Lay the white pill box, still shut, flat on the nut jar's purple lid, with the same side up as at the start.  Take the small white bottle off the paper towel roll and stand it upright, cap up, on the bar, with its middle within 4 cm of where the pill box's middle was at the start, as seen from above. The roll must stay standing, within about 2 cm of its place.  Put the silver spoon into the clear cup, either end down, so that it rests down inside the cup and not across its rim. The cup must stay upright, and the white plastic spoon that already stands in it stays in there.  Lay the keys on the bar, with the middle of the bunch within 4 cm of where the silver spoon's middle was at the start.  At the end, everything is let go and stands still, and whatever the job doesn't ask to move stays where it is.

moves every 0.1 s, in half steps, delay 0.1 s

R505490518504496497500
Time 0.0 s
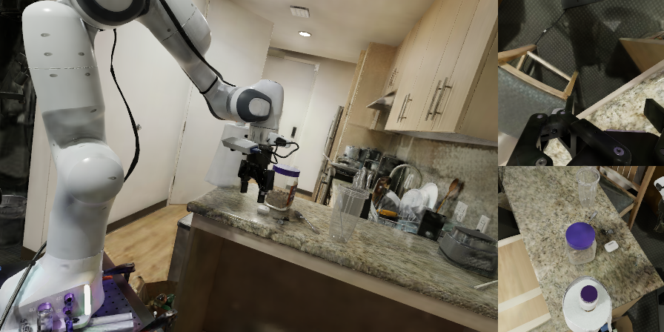C512 R517572463506600497445506584089e419470399

R509482533508492493500
R514466564516484490500
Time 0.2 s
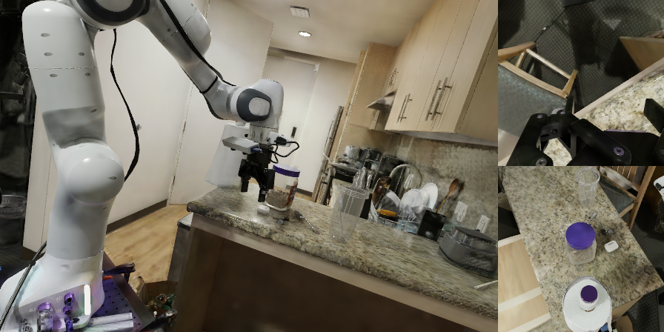C512 R518571465508600498444506582089e419470399

R519456580520478485500
R523446595524476483500
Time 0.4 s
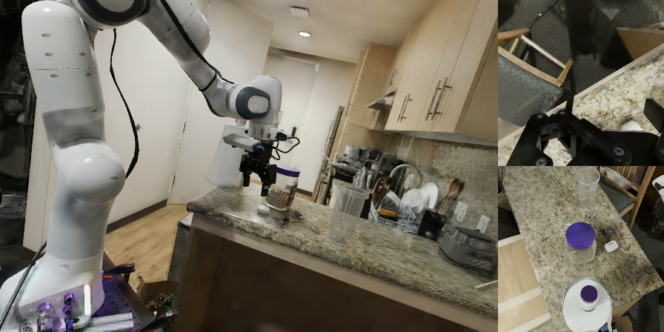C512 R519567473513599505438504579089e419470399

R523446595524476483500
R523452591522478486500
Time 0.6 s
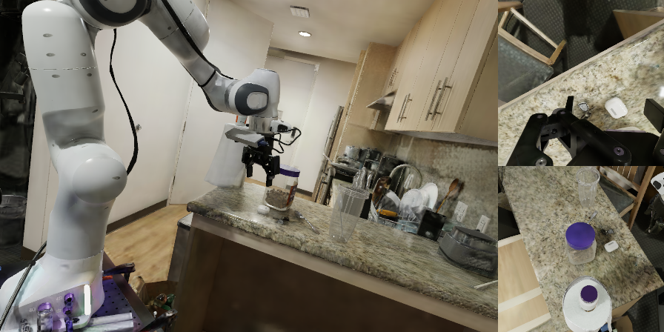C512 R522561483519597515432502573089e419470399

R523458582519480487500
R517472557513484491500
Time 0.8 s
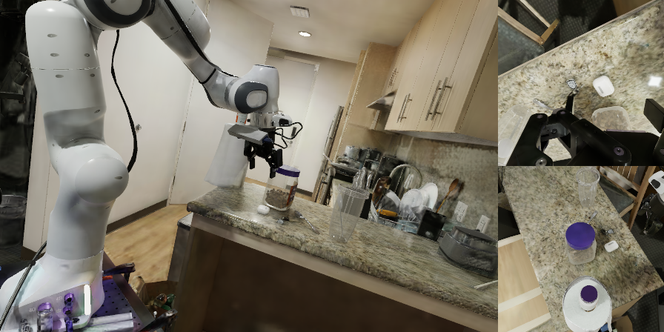C512 R524556492522594524426500567089e421470400

R510482536510490494500
R505492513504496497500
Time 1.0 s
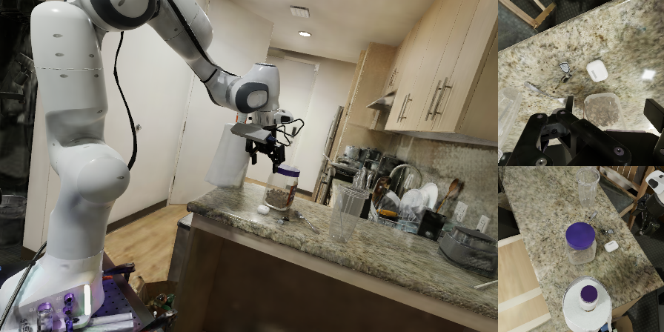C512 R526553498524593529423500563089e422470401

R502496505
hold
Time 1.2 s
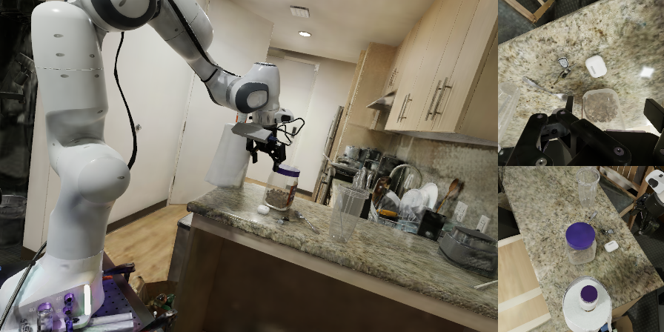C512 R526553499524592531422500562089e422470401

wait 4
R505514504497494501500
R509528509497488501500
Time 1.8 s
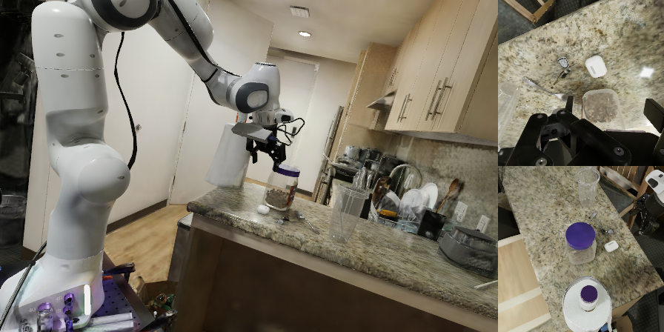C512 R526553499524592530421500562089e423470402

R517554519496478503492
R523570526494470504492
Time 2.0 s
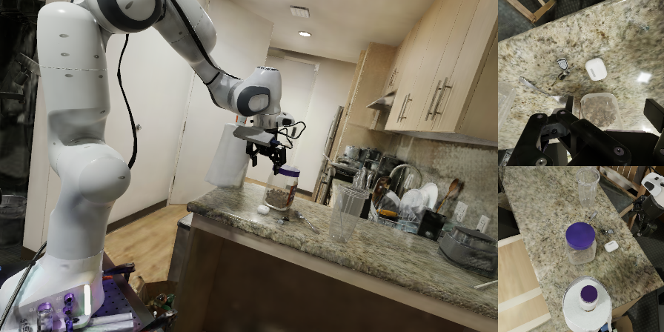C512 R527557500522593530418501557088e426470404

R527584531491466505488
R530586534491464505494
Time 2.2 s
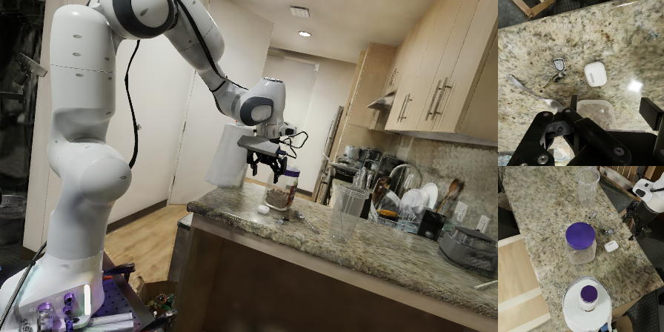C512 R529566502517594529412501547080e431471409

R526574530493468506492
R523564526495472506500
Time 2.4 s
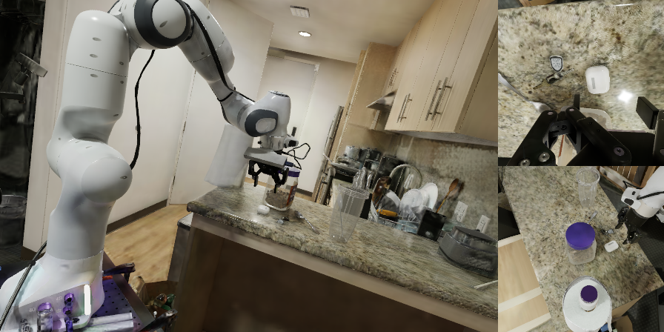C512 R532575505512596527406502535074e438473416

R514540518496480505495
R510526511498488504500
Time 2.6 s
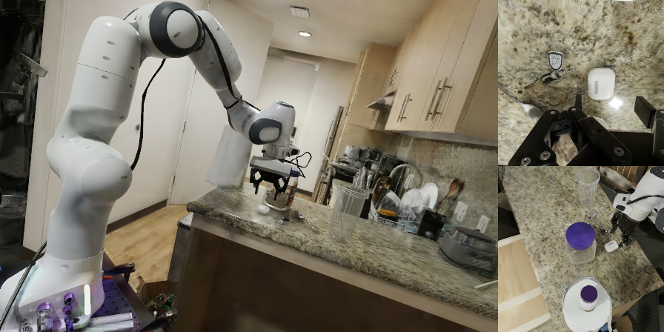C512 R534581508507596525403500526071e442475421

R503508504
hold
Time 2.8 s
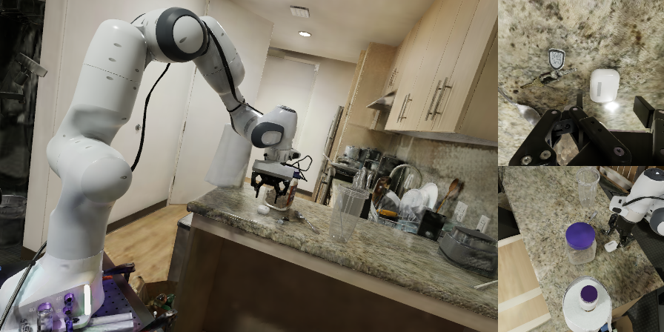C512 R535584509506597525403500522068e444476423

hold
hold
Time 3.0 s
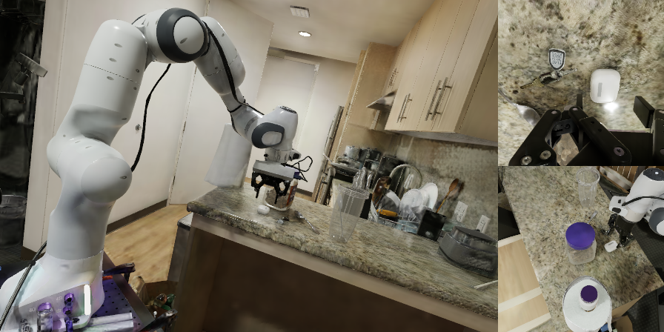C512 R535584509505597525403500522068e445476424

hold
hold
hold
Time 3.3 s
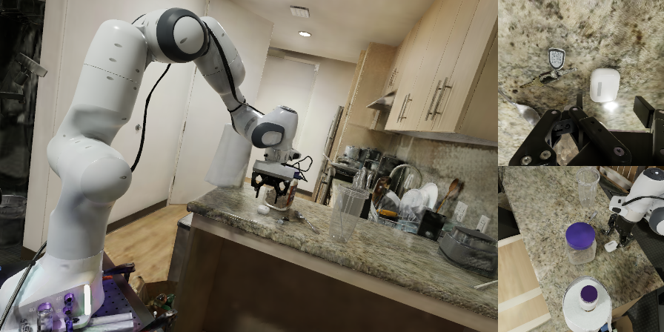C512 R535584509505597525402500522068e445476423

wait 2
R501516503
R501534507500498500500
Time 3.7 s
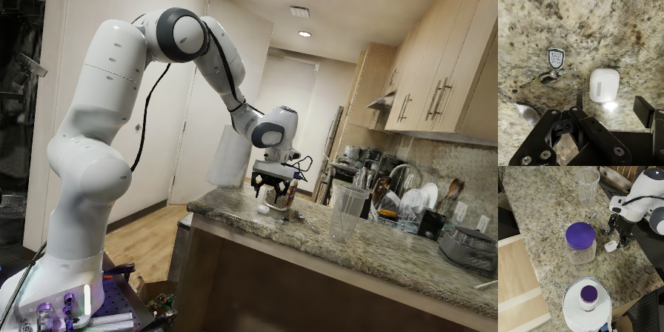C512 R535584509505597525402499522068e445476424

R504550511
R506552512
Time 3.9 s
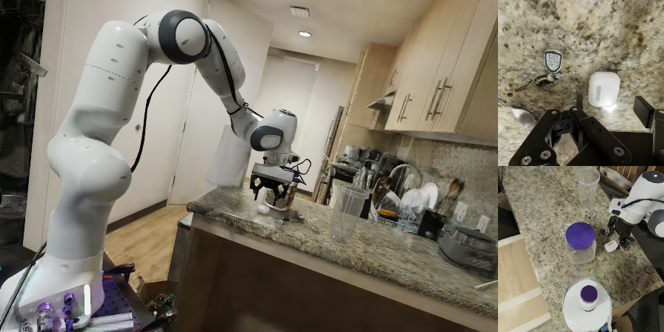C512 R535588509505597525402499521068e446477425

R504534506
R503520504
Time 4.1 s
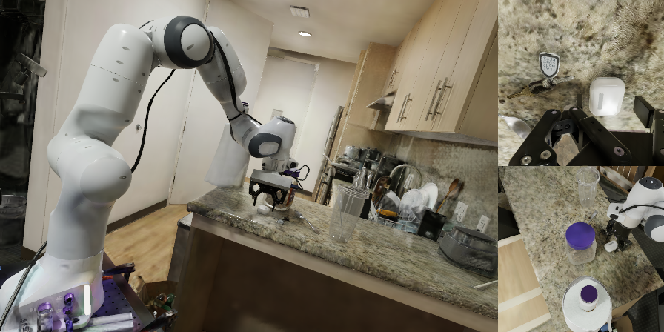C512 R535593510505597525402499521068e448479427

R504508502501500498460
R503506504501500498460
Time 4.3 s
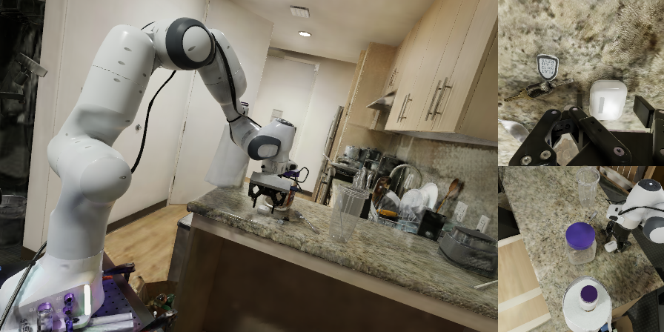C512 R535594510505597525402499521067e448479428

R501504503500500500460
R501502503500500500460
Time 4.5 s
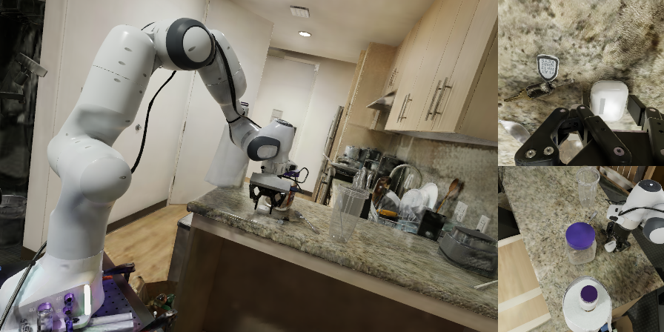C512 R535595510505597525402500521050e448479428

R502502501500500500460
R504502502500500500460
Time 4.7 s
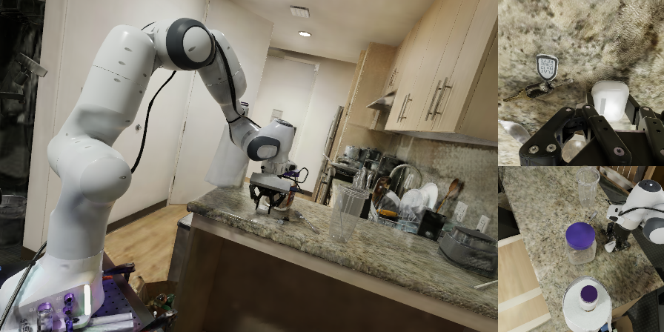C512 R535595510505597525402500521044e448479428

R504502502500500500460
hold
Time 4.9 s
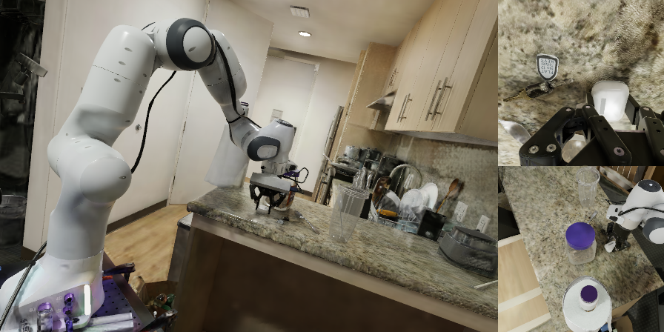C512 R535595511505597525402500521044e449479428

hold
hold
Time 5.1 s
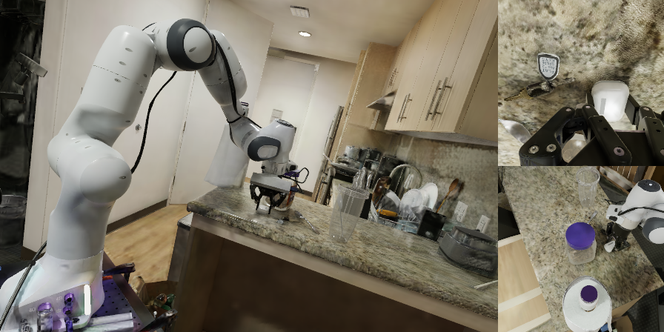C512 R535595511505597526402500521044e449479428

R499482497
R498464495
R497424496
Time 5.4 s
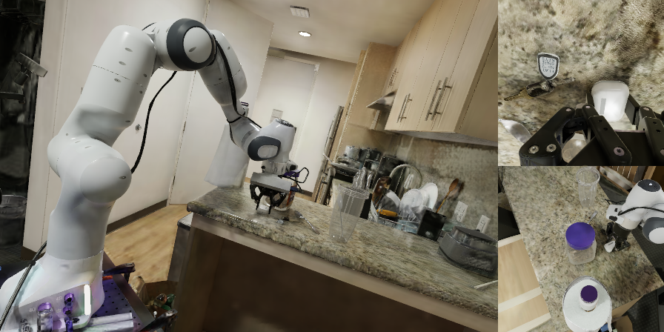C512 R535593511505597526402499521044e448479427

R494400499498502499490
R493384510498506499490
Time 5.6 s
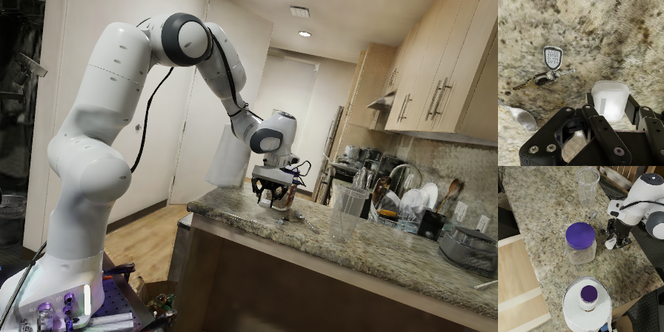C512 R535585511505596526402499521044e446477425

R493382519498508499490
R495382524498508499490
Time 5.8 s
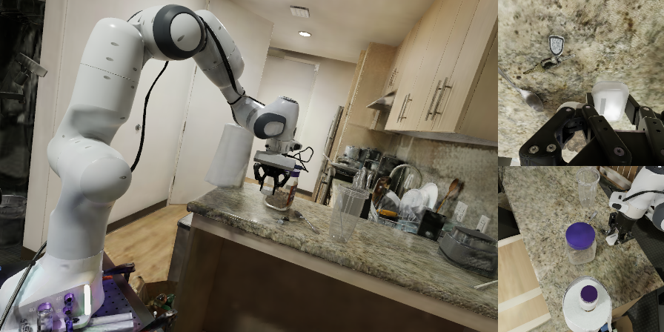C512 R534573512506596526403500523044e442475422

R495382524497508501490
R507392537497510501490
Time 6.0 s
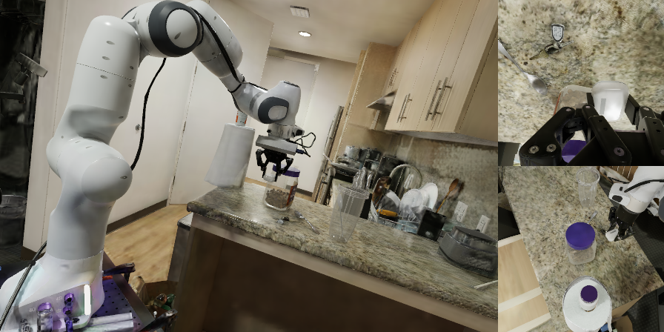C512 R534561515507596526403500526044e441475420

R521400550498510499490
R546438571498510499490
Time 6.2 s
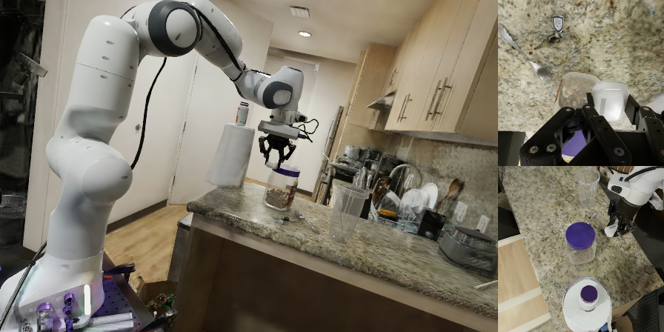C512 R534549519507596525404500529044e441475422

R561468582497512501490
R565500577497510501490
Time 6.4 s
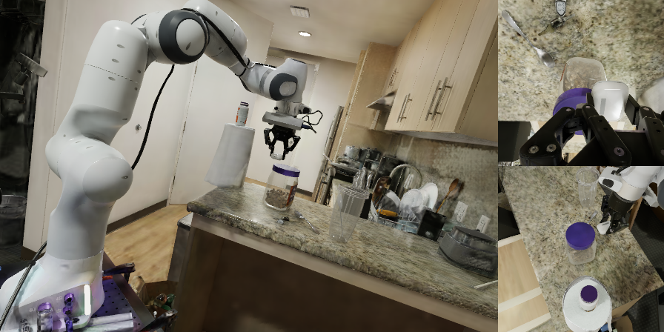C512 R539544527508596525406499533044e446478427

R559510568498506499490
R539506543
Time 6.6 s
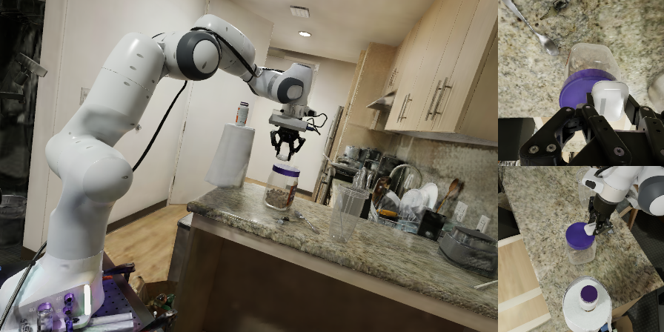C512 R546545535509597524407499536044e453484435

R527502526500504500490
R509496509
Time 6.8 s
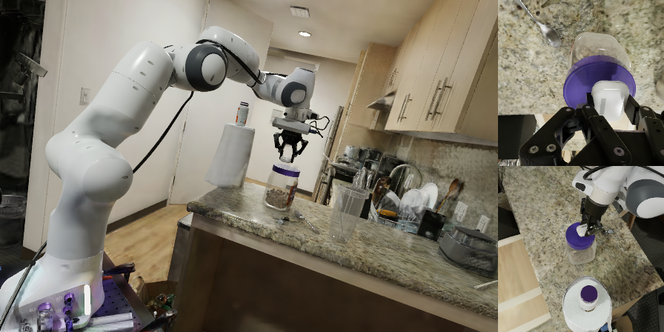C512 R550547540509597524407500537044e457489440

R502492501
R498494499
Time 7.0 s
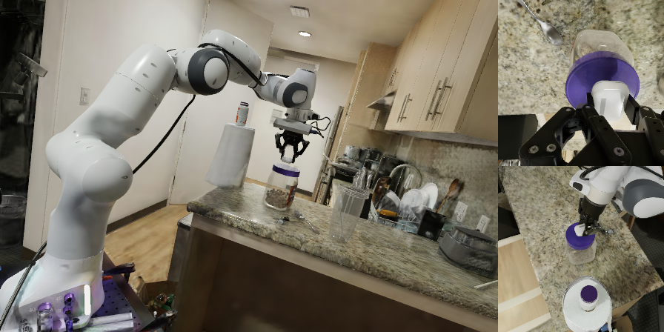C512 R551547540509597524407499537044e458490441

R499494497
R499494497
R499494497
R499496497
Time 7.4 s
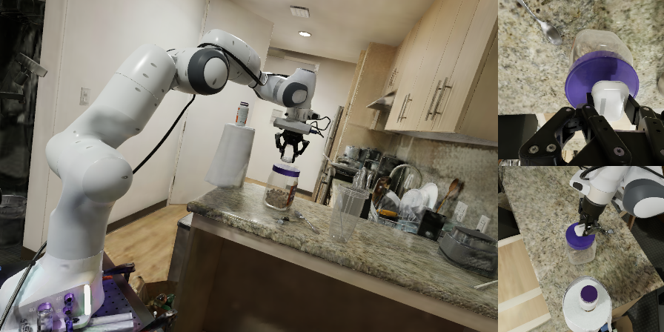C512 R551547541509597524407499537044e458490440

hold
hold
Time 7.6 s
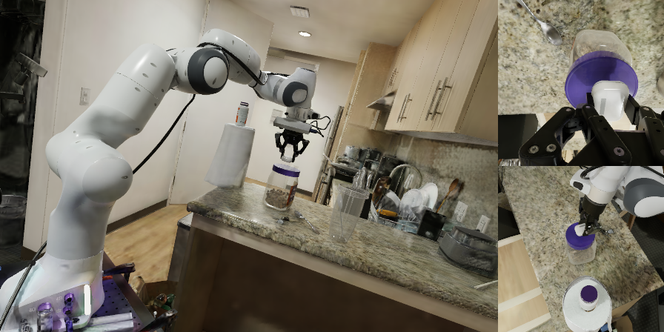C512 R550546540509597524407499538044e458490440

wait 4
R507512508
R514526518
R516534517
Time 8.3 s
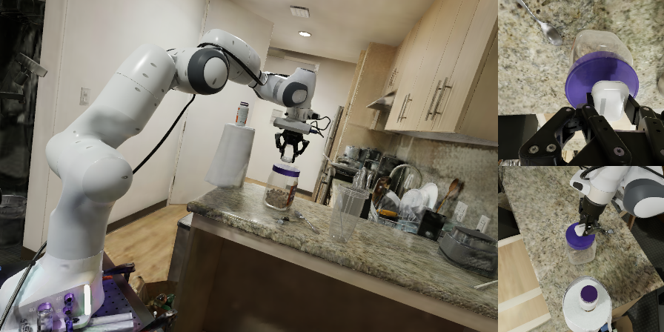C512 R551548541509597524407499538044e458490441

R511528510
R502512501
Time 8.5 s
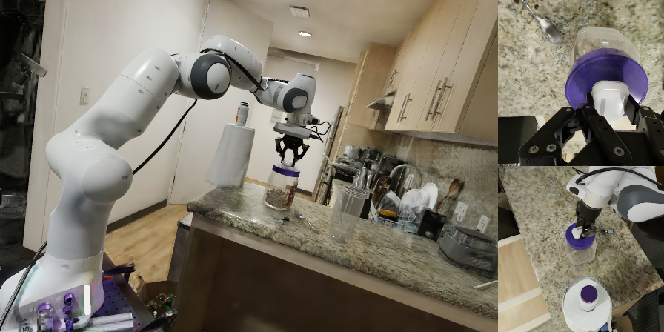C512 R553552542509597524407499538044e460492442

R497506501
R499502502500500500520
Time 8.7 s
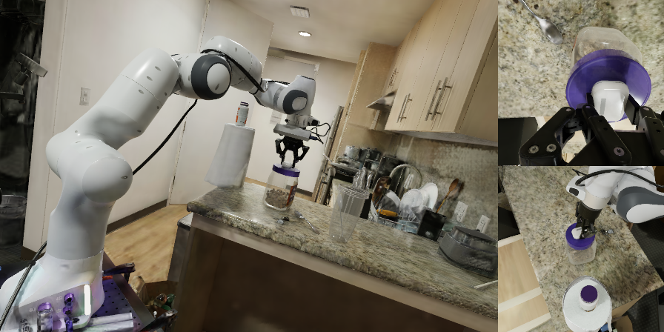C512 R553553542509597524407499538044e460492442

R502498501500500500520
R500498500500500500520
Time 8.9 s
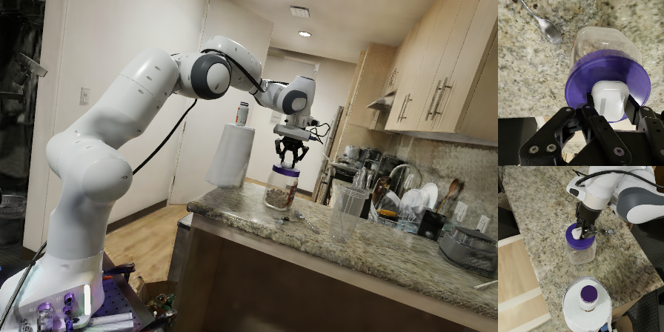C512 R552553543509597524407499538048e460492442

R500500500500500500513
hold
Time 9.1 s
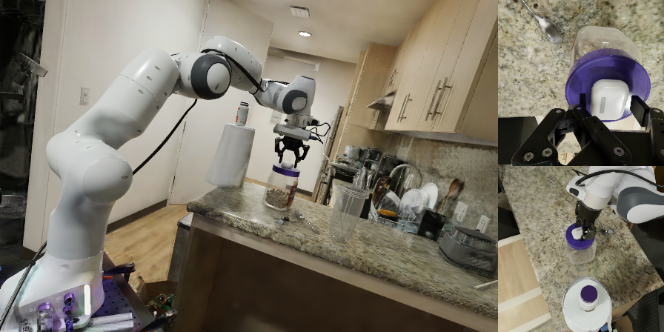C512 R553552543509597524407499538063e460492442

hold
hold
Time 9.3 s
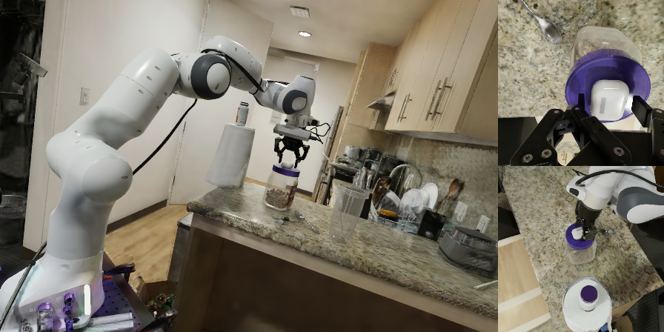C512 R552552543509597524407499538064e460492442

R499480497
R498460495
R479436499501500498500
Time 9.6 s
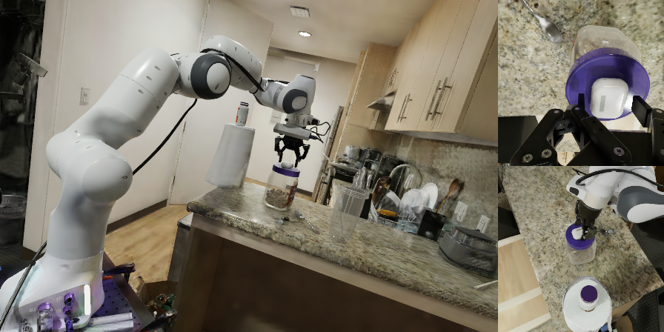C512 R552550543510596525407500538064e460492442

R460426505503500499500
R427430523508500497506
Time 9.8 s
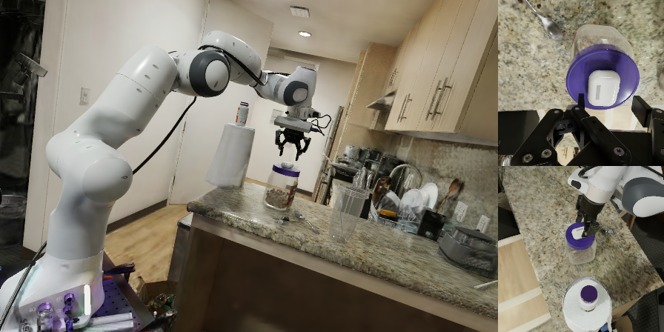C512 R550543543510596526407500538064e458490441

R408438530509500495506
R400444532510500494507
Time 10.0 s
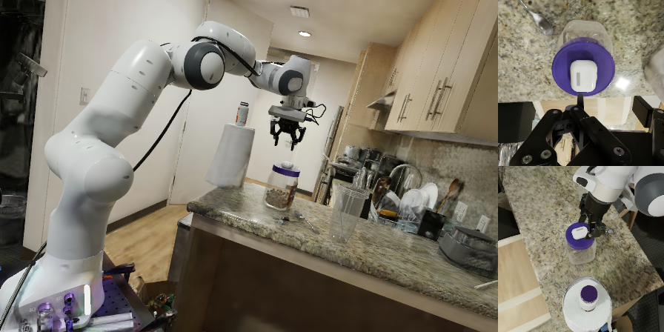C512 R542535546511595529407499538068e453486438

R402442533511500496500
R407438533511500496506
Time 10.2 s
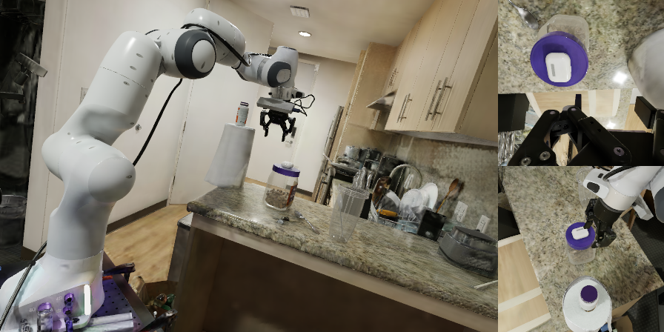C512 R531528549513594532407500537072e447482435

R407440533511500496500
R405440537512500494507
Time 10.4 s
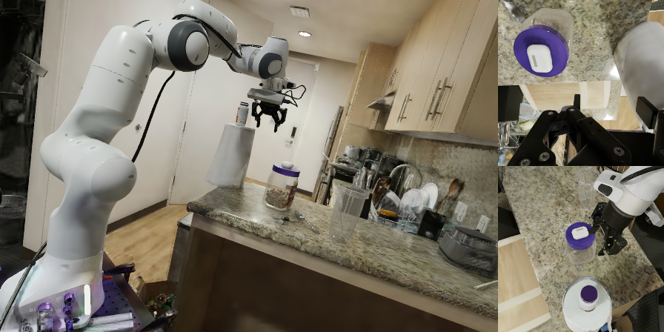C512 R521521553514592536407499537076e442479432

R408440536512500494500
R412440540512500494506
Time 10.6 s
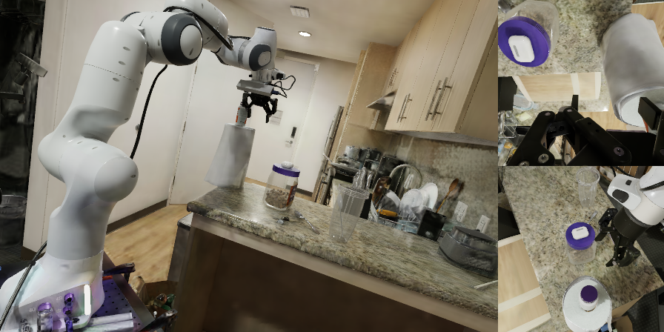C512 R510514557516590540407499537079e438477429

R411438546511500496500
R429446551509502495507
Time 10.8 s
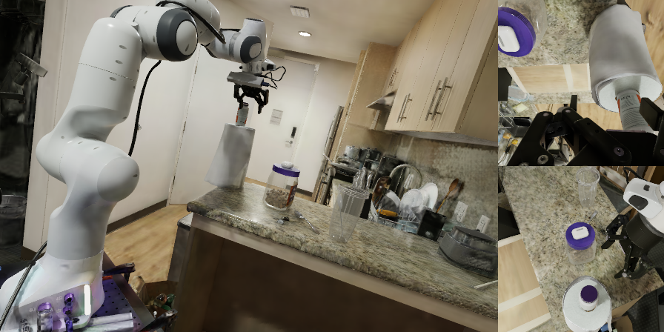C512 R500508562517588545407499536083e435476428

R445452551509502495500
R469470543
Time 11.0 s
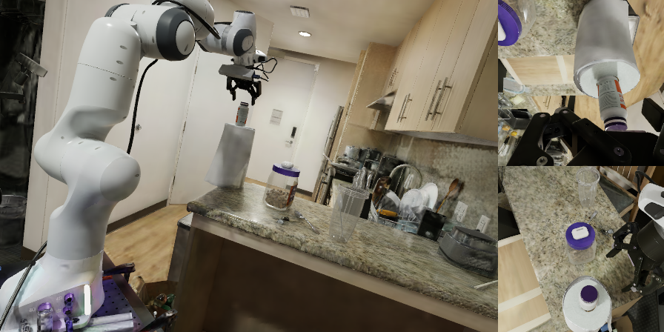C512 R493502567519586548407500537086e434476429

R485480533
R499492515
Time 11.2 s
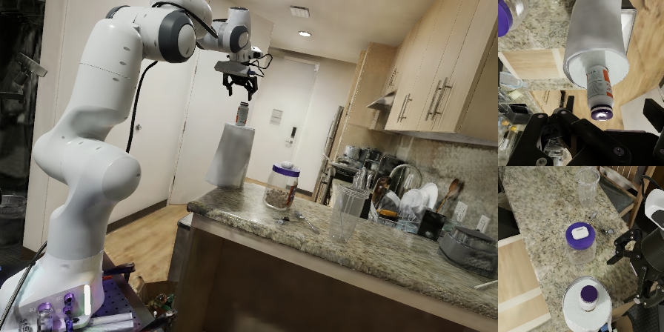C512 R489499571519585549407500537088e434476431

R499496506
hold
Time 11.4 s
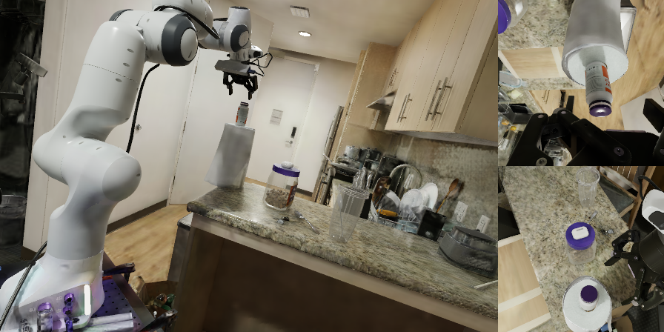C512 R489498572519585549407500537088e434477433

hold
R505512509504500497500
R511522519506500496500
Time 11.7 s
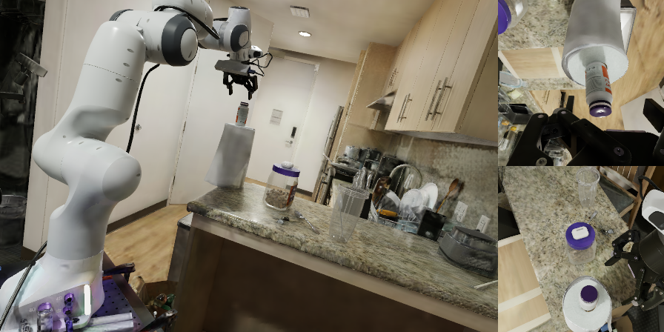C512 R489498573520585549407500537088e434477433

R520544538511502496500
R524554547511502496500
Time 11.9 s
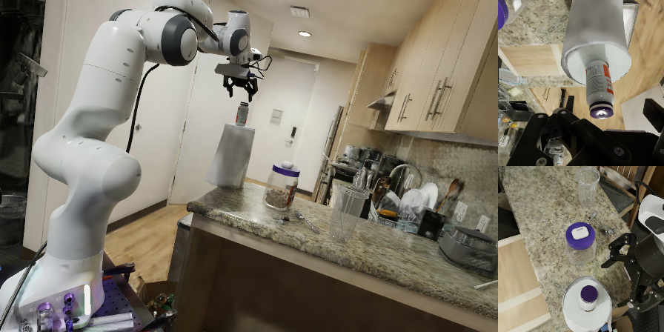C512 R491501575521583551407500537088e435478433

R525560550508500497491
R521558545503500499491
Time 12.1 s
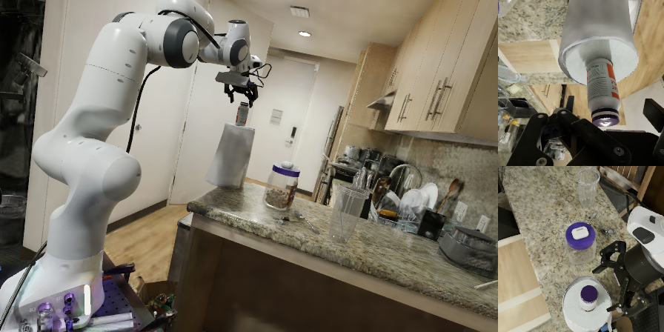C512 R493508580522581554407500538086e436479435

R515536529500500500491
R510520520
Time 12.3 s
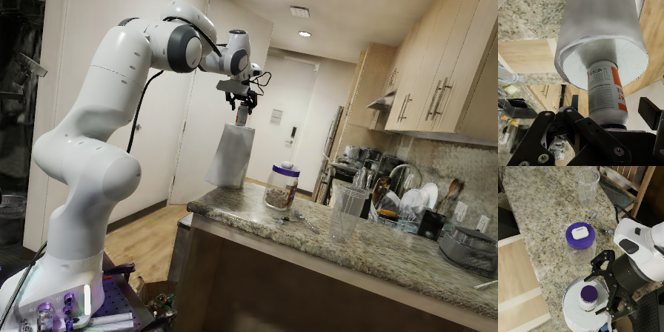C512 R495514584522581554407500538078e437480438

R504506511502500501460
R502502505502500501460
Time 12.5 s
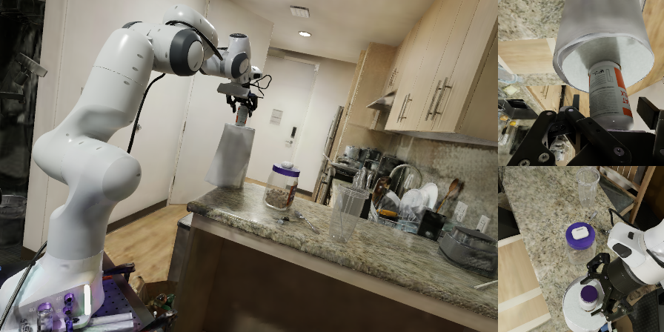C512 R496515586522581554407500538074e438481440

R501500503500500500460
R501500503500500500460
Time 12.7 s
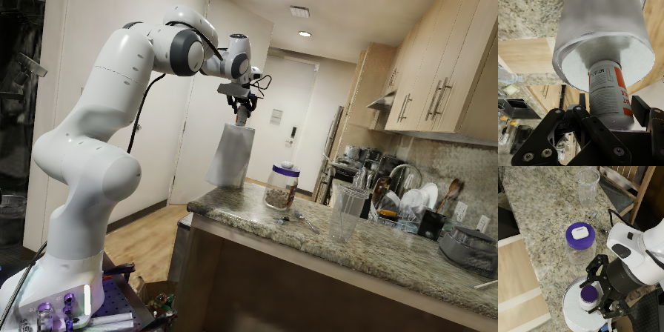C512 R496515586522581554407500538057e438482440

R501500503500500500460
R501500503500500500460
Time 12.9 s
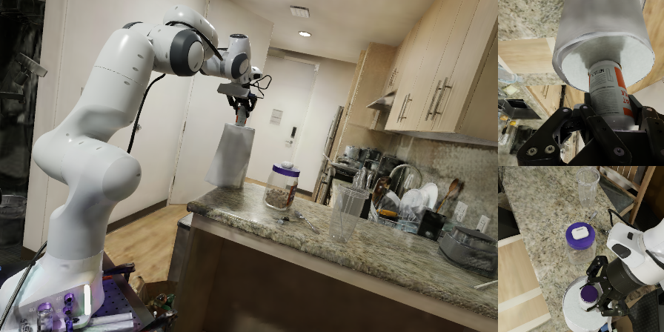C512 R496515586522581554407500538049e438482440

R501500503500500500460
R500500500500500500460
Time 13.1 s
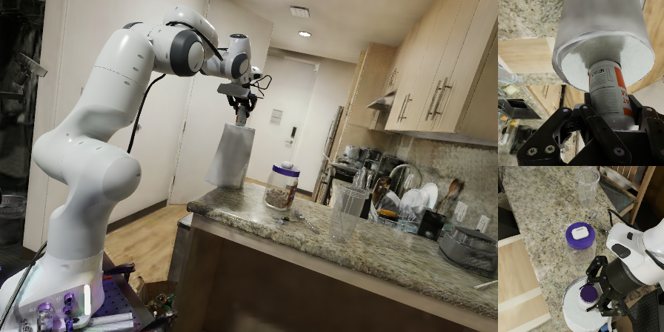C512 R496515586522581554407500538049e438482440

hold
R502482496
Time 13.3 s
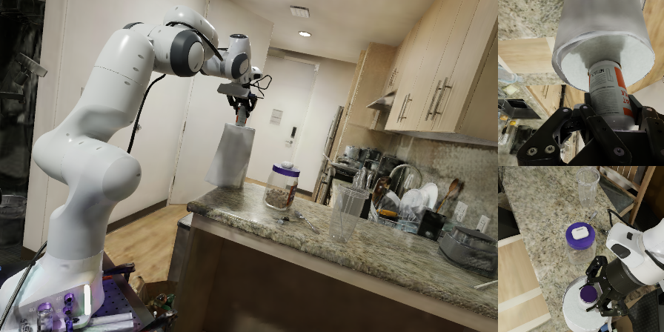C512 R496515586522581554407500538049e438482440

R502462490
R511454463500502500490
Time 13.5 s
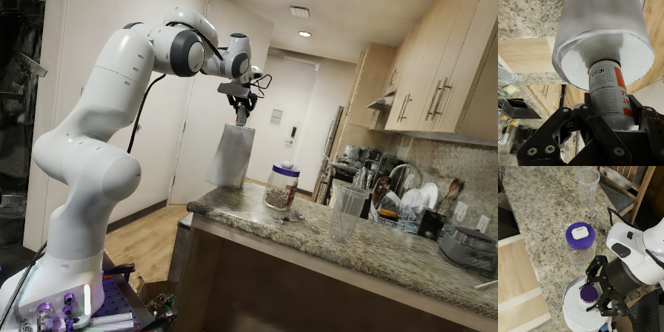C512 R496513586522581555407500538049e438482440

R517462437500504500490
R526484404500506500490
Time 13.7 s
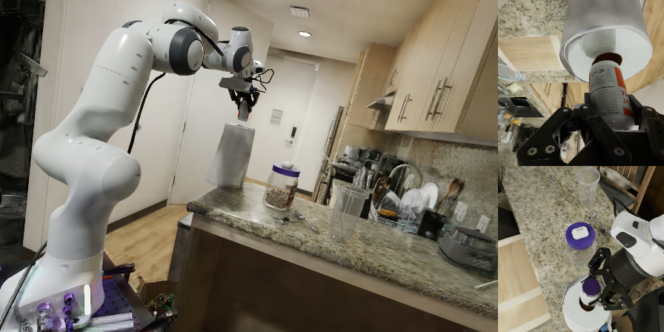C512 R498508582523581554408500539049e437480437

R529498388500508500490
R531512380502510501490
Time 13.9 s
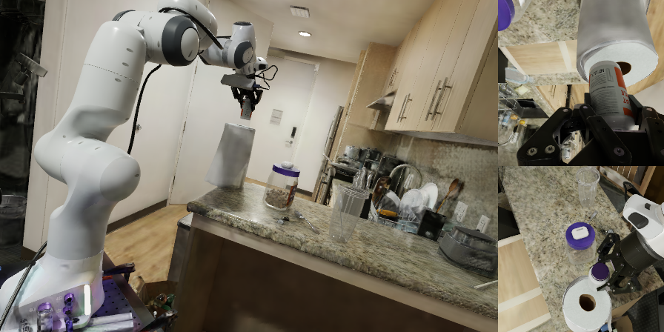C512 R501507571525581553409500542049e435476430

R527516382502508501490
R517536404502508501490
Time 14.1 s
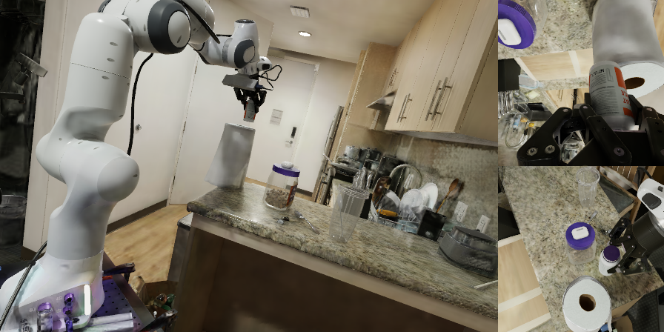C512 R504508559526581552411500545049e431473420

R513552422501508498490
R518578435501508498490
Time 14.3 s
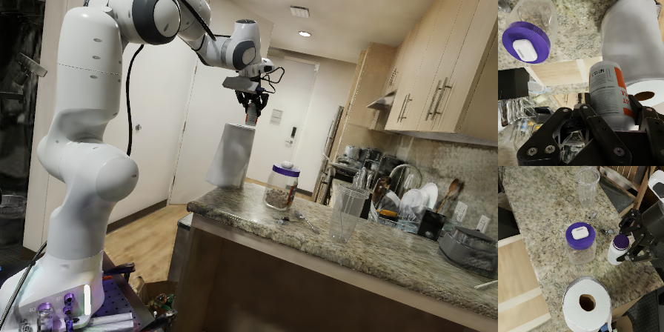C512 R506512549528581551412500548049e428471413

R533590431501510498490
R543596432503512499490
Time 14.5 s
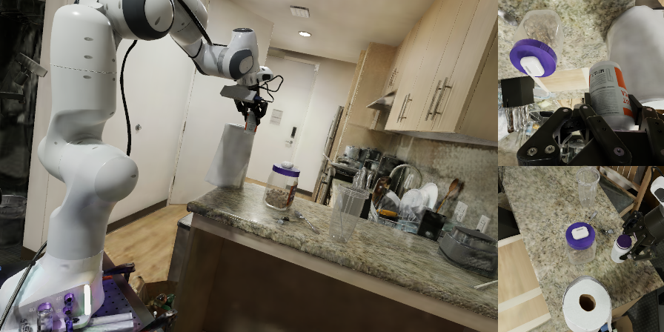C512 R509521542530581550414500551049e426470409

R544596439503510499490
R545596444501510498490
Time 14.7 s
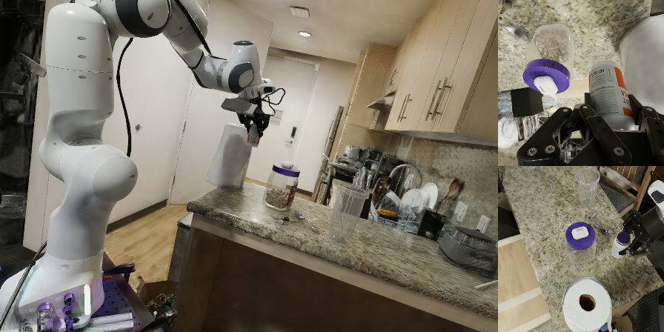C512 R513531535532581549416500555049e425470407

R549596444501510498490
R550596446501510498490
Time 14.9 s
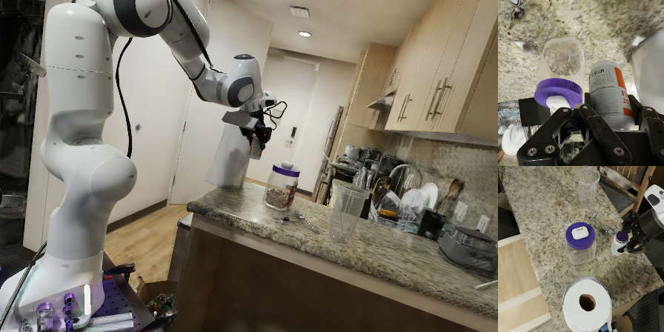C512 R518542529534581547419500558049e426470407

R553598445503510499490
R550596446502512501490
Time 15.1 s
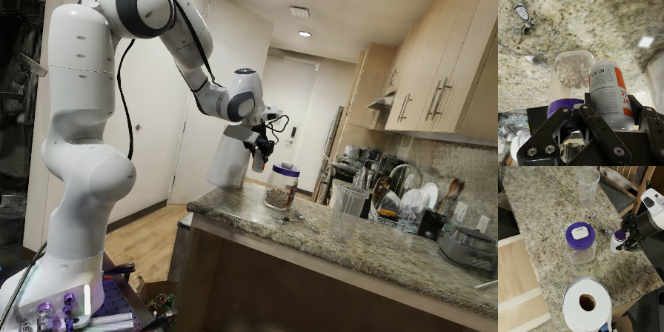C512 R524552523536581546421500561049e428470408

R547598447500510500490
R536596462501508498490
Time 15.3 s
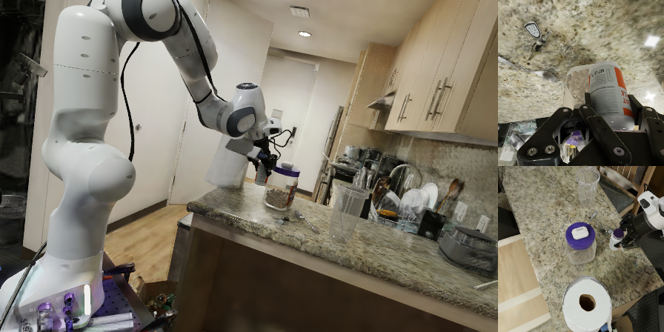C512 R529563518537581544424500565049e431471411

R529596472503506499490
R513574486
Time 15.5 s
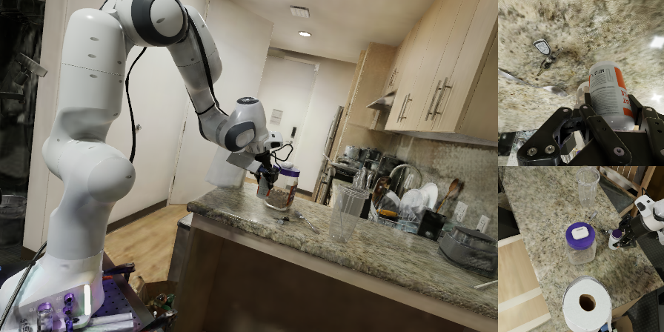C512 R533574514539581543426500567049e434472415

R506550496
R498526504
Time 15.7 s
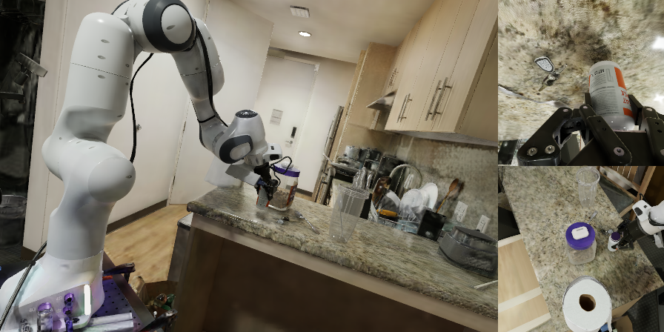C512 R534581512539581543426500567049e437473419

R500520500
R504510497
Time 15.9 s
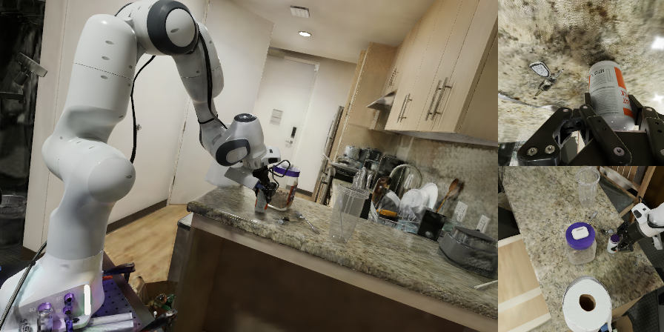C512 R533584513539581544426499567049e438474421

hold
hold
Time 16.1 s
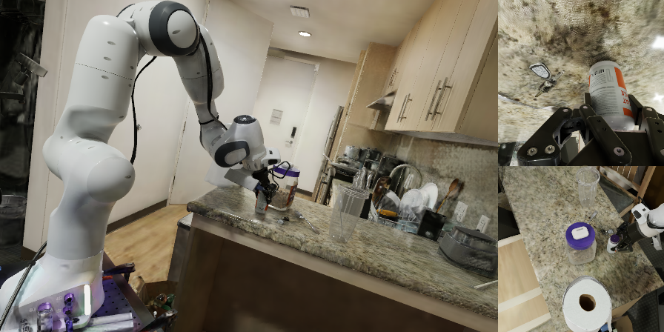C512 R534584513539581544426500567049e439474421

hold
R501502498500500500529
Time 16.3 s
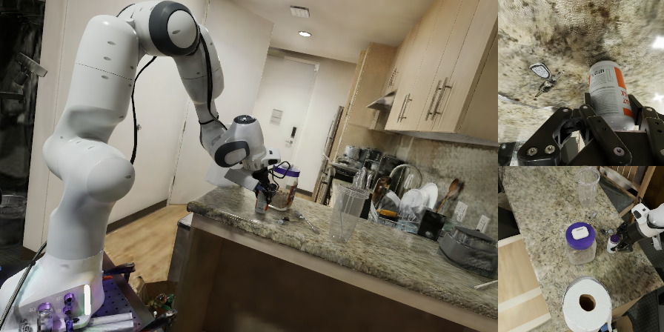C512 R534584513539581544426500567049e439474421

R501500498500500500529
R501500498500500500529
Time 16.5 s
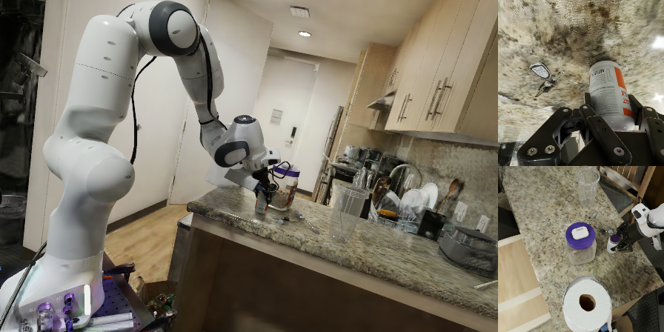C512 R534585513539581544426500567053e439474421

R500498500500500500520
R486492487500500500511
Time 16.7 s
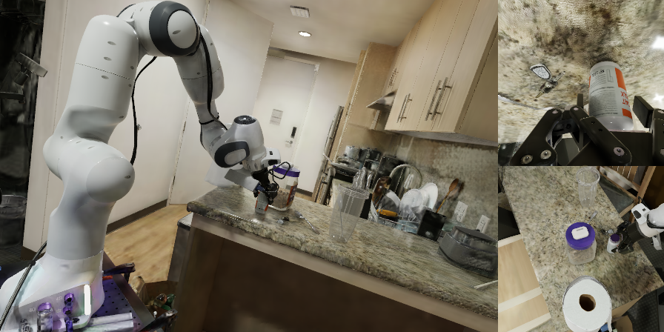C512 R534585512539581544426500567072e439474421

R475486473
R457476446
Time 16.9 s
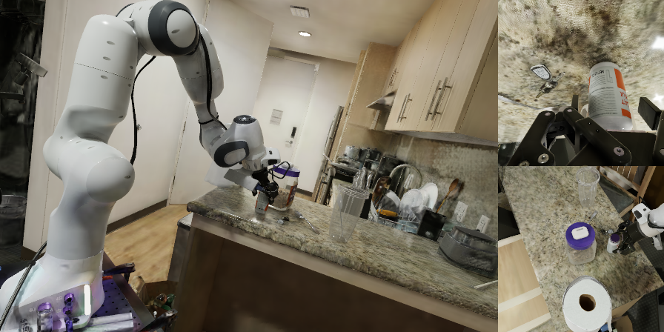C512 R533584511539581544426500567078e437474420

R450472432
R475482417501506498489
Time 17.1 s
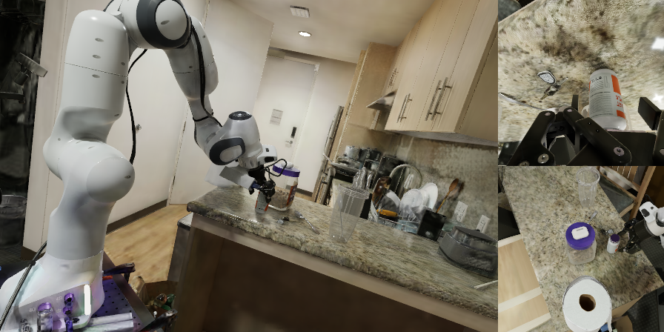C512 R528582505539581544426500567078e433472414

R507494410501510498489
R552504418502514496477
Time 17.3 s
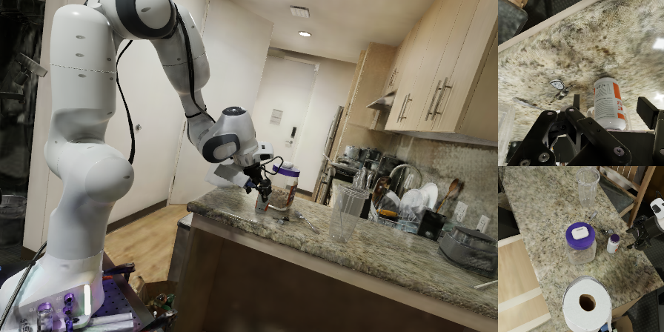C512 R527580496541581543428500569071e429470408

R575504431502518496485
R599504469502518496473
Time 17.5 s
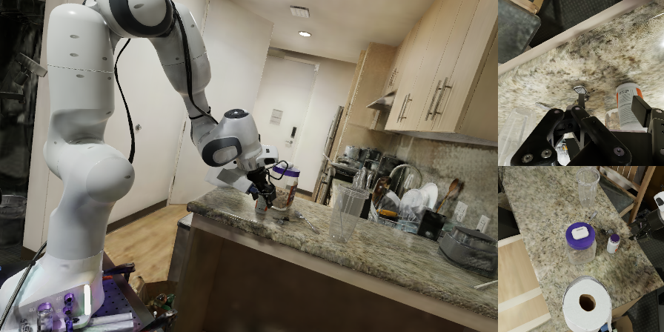C512 R533580488544580541432500574059e430470406

R613510496502518496482
R621508529504516497472
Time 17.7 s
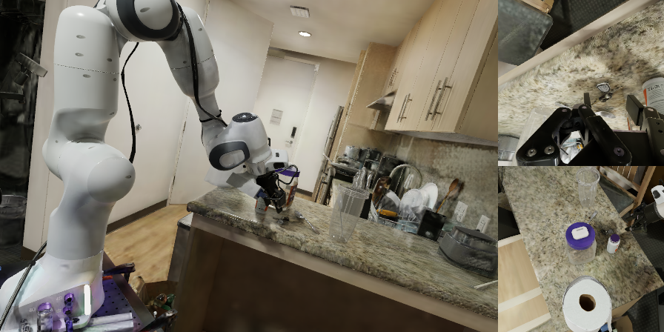C512 R543581484548579538438500578047e434471410

R617508538504514497481
R616506540501512498478
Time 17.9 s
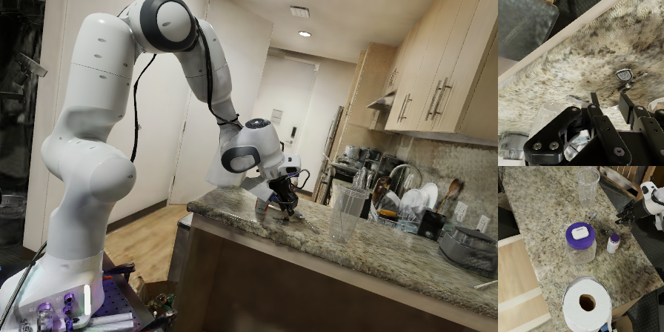C512 R556582487551578536442500582029e441474419

R618506536501514498488
R603504536501512498480
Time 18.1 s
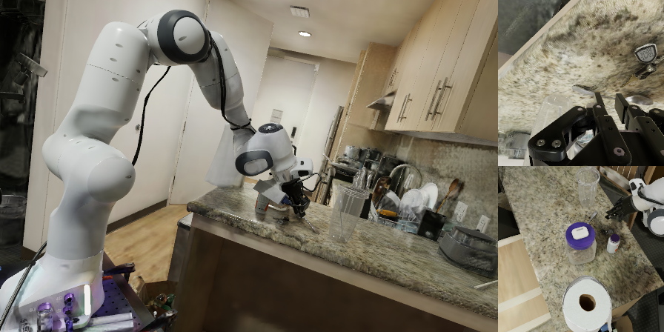C512 R568583491554577534446500584018e448479427

R590504534501510498490
R560502522500508500488
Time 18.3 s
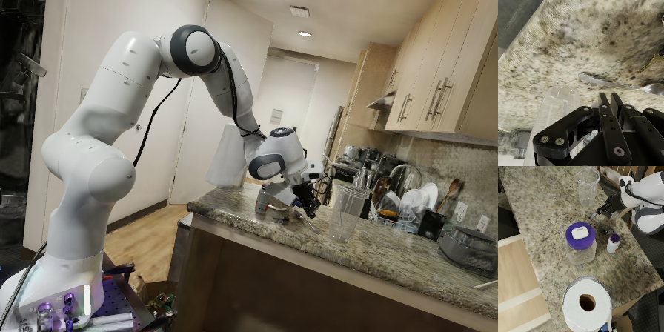C512 R578583495556577532450500587007e453483433

R541500513
R514498507
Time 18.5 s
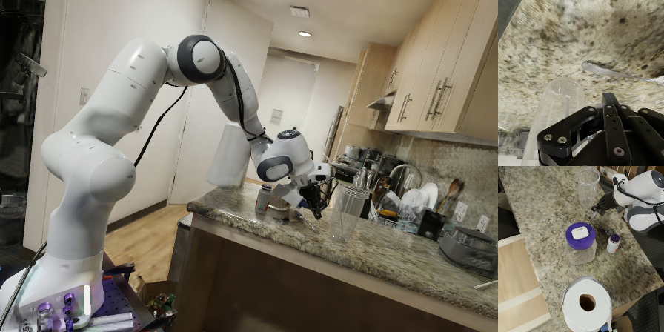C512 R584584497556577530452500588001e456486436

R504496500
hold
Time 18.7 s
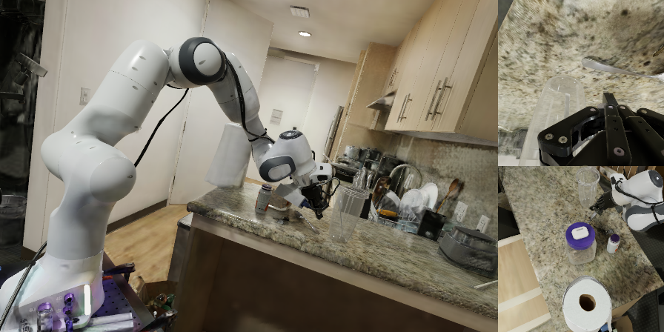C512 R585584497556577530452500588000e456487437

hold
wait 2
R510512502500502500500
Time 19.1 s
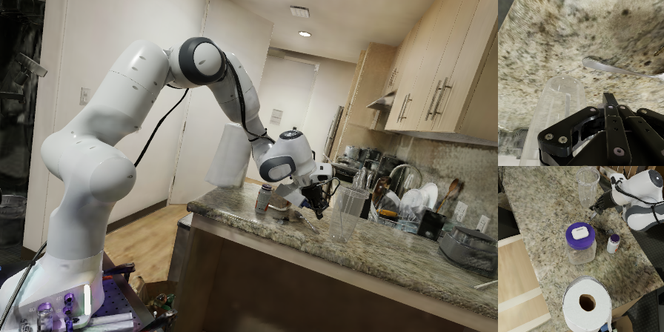C512 R585584497556577530452500588000e456487437

R517524506500504500500
R523542507
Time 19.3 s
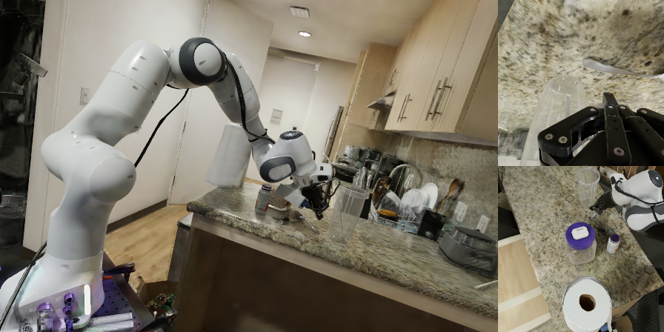C512 R586585497556577530453500588000e457488438

R523548509
R508536502
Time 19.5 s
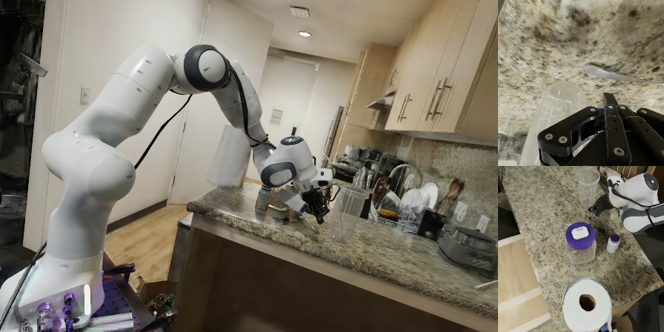C512 R588590498557577529454500589000e460491440

R495520497
R469504492
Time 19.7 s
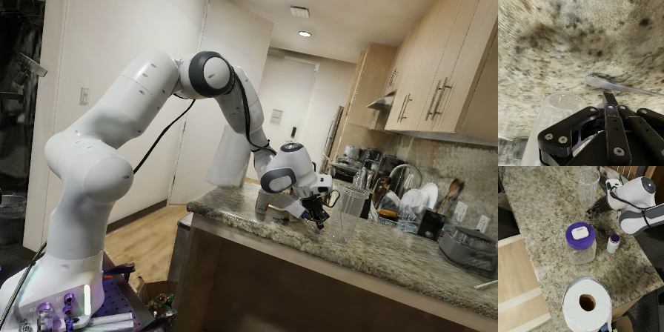C512 R589594497557577529454501589000e462492440

R452500484
R446498483
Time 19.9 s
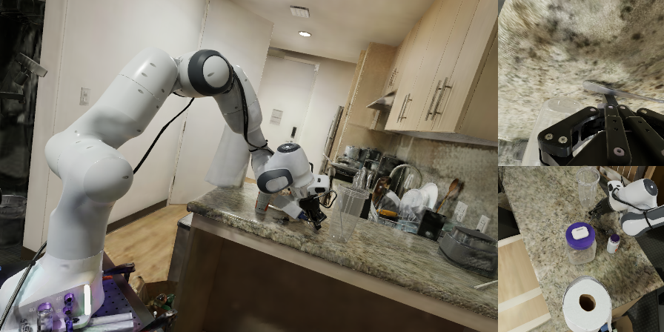C512 R585594497557577529454500589000e461491439

R449498487
R468492493
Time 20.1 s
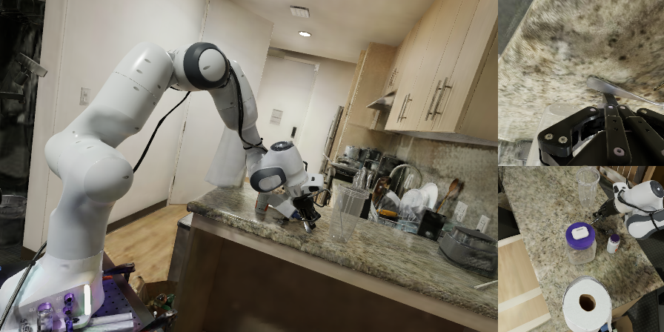C512 R580594495557577529454500589000e458488437

R483482494
R495470497503498499500
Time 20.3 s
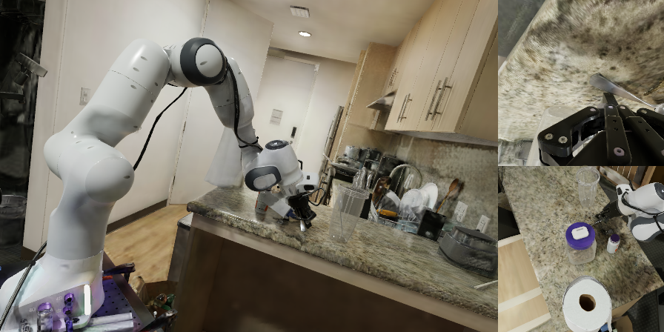C512 R577593494557577529454500589000e456486436

R495464497502492501500
R494474493501478498514
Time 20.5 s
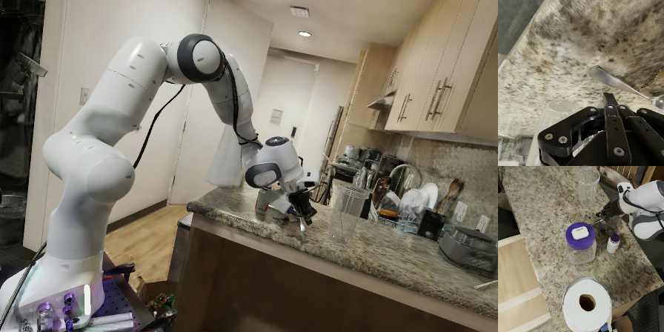C512 R576589494557576531453500588000e455485434

R495494491500474500507
R498498490503478499500
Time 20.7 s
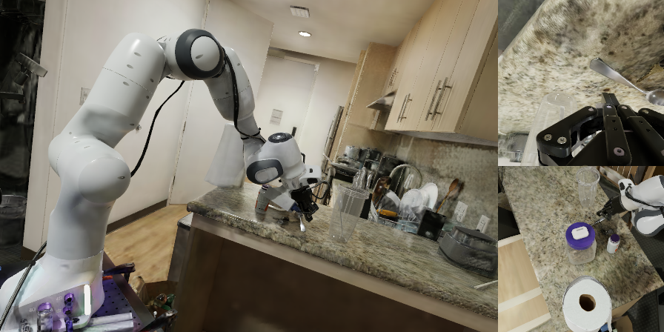C512 R575587494554577535446500584007e456483429

R497498492503474499504
R492492503503474499508
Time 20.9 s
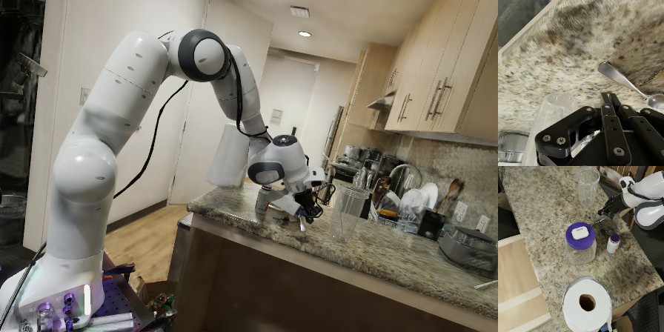C512 R575587492551576540439500579008e459482423

R495492491504464500500
R494494490504452497507
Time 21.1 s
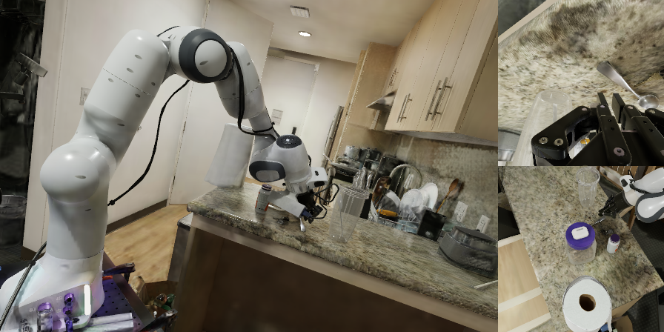C512 R574587492546576545430500572015e461482417

R493492488505446498507
R493492486505446498512
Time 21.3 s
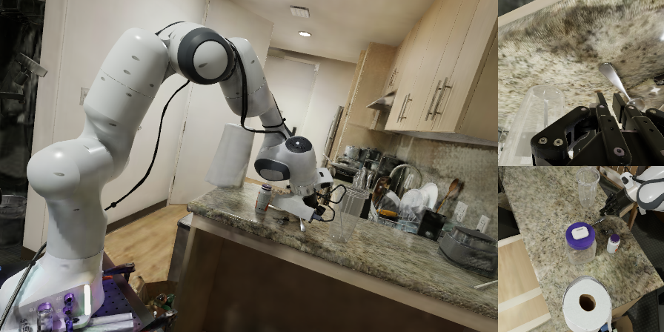C512 R573586491538575554418500557020e463482411

R489492495504448500507
R493494492504458500510
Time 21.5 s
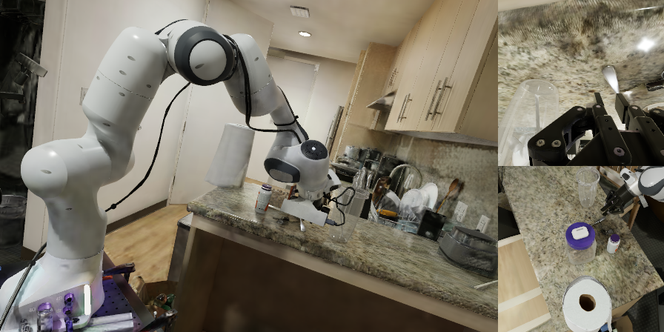C512 R572585489526574561408500540027e464482406

R495496491503464499505
R497498496503476499505
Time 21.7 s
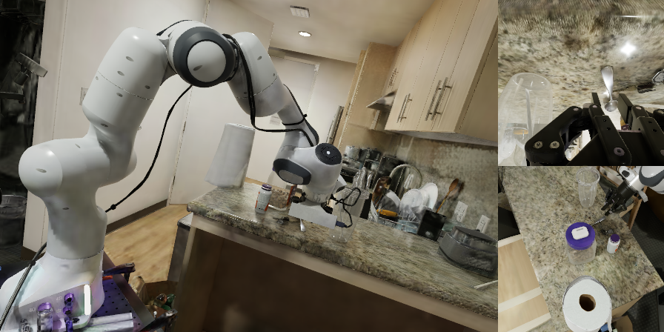C512 R571585488517574565403499525033e466483404

R500496500503484499500
R502498501501492498500
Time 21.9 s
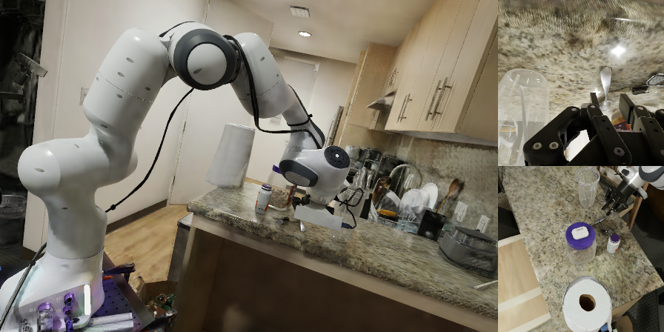C512 R571585488512573567402499519034e467484402

hold
hold
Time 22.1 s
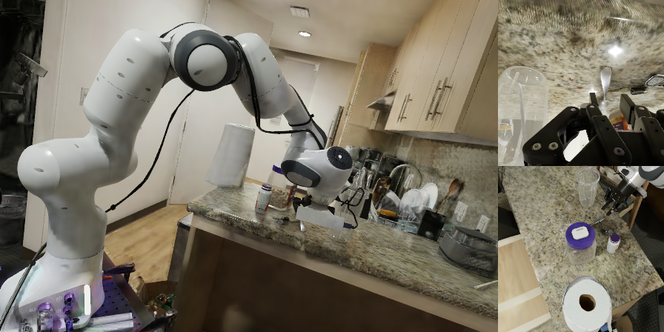C512 R571584487510573568401500515036e467484402

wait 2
R500510504500490500500
R499520506500480500500
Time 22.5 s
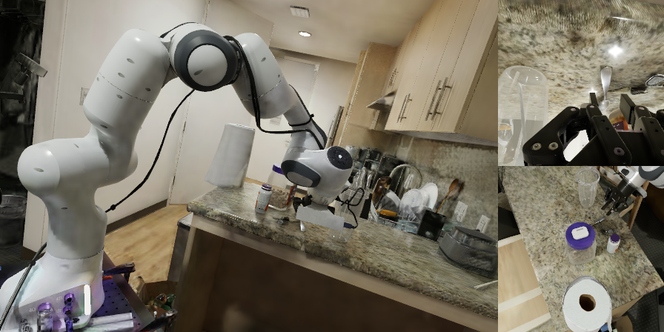C512 R571584488510573568401500514036e468484402

R504538511502478501500
R505546513500482500500
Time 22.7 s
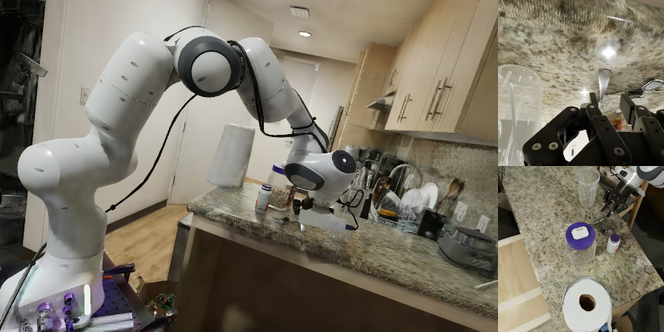C512 R570587489504573568400500506036e471487401

R501540516500490500500
R501522512
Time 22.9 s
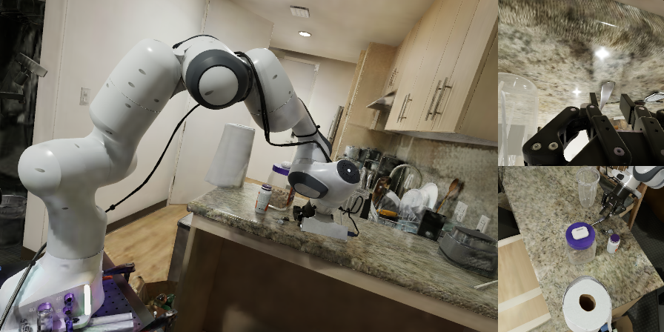C512 R570592490500573568400499500036e475490400

R504506502500502500464
R502504501500500500464
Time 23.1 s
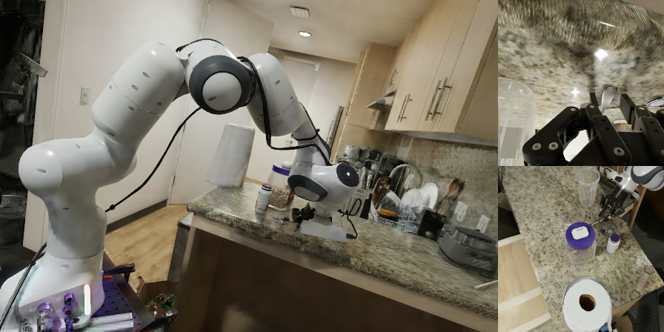C512 R571594491500573568400499500034e477491401

R502502501500500500468
R500502500500500500478
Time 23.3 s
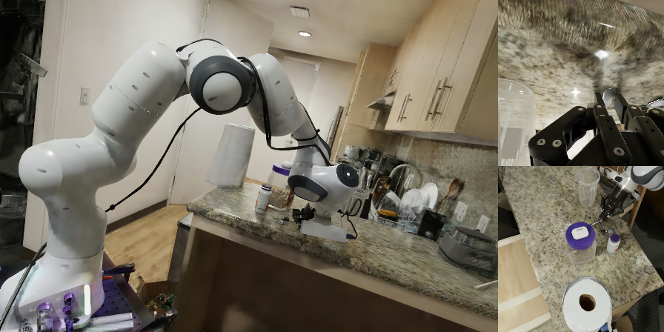C512 R571594491500573568400499500019e477491401

R500502500500500500484
R500502500500500500484
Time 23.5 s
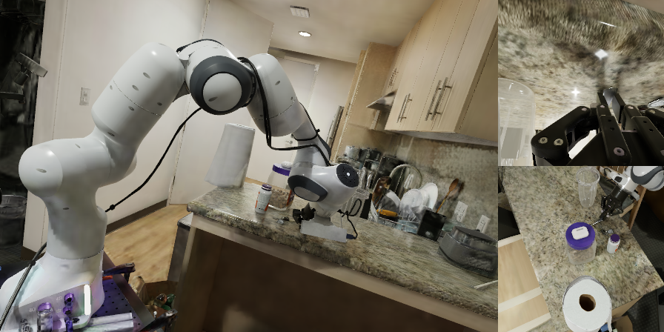C512 R571594491500573569400499500016e477491401

R500482500498500499484
R501462498
R498424495494494493490
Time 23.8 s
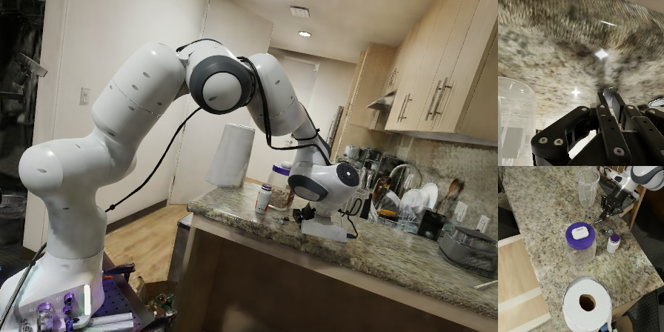C512 R571593491500573568400500500016e476490401

R496404489492486489490
R497398483484478483490
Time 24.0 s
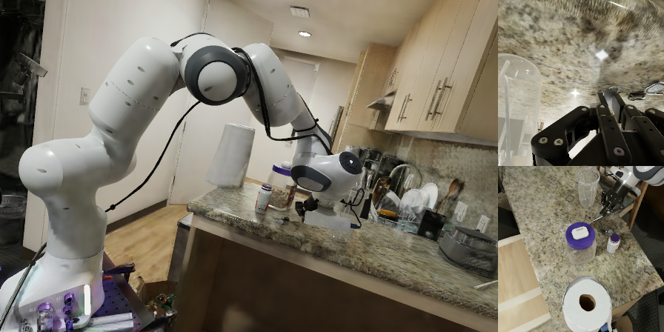C512 R571584491500575567400503497016e472487402

R500404478480472477490
R500408478477470474490
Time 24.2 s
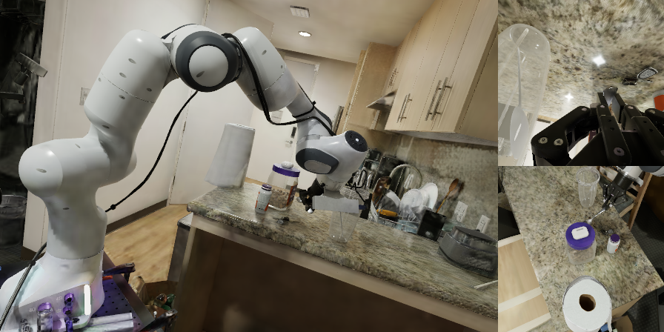C512 R571574489500579562401511487016e467484403

R497410479476470475490
R498408477476470475490
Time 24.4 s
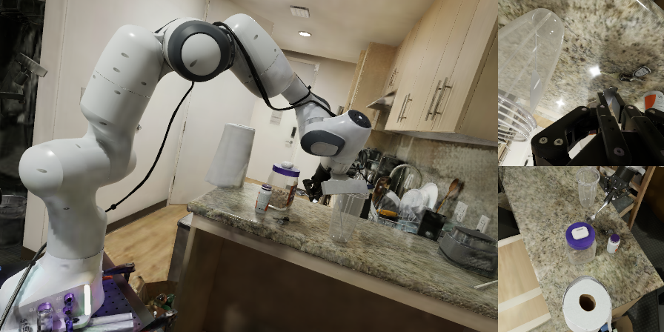C512 R571564486502584555405519475016e462481404

R500408478477468474490
R499408475475468473490
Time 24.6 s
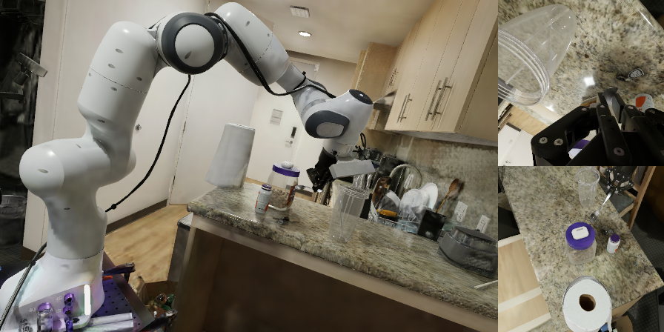C512 R571554484505588548411525462016e458479406

R498408477475468473490
R499408479475468473490
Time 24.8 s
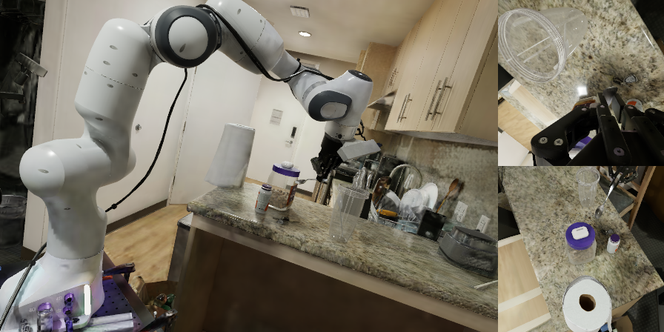C512 R571547482508590542417529452016e456477406

R500408478477470474490
R500408478477470474490
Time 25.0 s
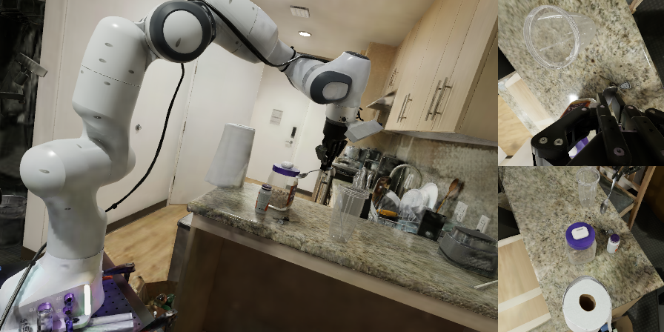C512 R571534480514593534430533437016e452476408

R500408478477468474490
R510414483475468473490
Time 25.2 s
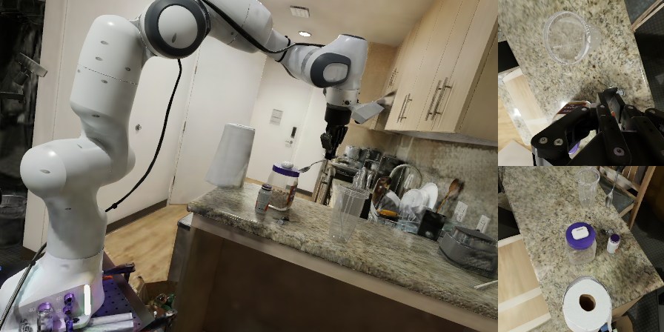C512 R571525477520594528442534426016e449475408

R522422491474466472490
R543440503473464469490
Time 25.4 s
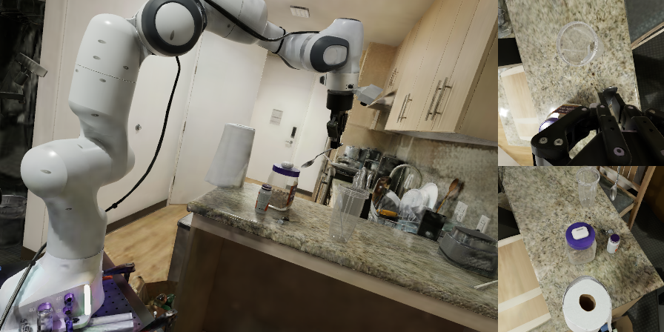C512 R573515476528594522455532417016e448475409

R558454514473464469490
R576476527474466470490
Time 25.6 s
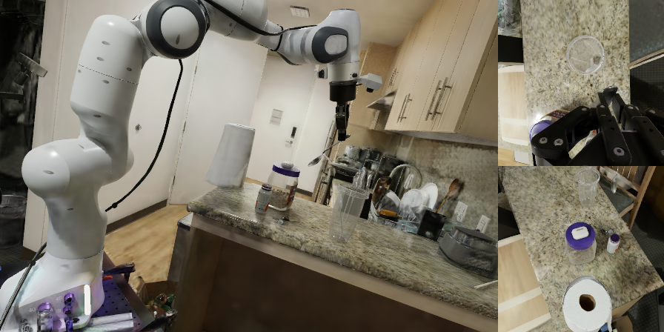C512 R578509476536592516471528408016e450476410

R584490533476468471490
R589500536476468471490
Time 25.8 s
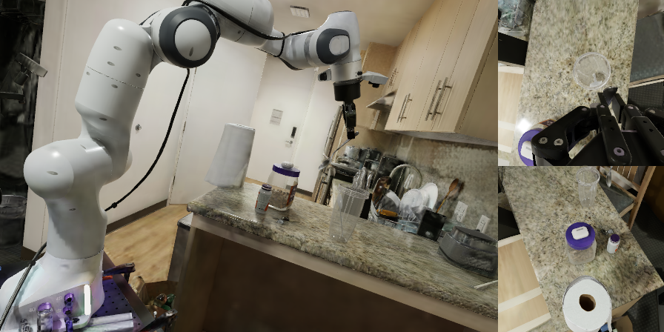C512 R586507479544589513486521403016e456478411

R589504536478470472490
R579502535481474475490
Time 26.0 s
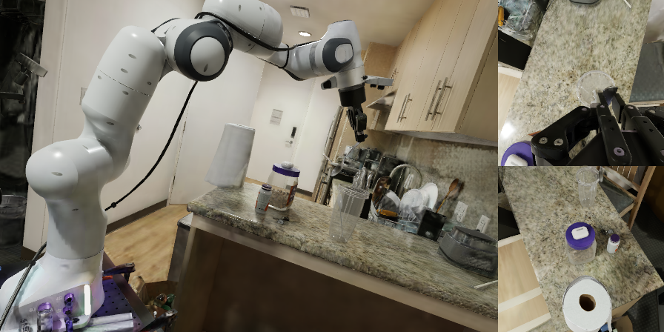C512 R595508483552585511500513401016e462482413

R569502531483476479490
R549498519487484485490
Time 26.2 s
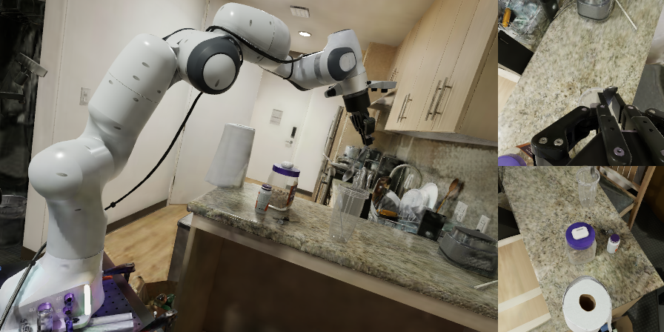C512 R603509486558581510510505401016e468485415

R532496513494490490490
R511494505497496496490
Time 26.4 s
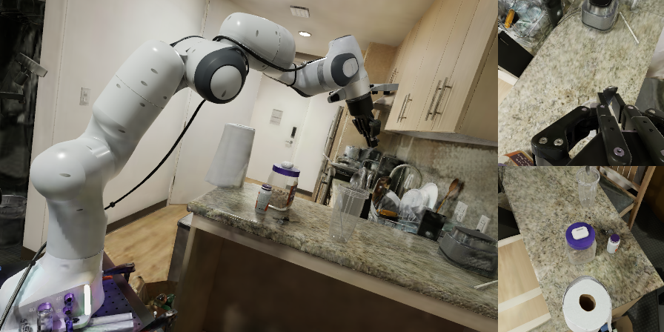C512 R608510488561579510516501401016e471488416

R502494501
R499496497
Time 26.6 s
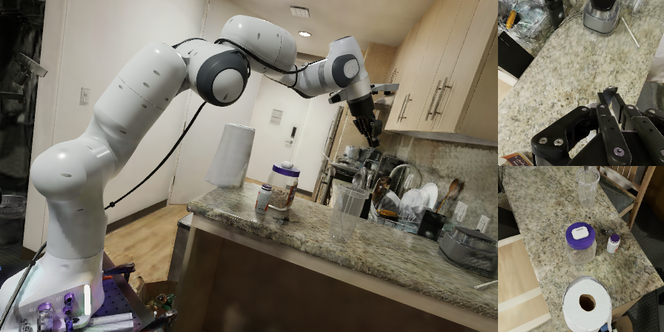C512 R609510489562578511517500401016e472489417

R500496500
hold
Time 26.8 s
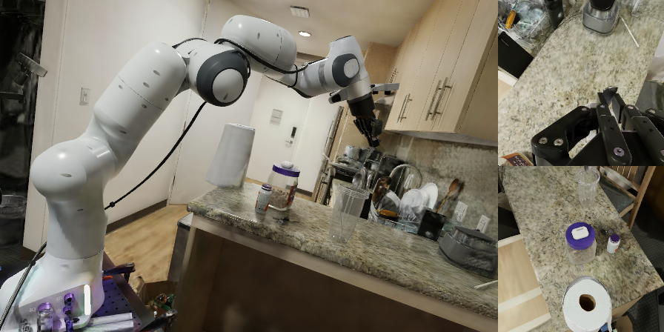C512 R609509489562578511517500401016e472489417

hold
hold
hold
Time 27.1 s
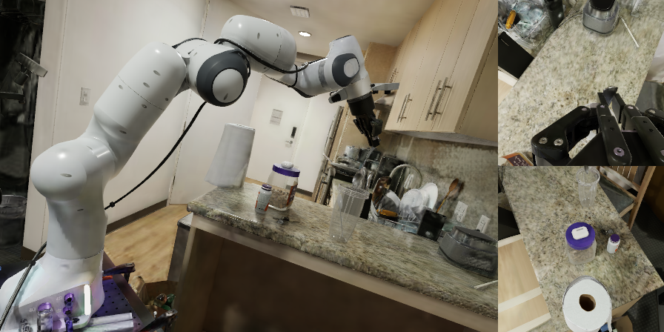C512 R609509489562578511517500401016e472489417

hold
R500516500
R500534500
R500564500
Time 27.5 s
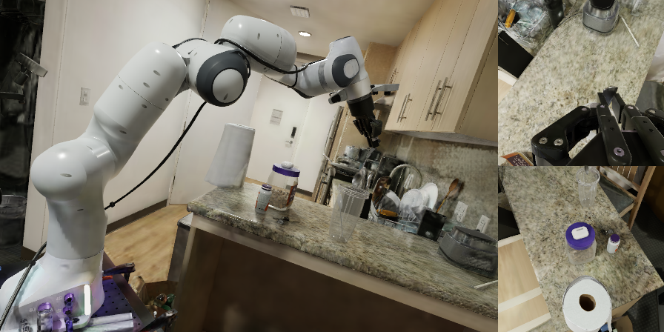C512 R609511489561578510517500401016e472489416

R499578497
R499590497
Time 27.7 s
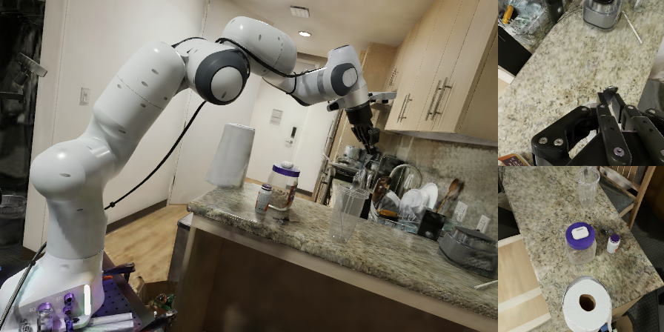C512 R609518489561579510517500401016e471488415

R499594497
R499596497
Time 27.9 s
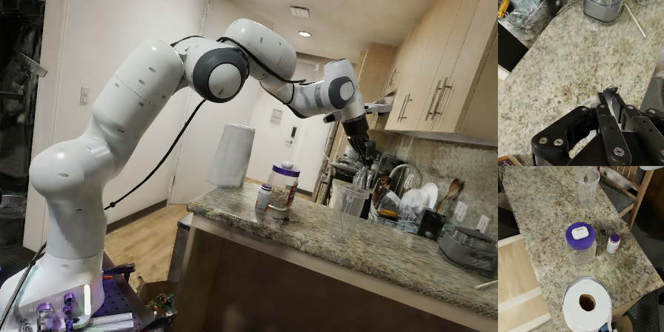C512 R609528489561579510517500401016e471488414

R496594498
R498582499
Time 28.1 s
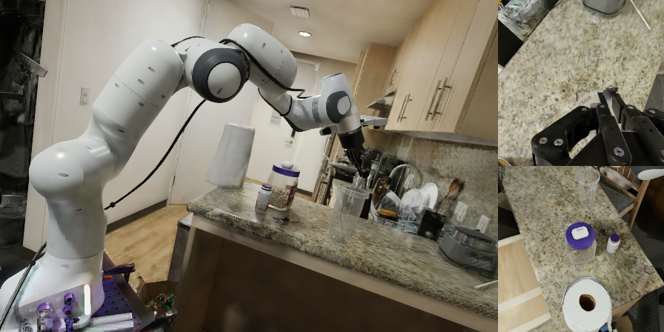C512 R609539489561579510517500401016e471488414

R500574500
R500550500
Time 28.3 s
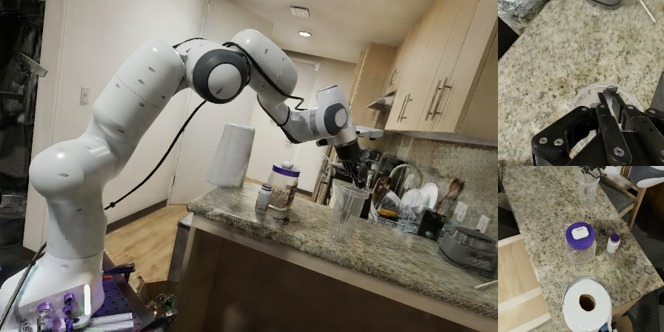C512 R609548489561578510517500401016e472489414

R500532500
R499510497501500498514
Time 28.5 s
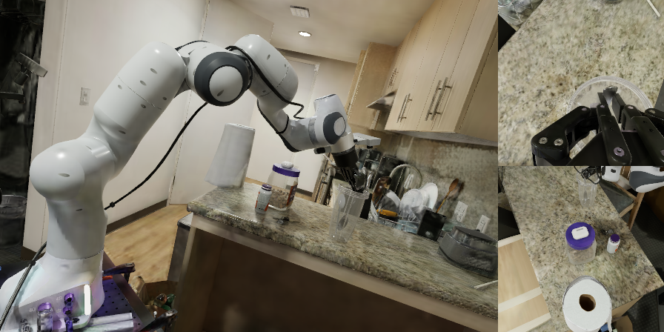C512 R609553489561578511517500401016e473489414

R500504500501500498510
R500502500500500500510
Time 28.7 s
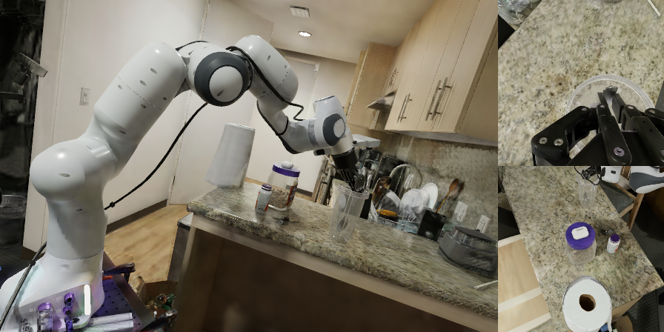C512 R609553489562578511517500401020e473489414

hold
hold
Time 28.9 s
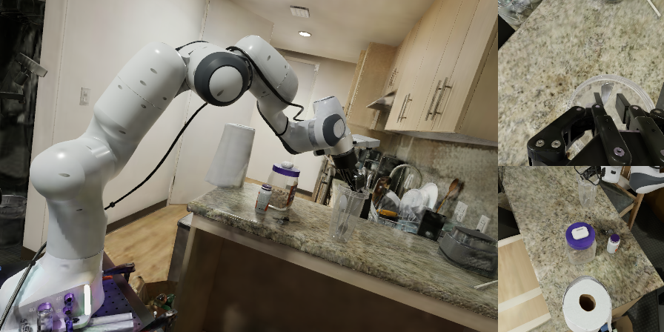C512 R609554489562578511517500401025e473489414

hold
hold
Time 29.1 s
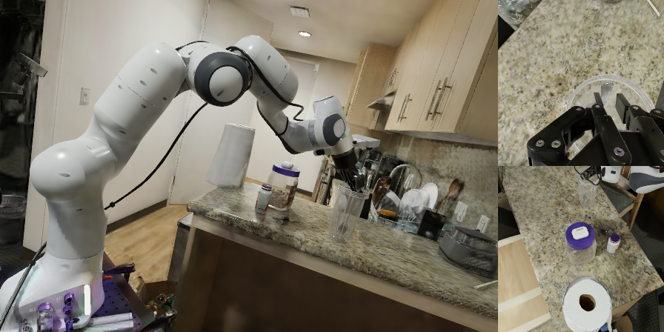C512 R609554489562578510517500401025e473489414

R494480499
R490458498
R478428496
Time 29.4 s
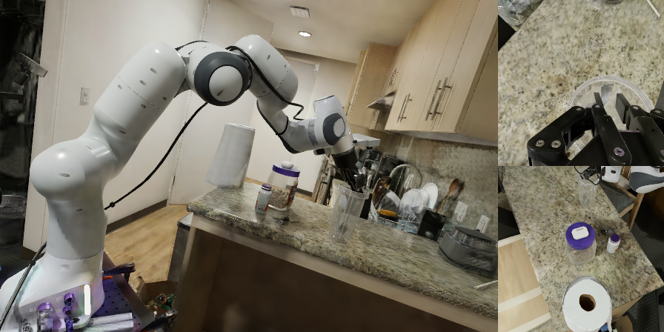C512 R608551489562578511517500401025e472489414

R469416496
R446446506499502511500
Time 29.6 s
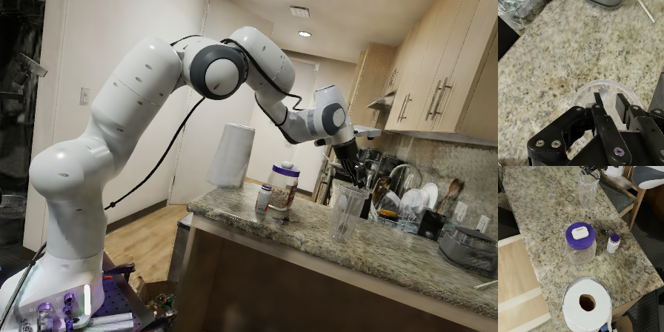C512 R606543489562578511517500401025e469486413

R428482512498502519500
R407522522496500527505
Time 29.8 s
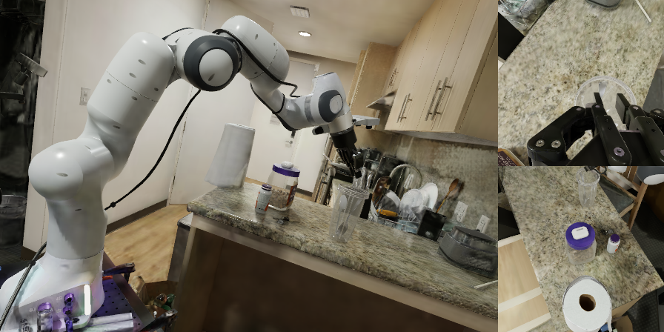C512 R600538489558581510516500401025e465484413

R396536523495502529505
R395556525495504533506
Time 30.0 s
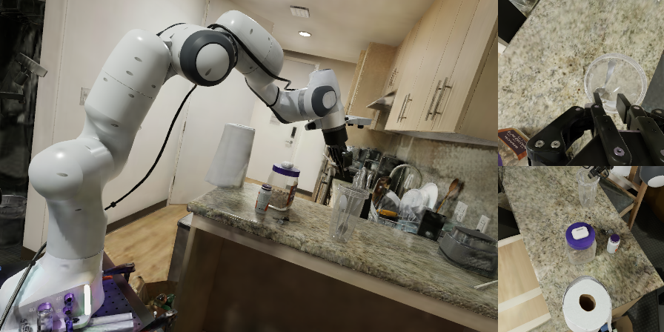C512 R590541492550586508516500401029e462482414

R404566525495504533500
R422582520495502533505
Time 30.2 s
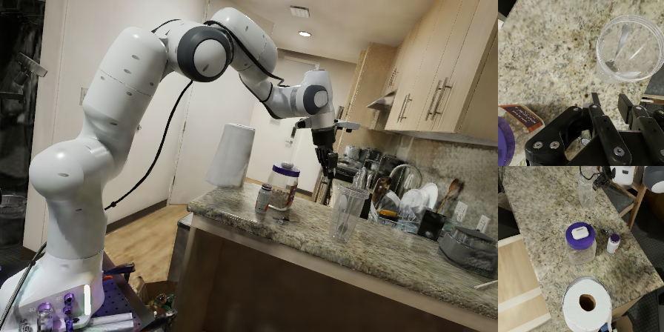C512 R579547495539592506514500401032e460481415

R431590520496504531500
R440600520496504531505
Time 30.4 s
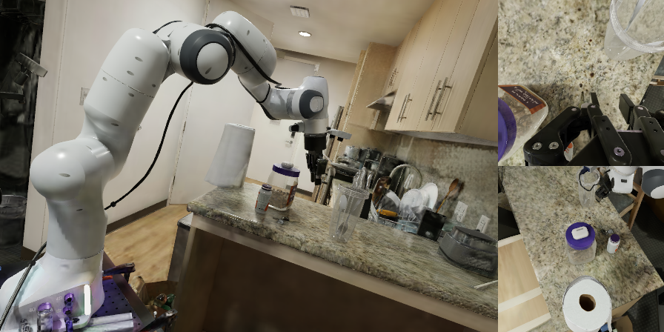C512 R571556497528596504513500401035e462482416

R445602518496502531500
R455594516498502528500
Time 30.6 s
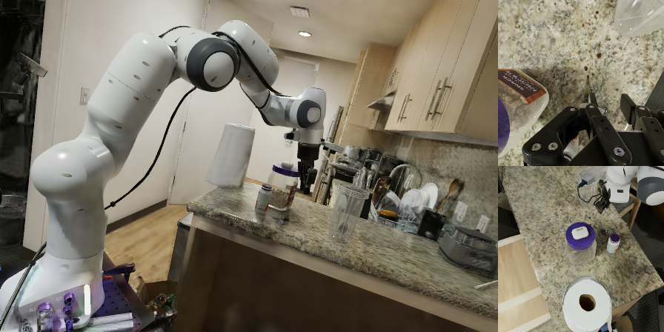C512 R564567499516599502512500401038e465484417

R462584515497504525500
R472554511497502516500
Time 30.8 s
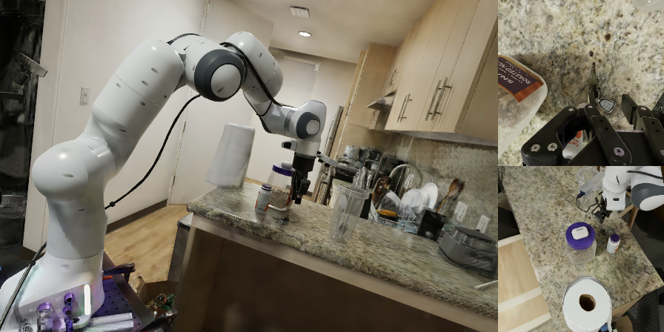C512 R560578501506600501511500401039e469488418

R483534507498500510500
R496508500
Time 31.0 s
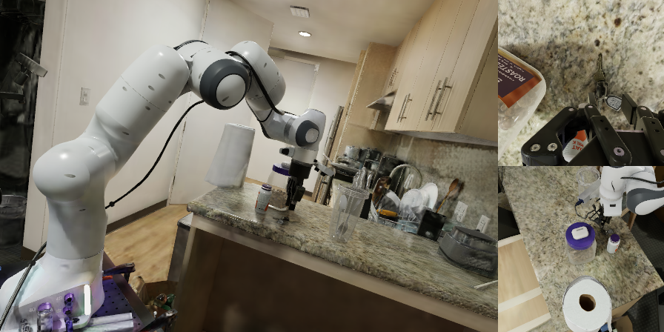C512 R557583502501600500511500401039e472490420

R496502498
hold
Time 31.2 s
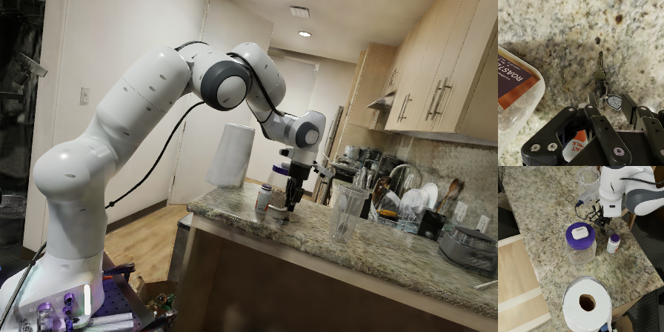C512 R557584502500600500511500401039e473490420

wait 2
R502516501499502502500
R504532502
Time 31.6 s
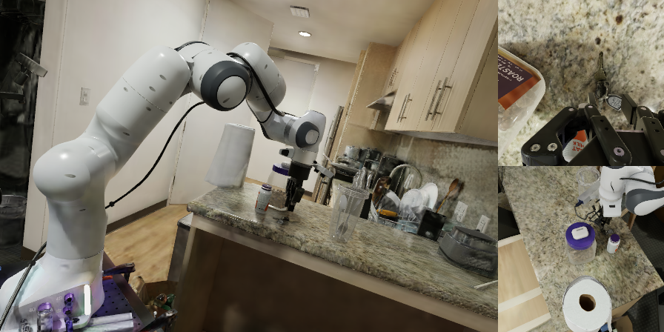C512 R556584502500600500510500401039e473491420

R505548504
R507548503
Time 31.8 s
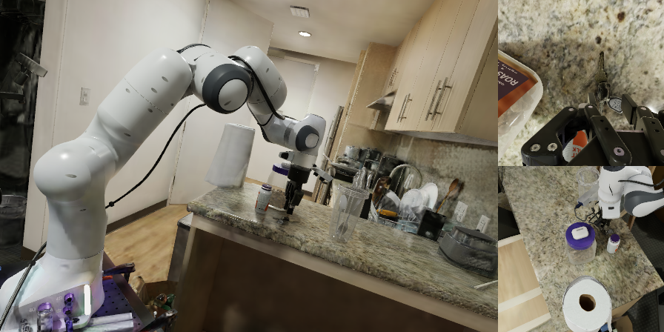C512 R557588502499600499510500400039e474492420

R503534499
R503522499
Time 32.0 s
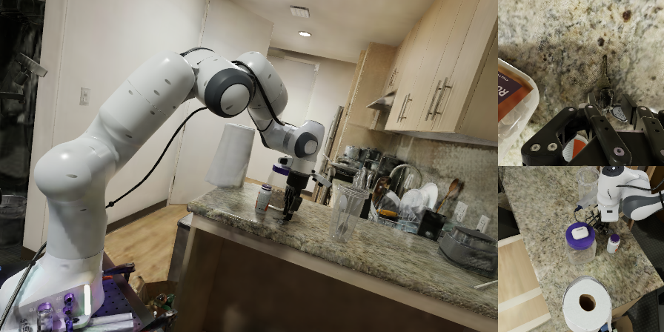C512 R557593502499600500510500400039e476493421

R502508501501502498460
R502504501501502498460
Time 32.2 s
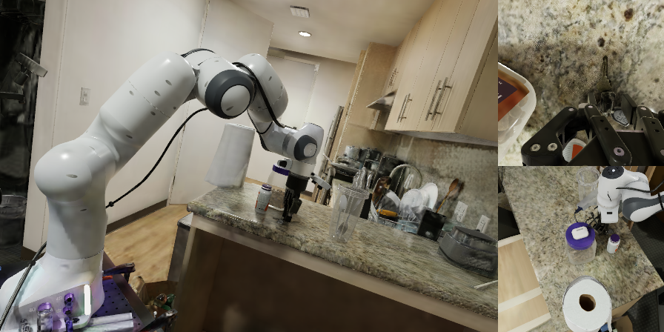C512 R557595502499600500510500400037e476494421

R502502501501500498465
R501502498498500499475
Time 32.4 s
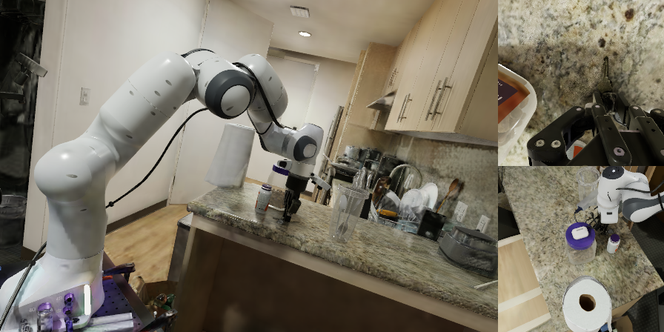C512 R557595502499600500509500400022e476494421

R501502498498500499481
R501500498500500500481
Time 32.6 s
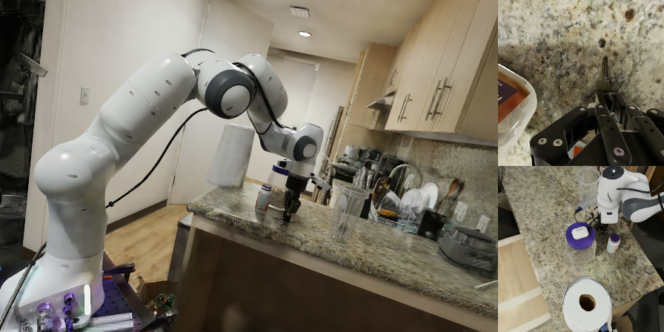C512 R557595502499600500509500400019e476494421

R500502500500500500481
hold
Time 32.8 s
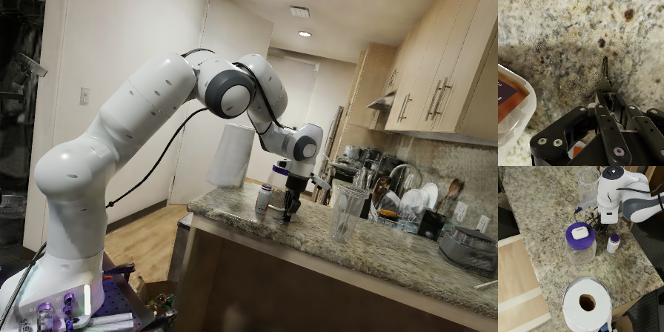C512 R557595502500600500509500400019e476494421

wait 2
R500478500
R500456500
R505412503500494500490
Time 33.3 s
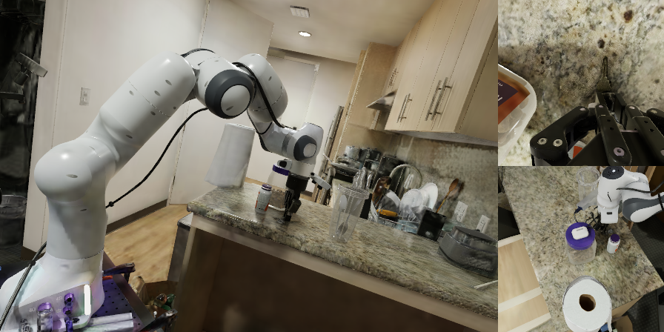C512 R557593502500600500509500400019e475493421

R509390504500490500490
R531400515501486503490
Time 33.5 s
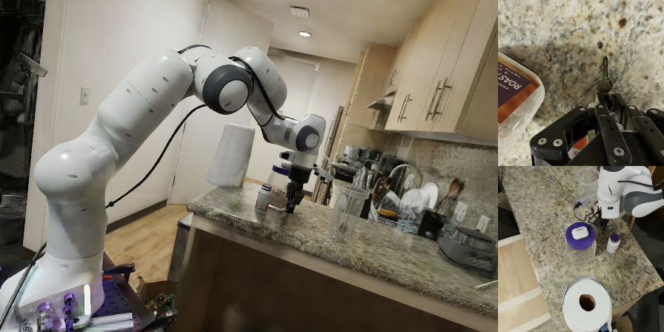C512 R558584503501600500512500401019e474492421

R551422524501480503490
R569482533501480503490
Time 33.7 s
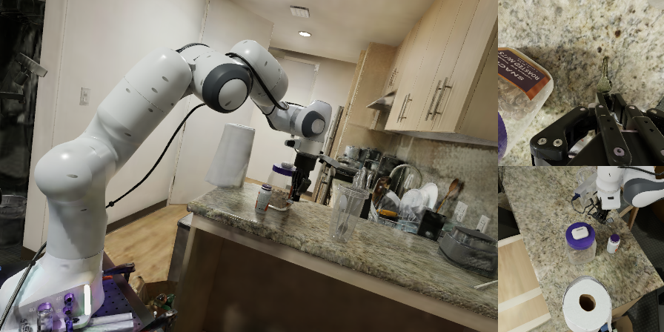C512 R562573504500600500518500402019e474493422

R571522532497482501490
R552570525497484501490
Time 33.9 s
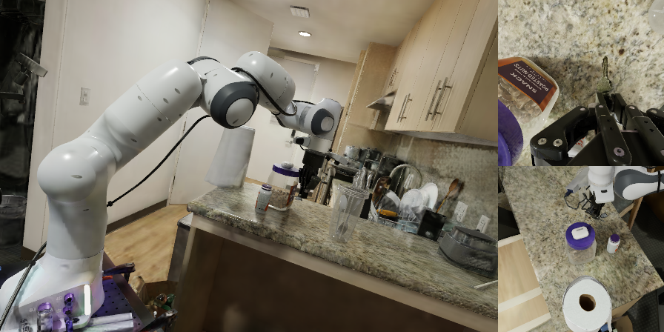C512 R569573508500600500526500403019e480500426

R536588517500484500490
R514580502501490498490
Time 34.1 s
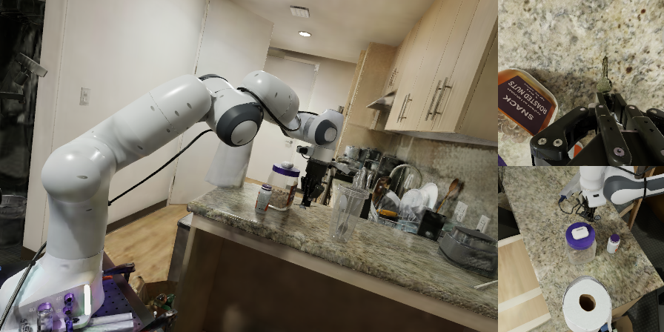C512 R573582510499600499532500405019e485508430

R504566495
R496536494e512506479
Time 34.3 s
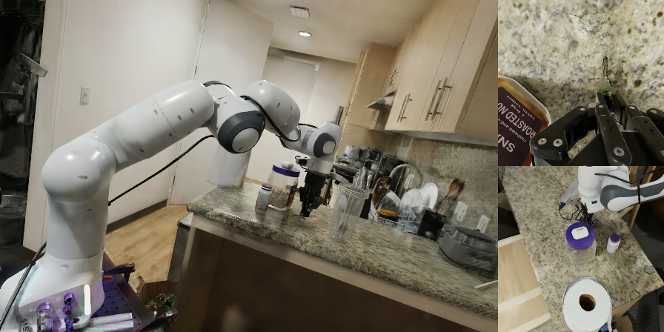C512 R575591510499600500534500406019e486511430

R498520495e514508480
R502504496
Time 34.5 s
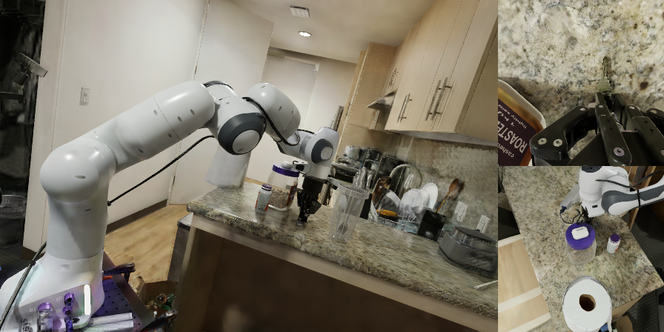C512 R574595510500600500534500406019e487511429

hold
hold
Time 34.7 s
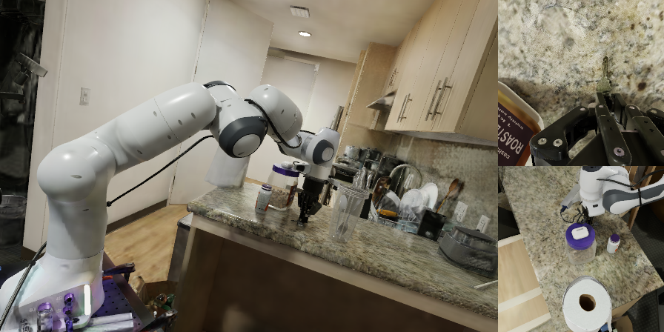C512 R575595510500600500534500406019e488512427

hold
hold
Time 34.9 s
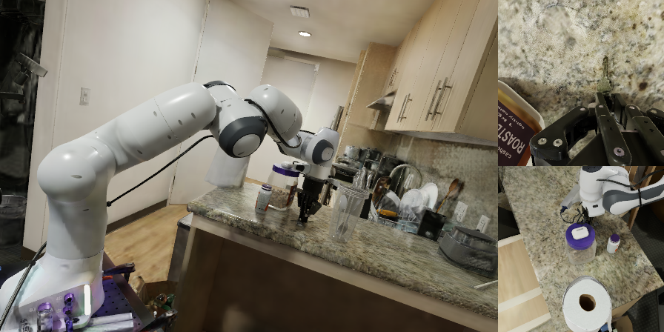C512 R574595510500600500534500406018e488512427

hold
R500500500499500502518
R500500500499500502518
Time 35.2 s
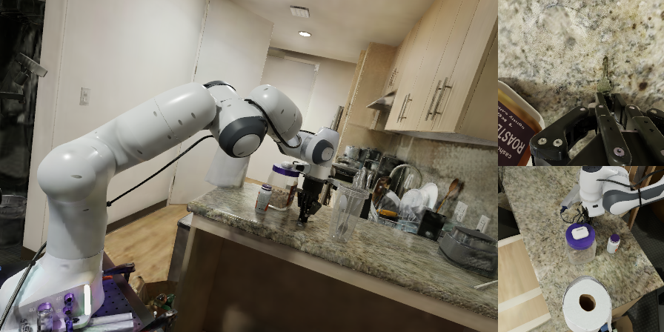C512 R574595510500600500534500406018e488512427

R500500500500498500518
R502496501501498498509
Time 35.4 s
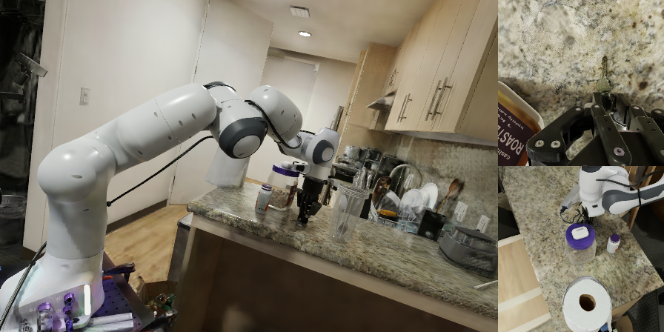C512 R574596510499600499534500406031e488512428

R501476503
R504458502e504506497
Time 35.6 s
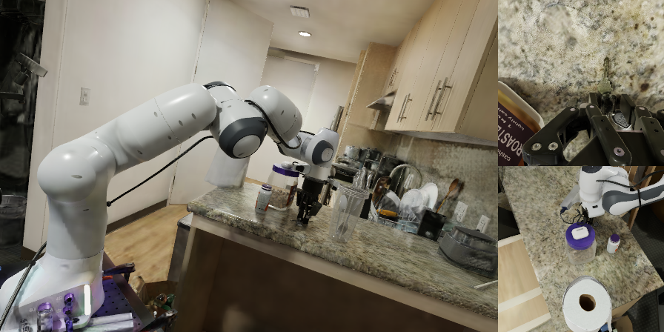C512 R574595510500600500535500406037e488512428

R499436502e501500498
R499428497
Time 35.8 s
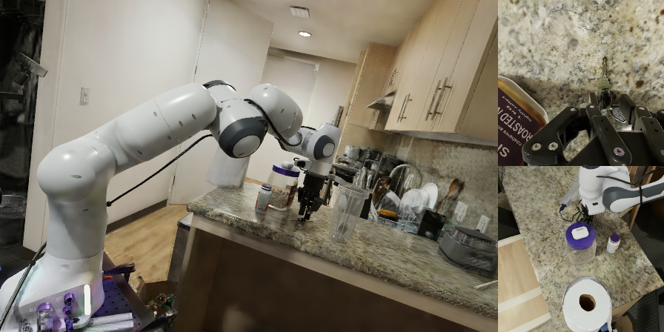C512 R575590510500600500535500406036e488512427

R482424487
R464424478
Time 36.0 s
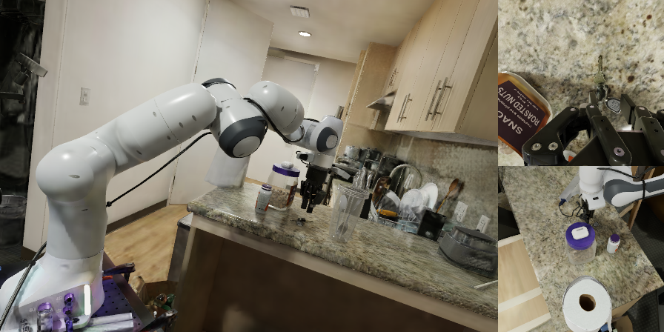C512 R574582510500600500534500406036e487510426

R464450474
R473474478
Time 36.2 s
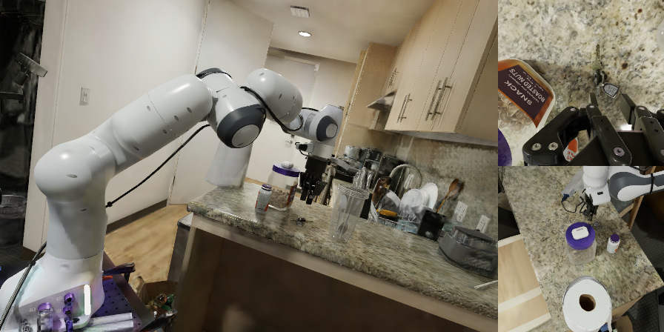C512 R572576508500600499535499406036e485506425

R488498492
R496498500e504500491
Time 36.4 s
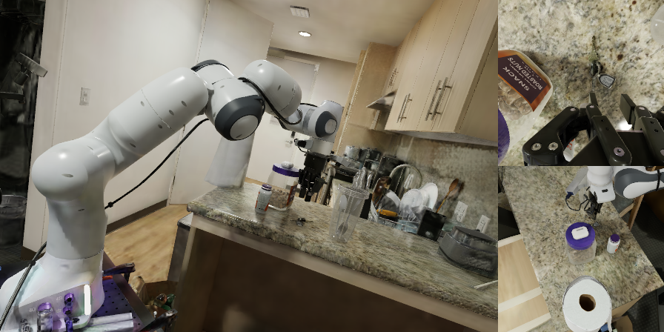C512 R569573505500600499535499406036e483502422

hold
hold
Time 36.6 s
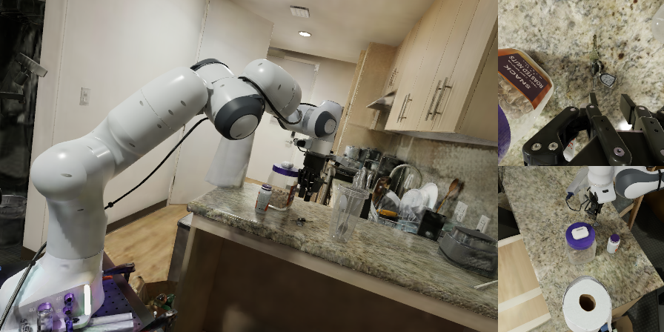C512 R568573505500600500535500406036e483501421

hold
hold
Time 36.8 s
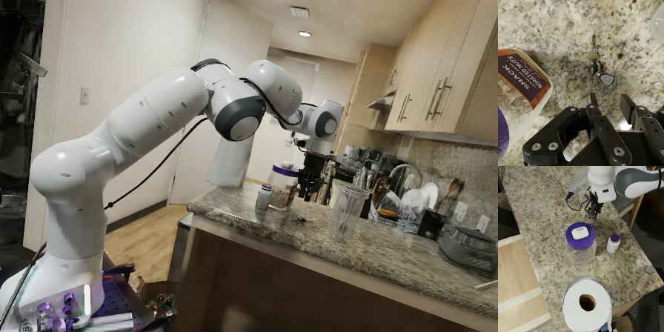C512 R568573505500600500535500406036e483502420

hold
hold
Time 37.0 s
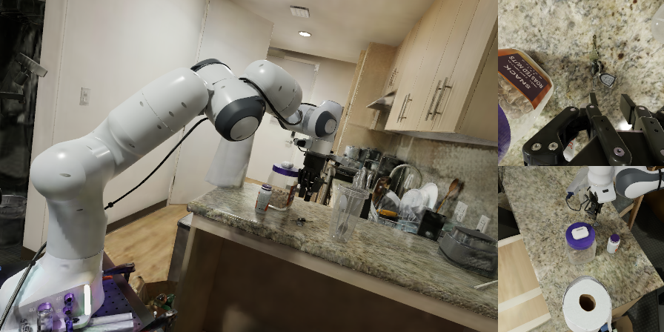C512 R568573505500600500535500406036e483502420

hold
hold
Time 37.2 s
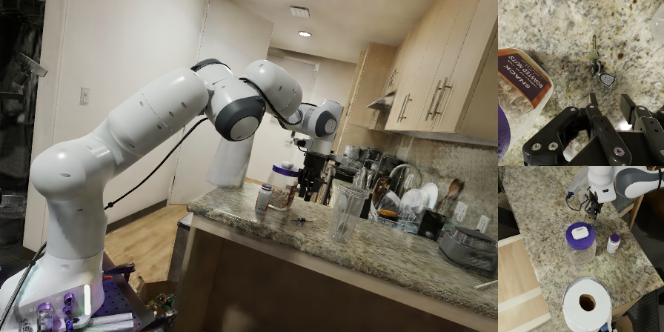C512 R568573505500600500535500406036e483502420

hold
hold
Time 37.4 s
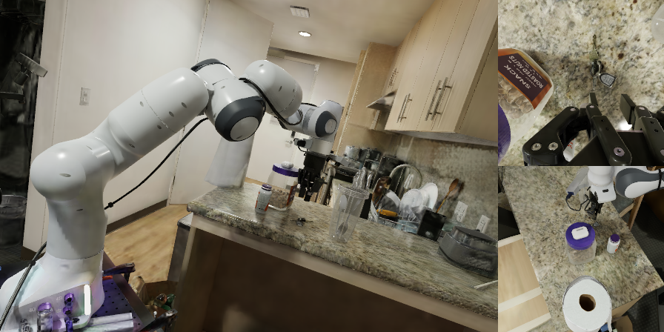C512 R568573505500600500535500406036e483502420

hold
hold
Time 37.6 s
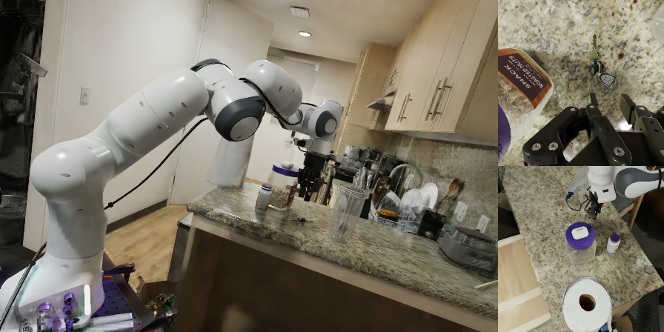C512 R568573505500600500535500406036e483502420

hold
hold
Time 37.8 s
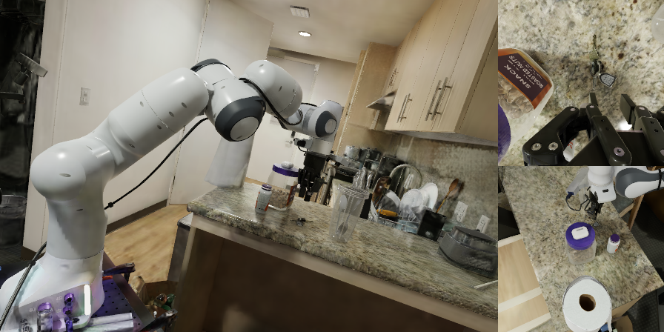C512 R568573505500600500535500406036e483502420

hold
hold
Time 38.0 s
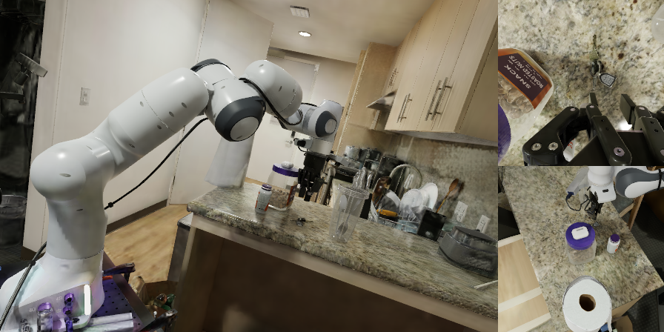C512 R568573505500600500535500406036e483502420

done
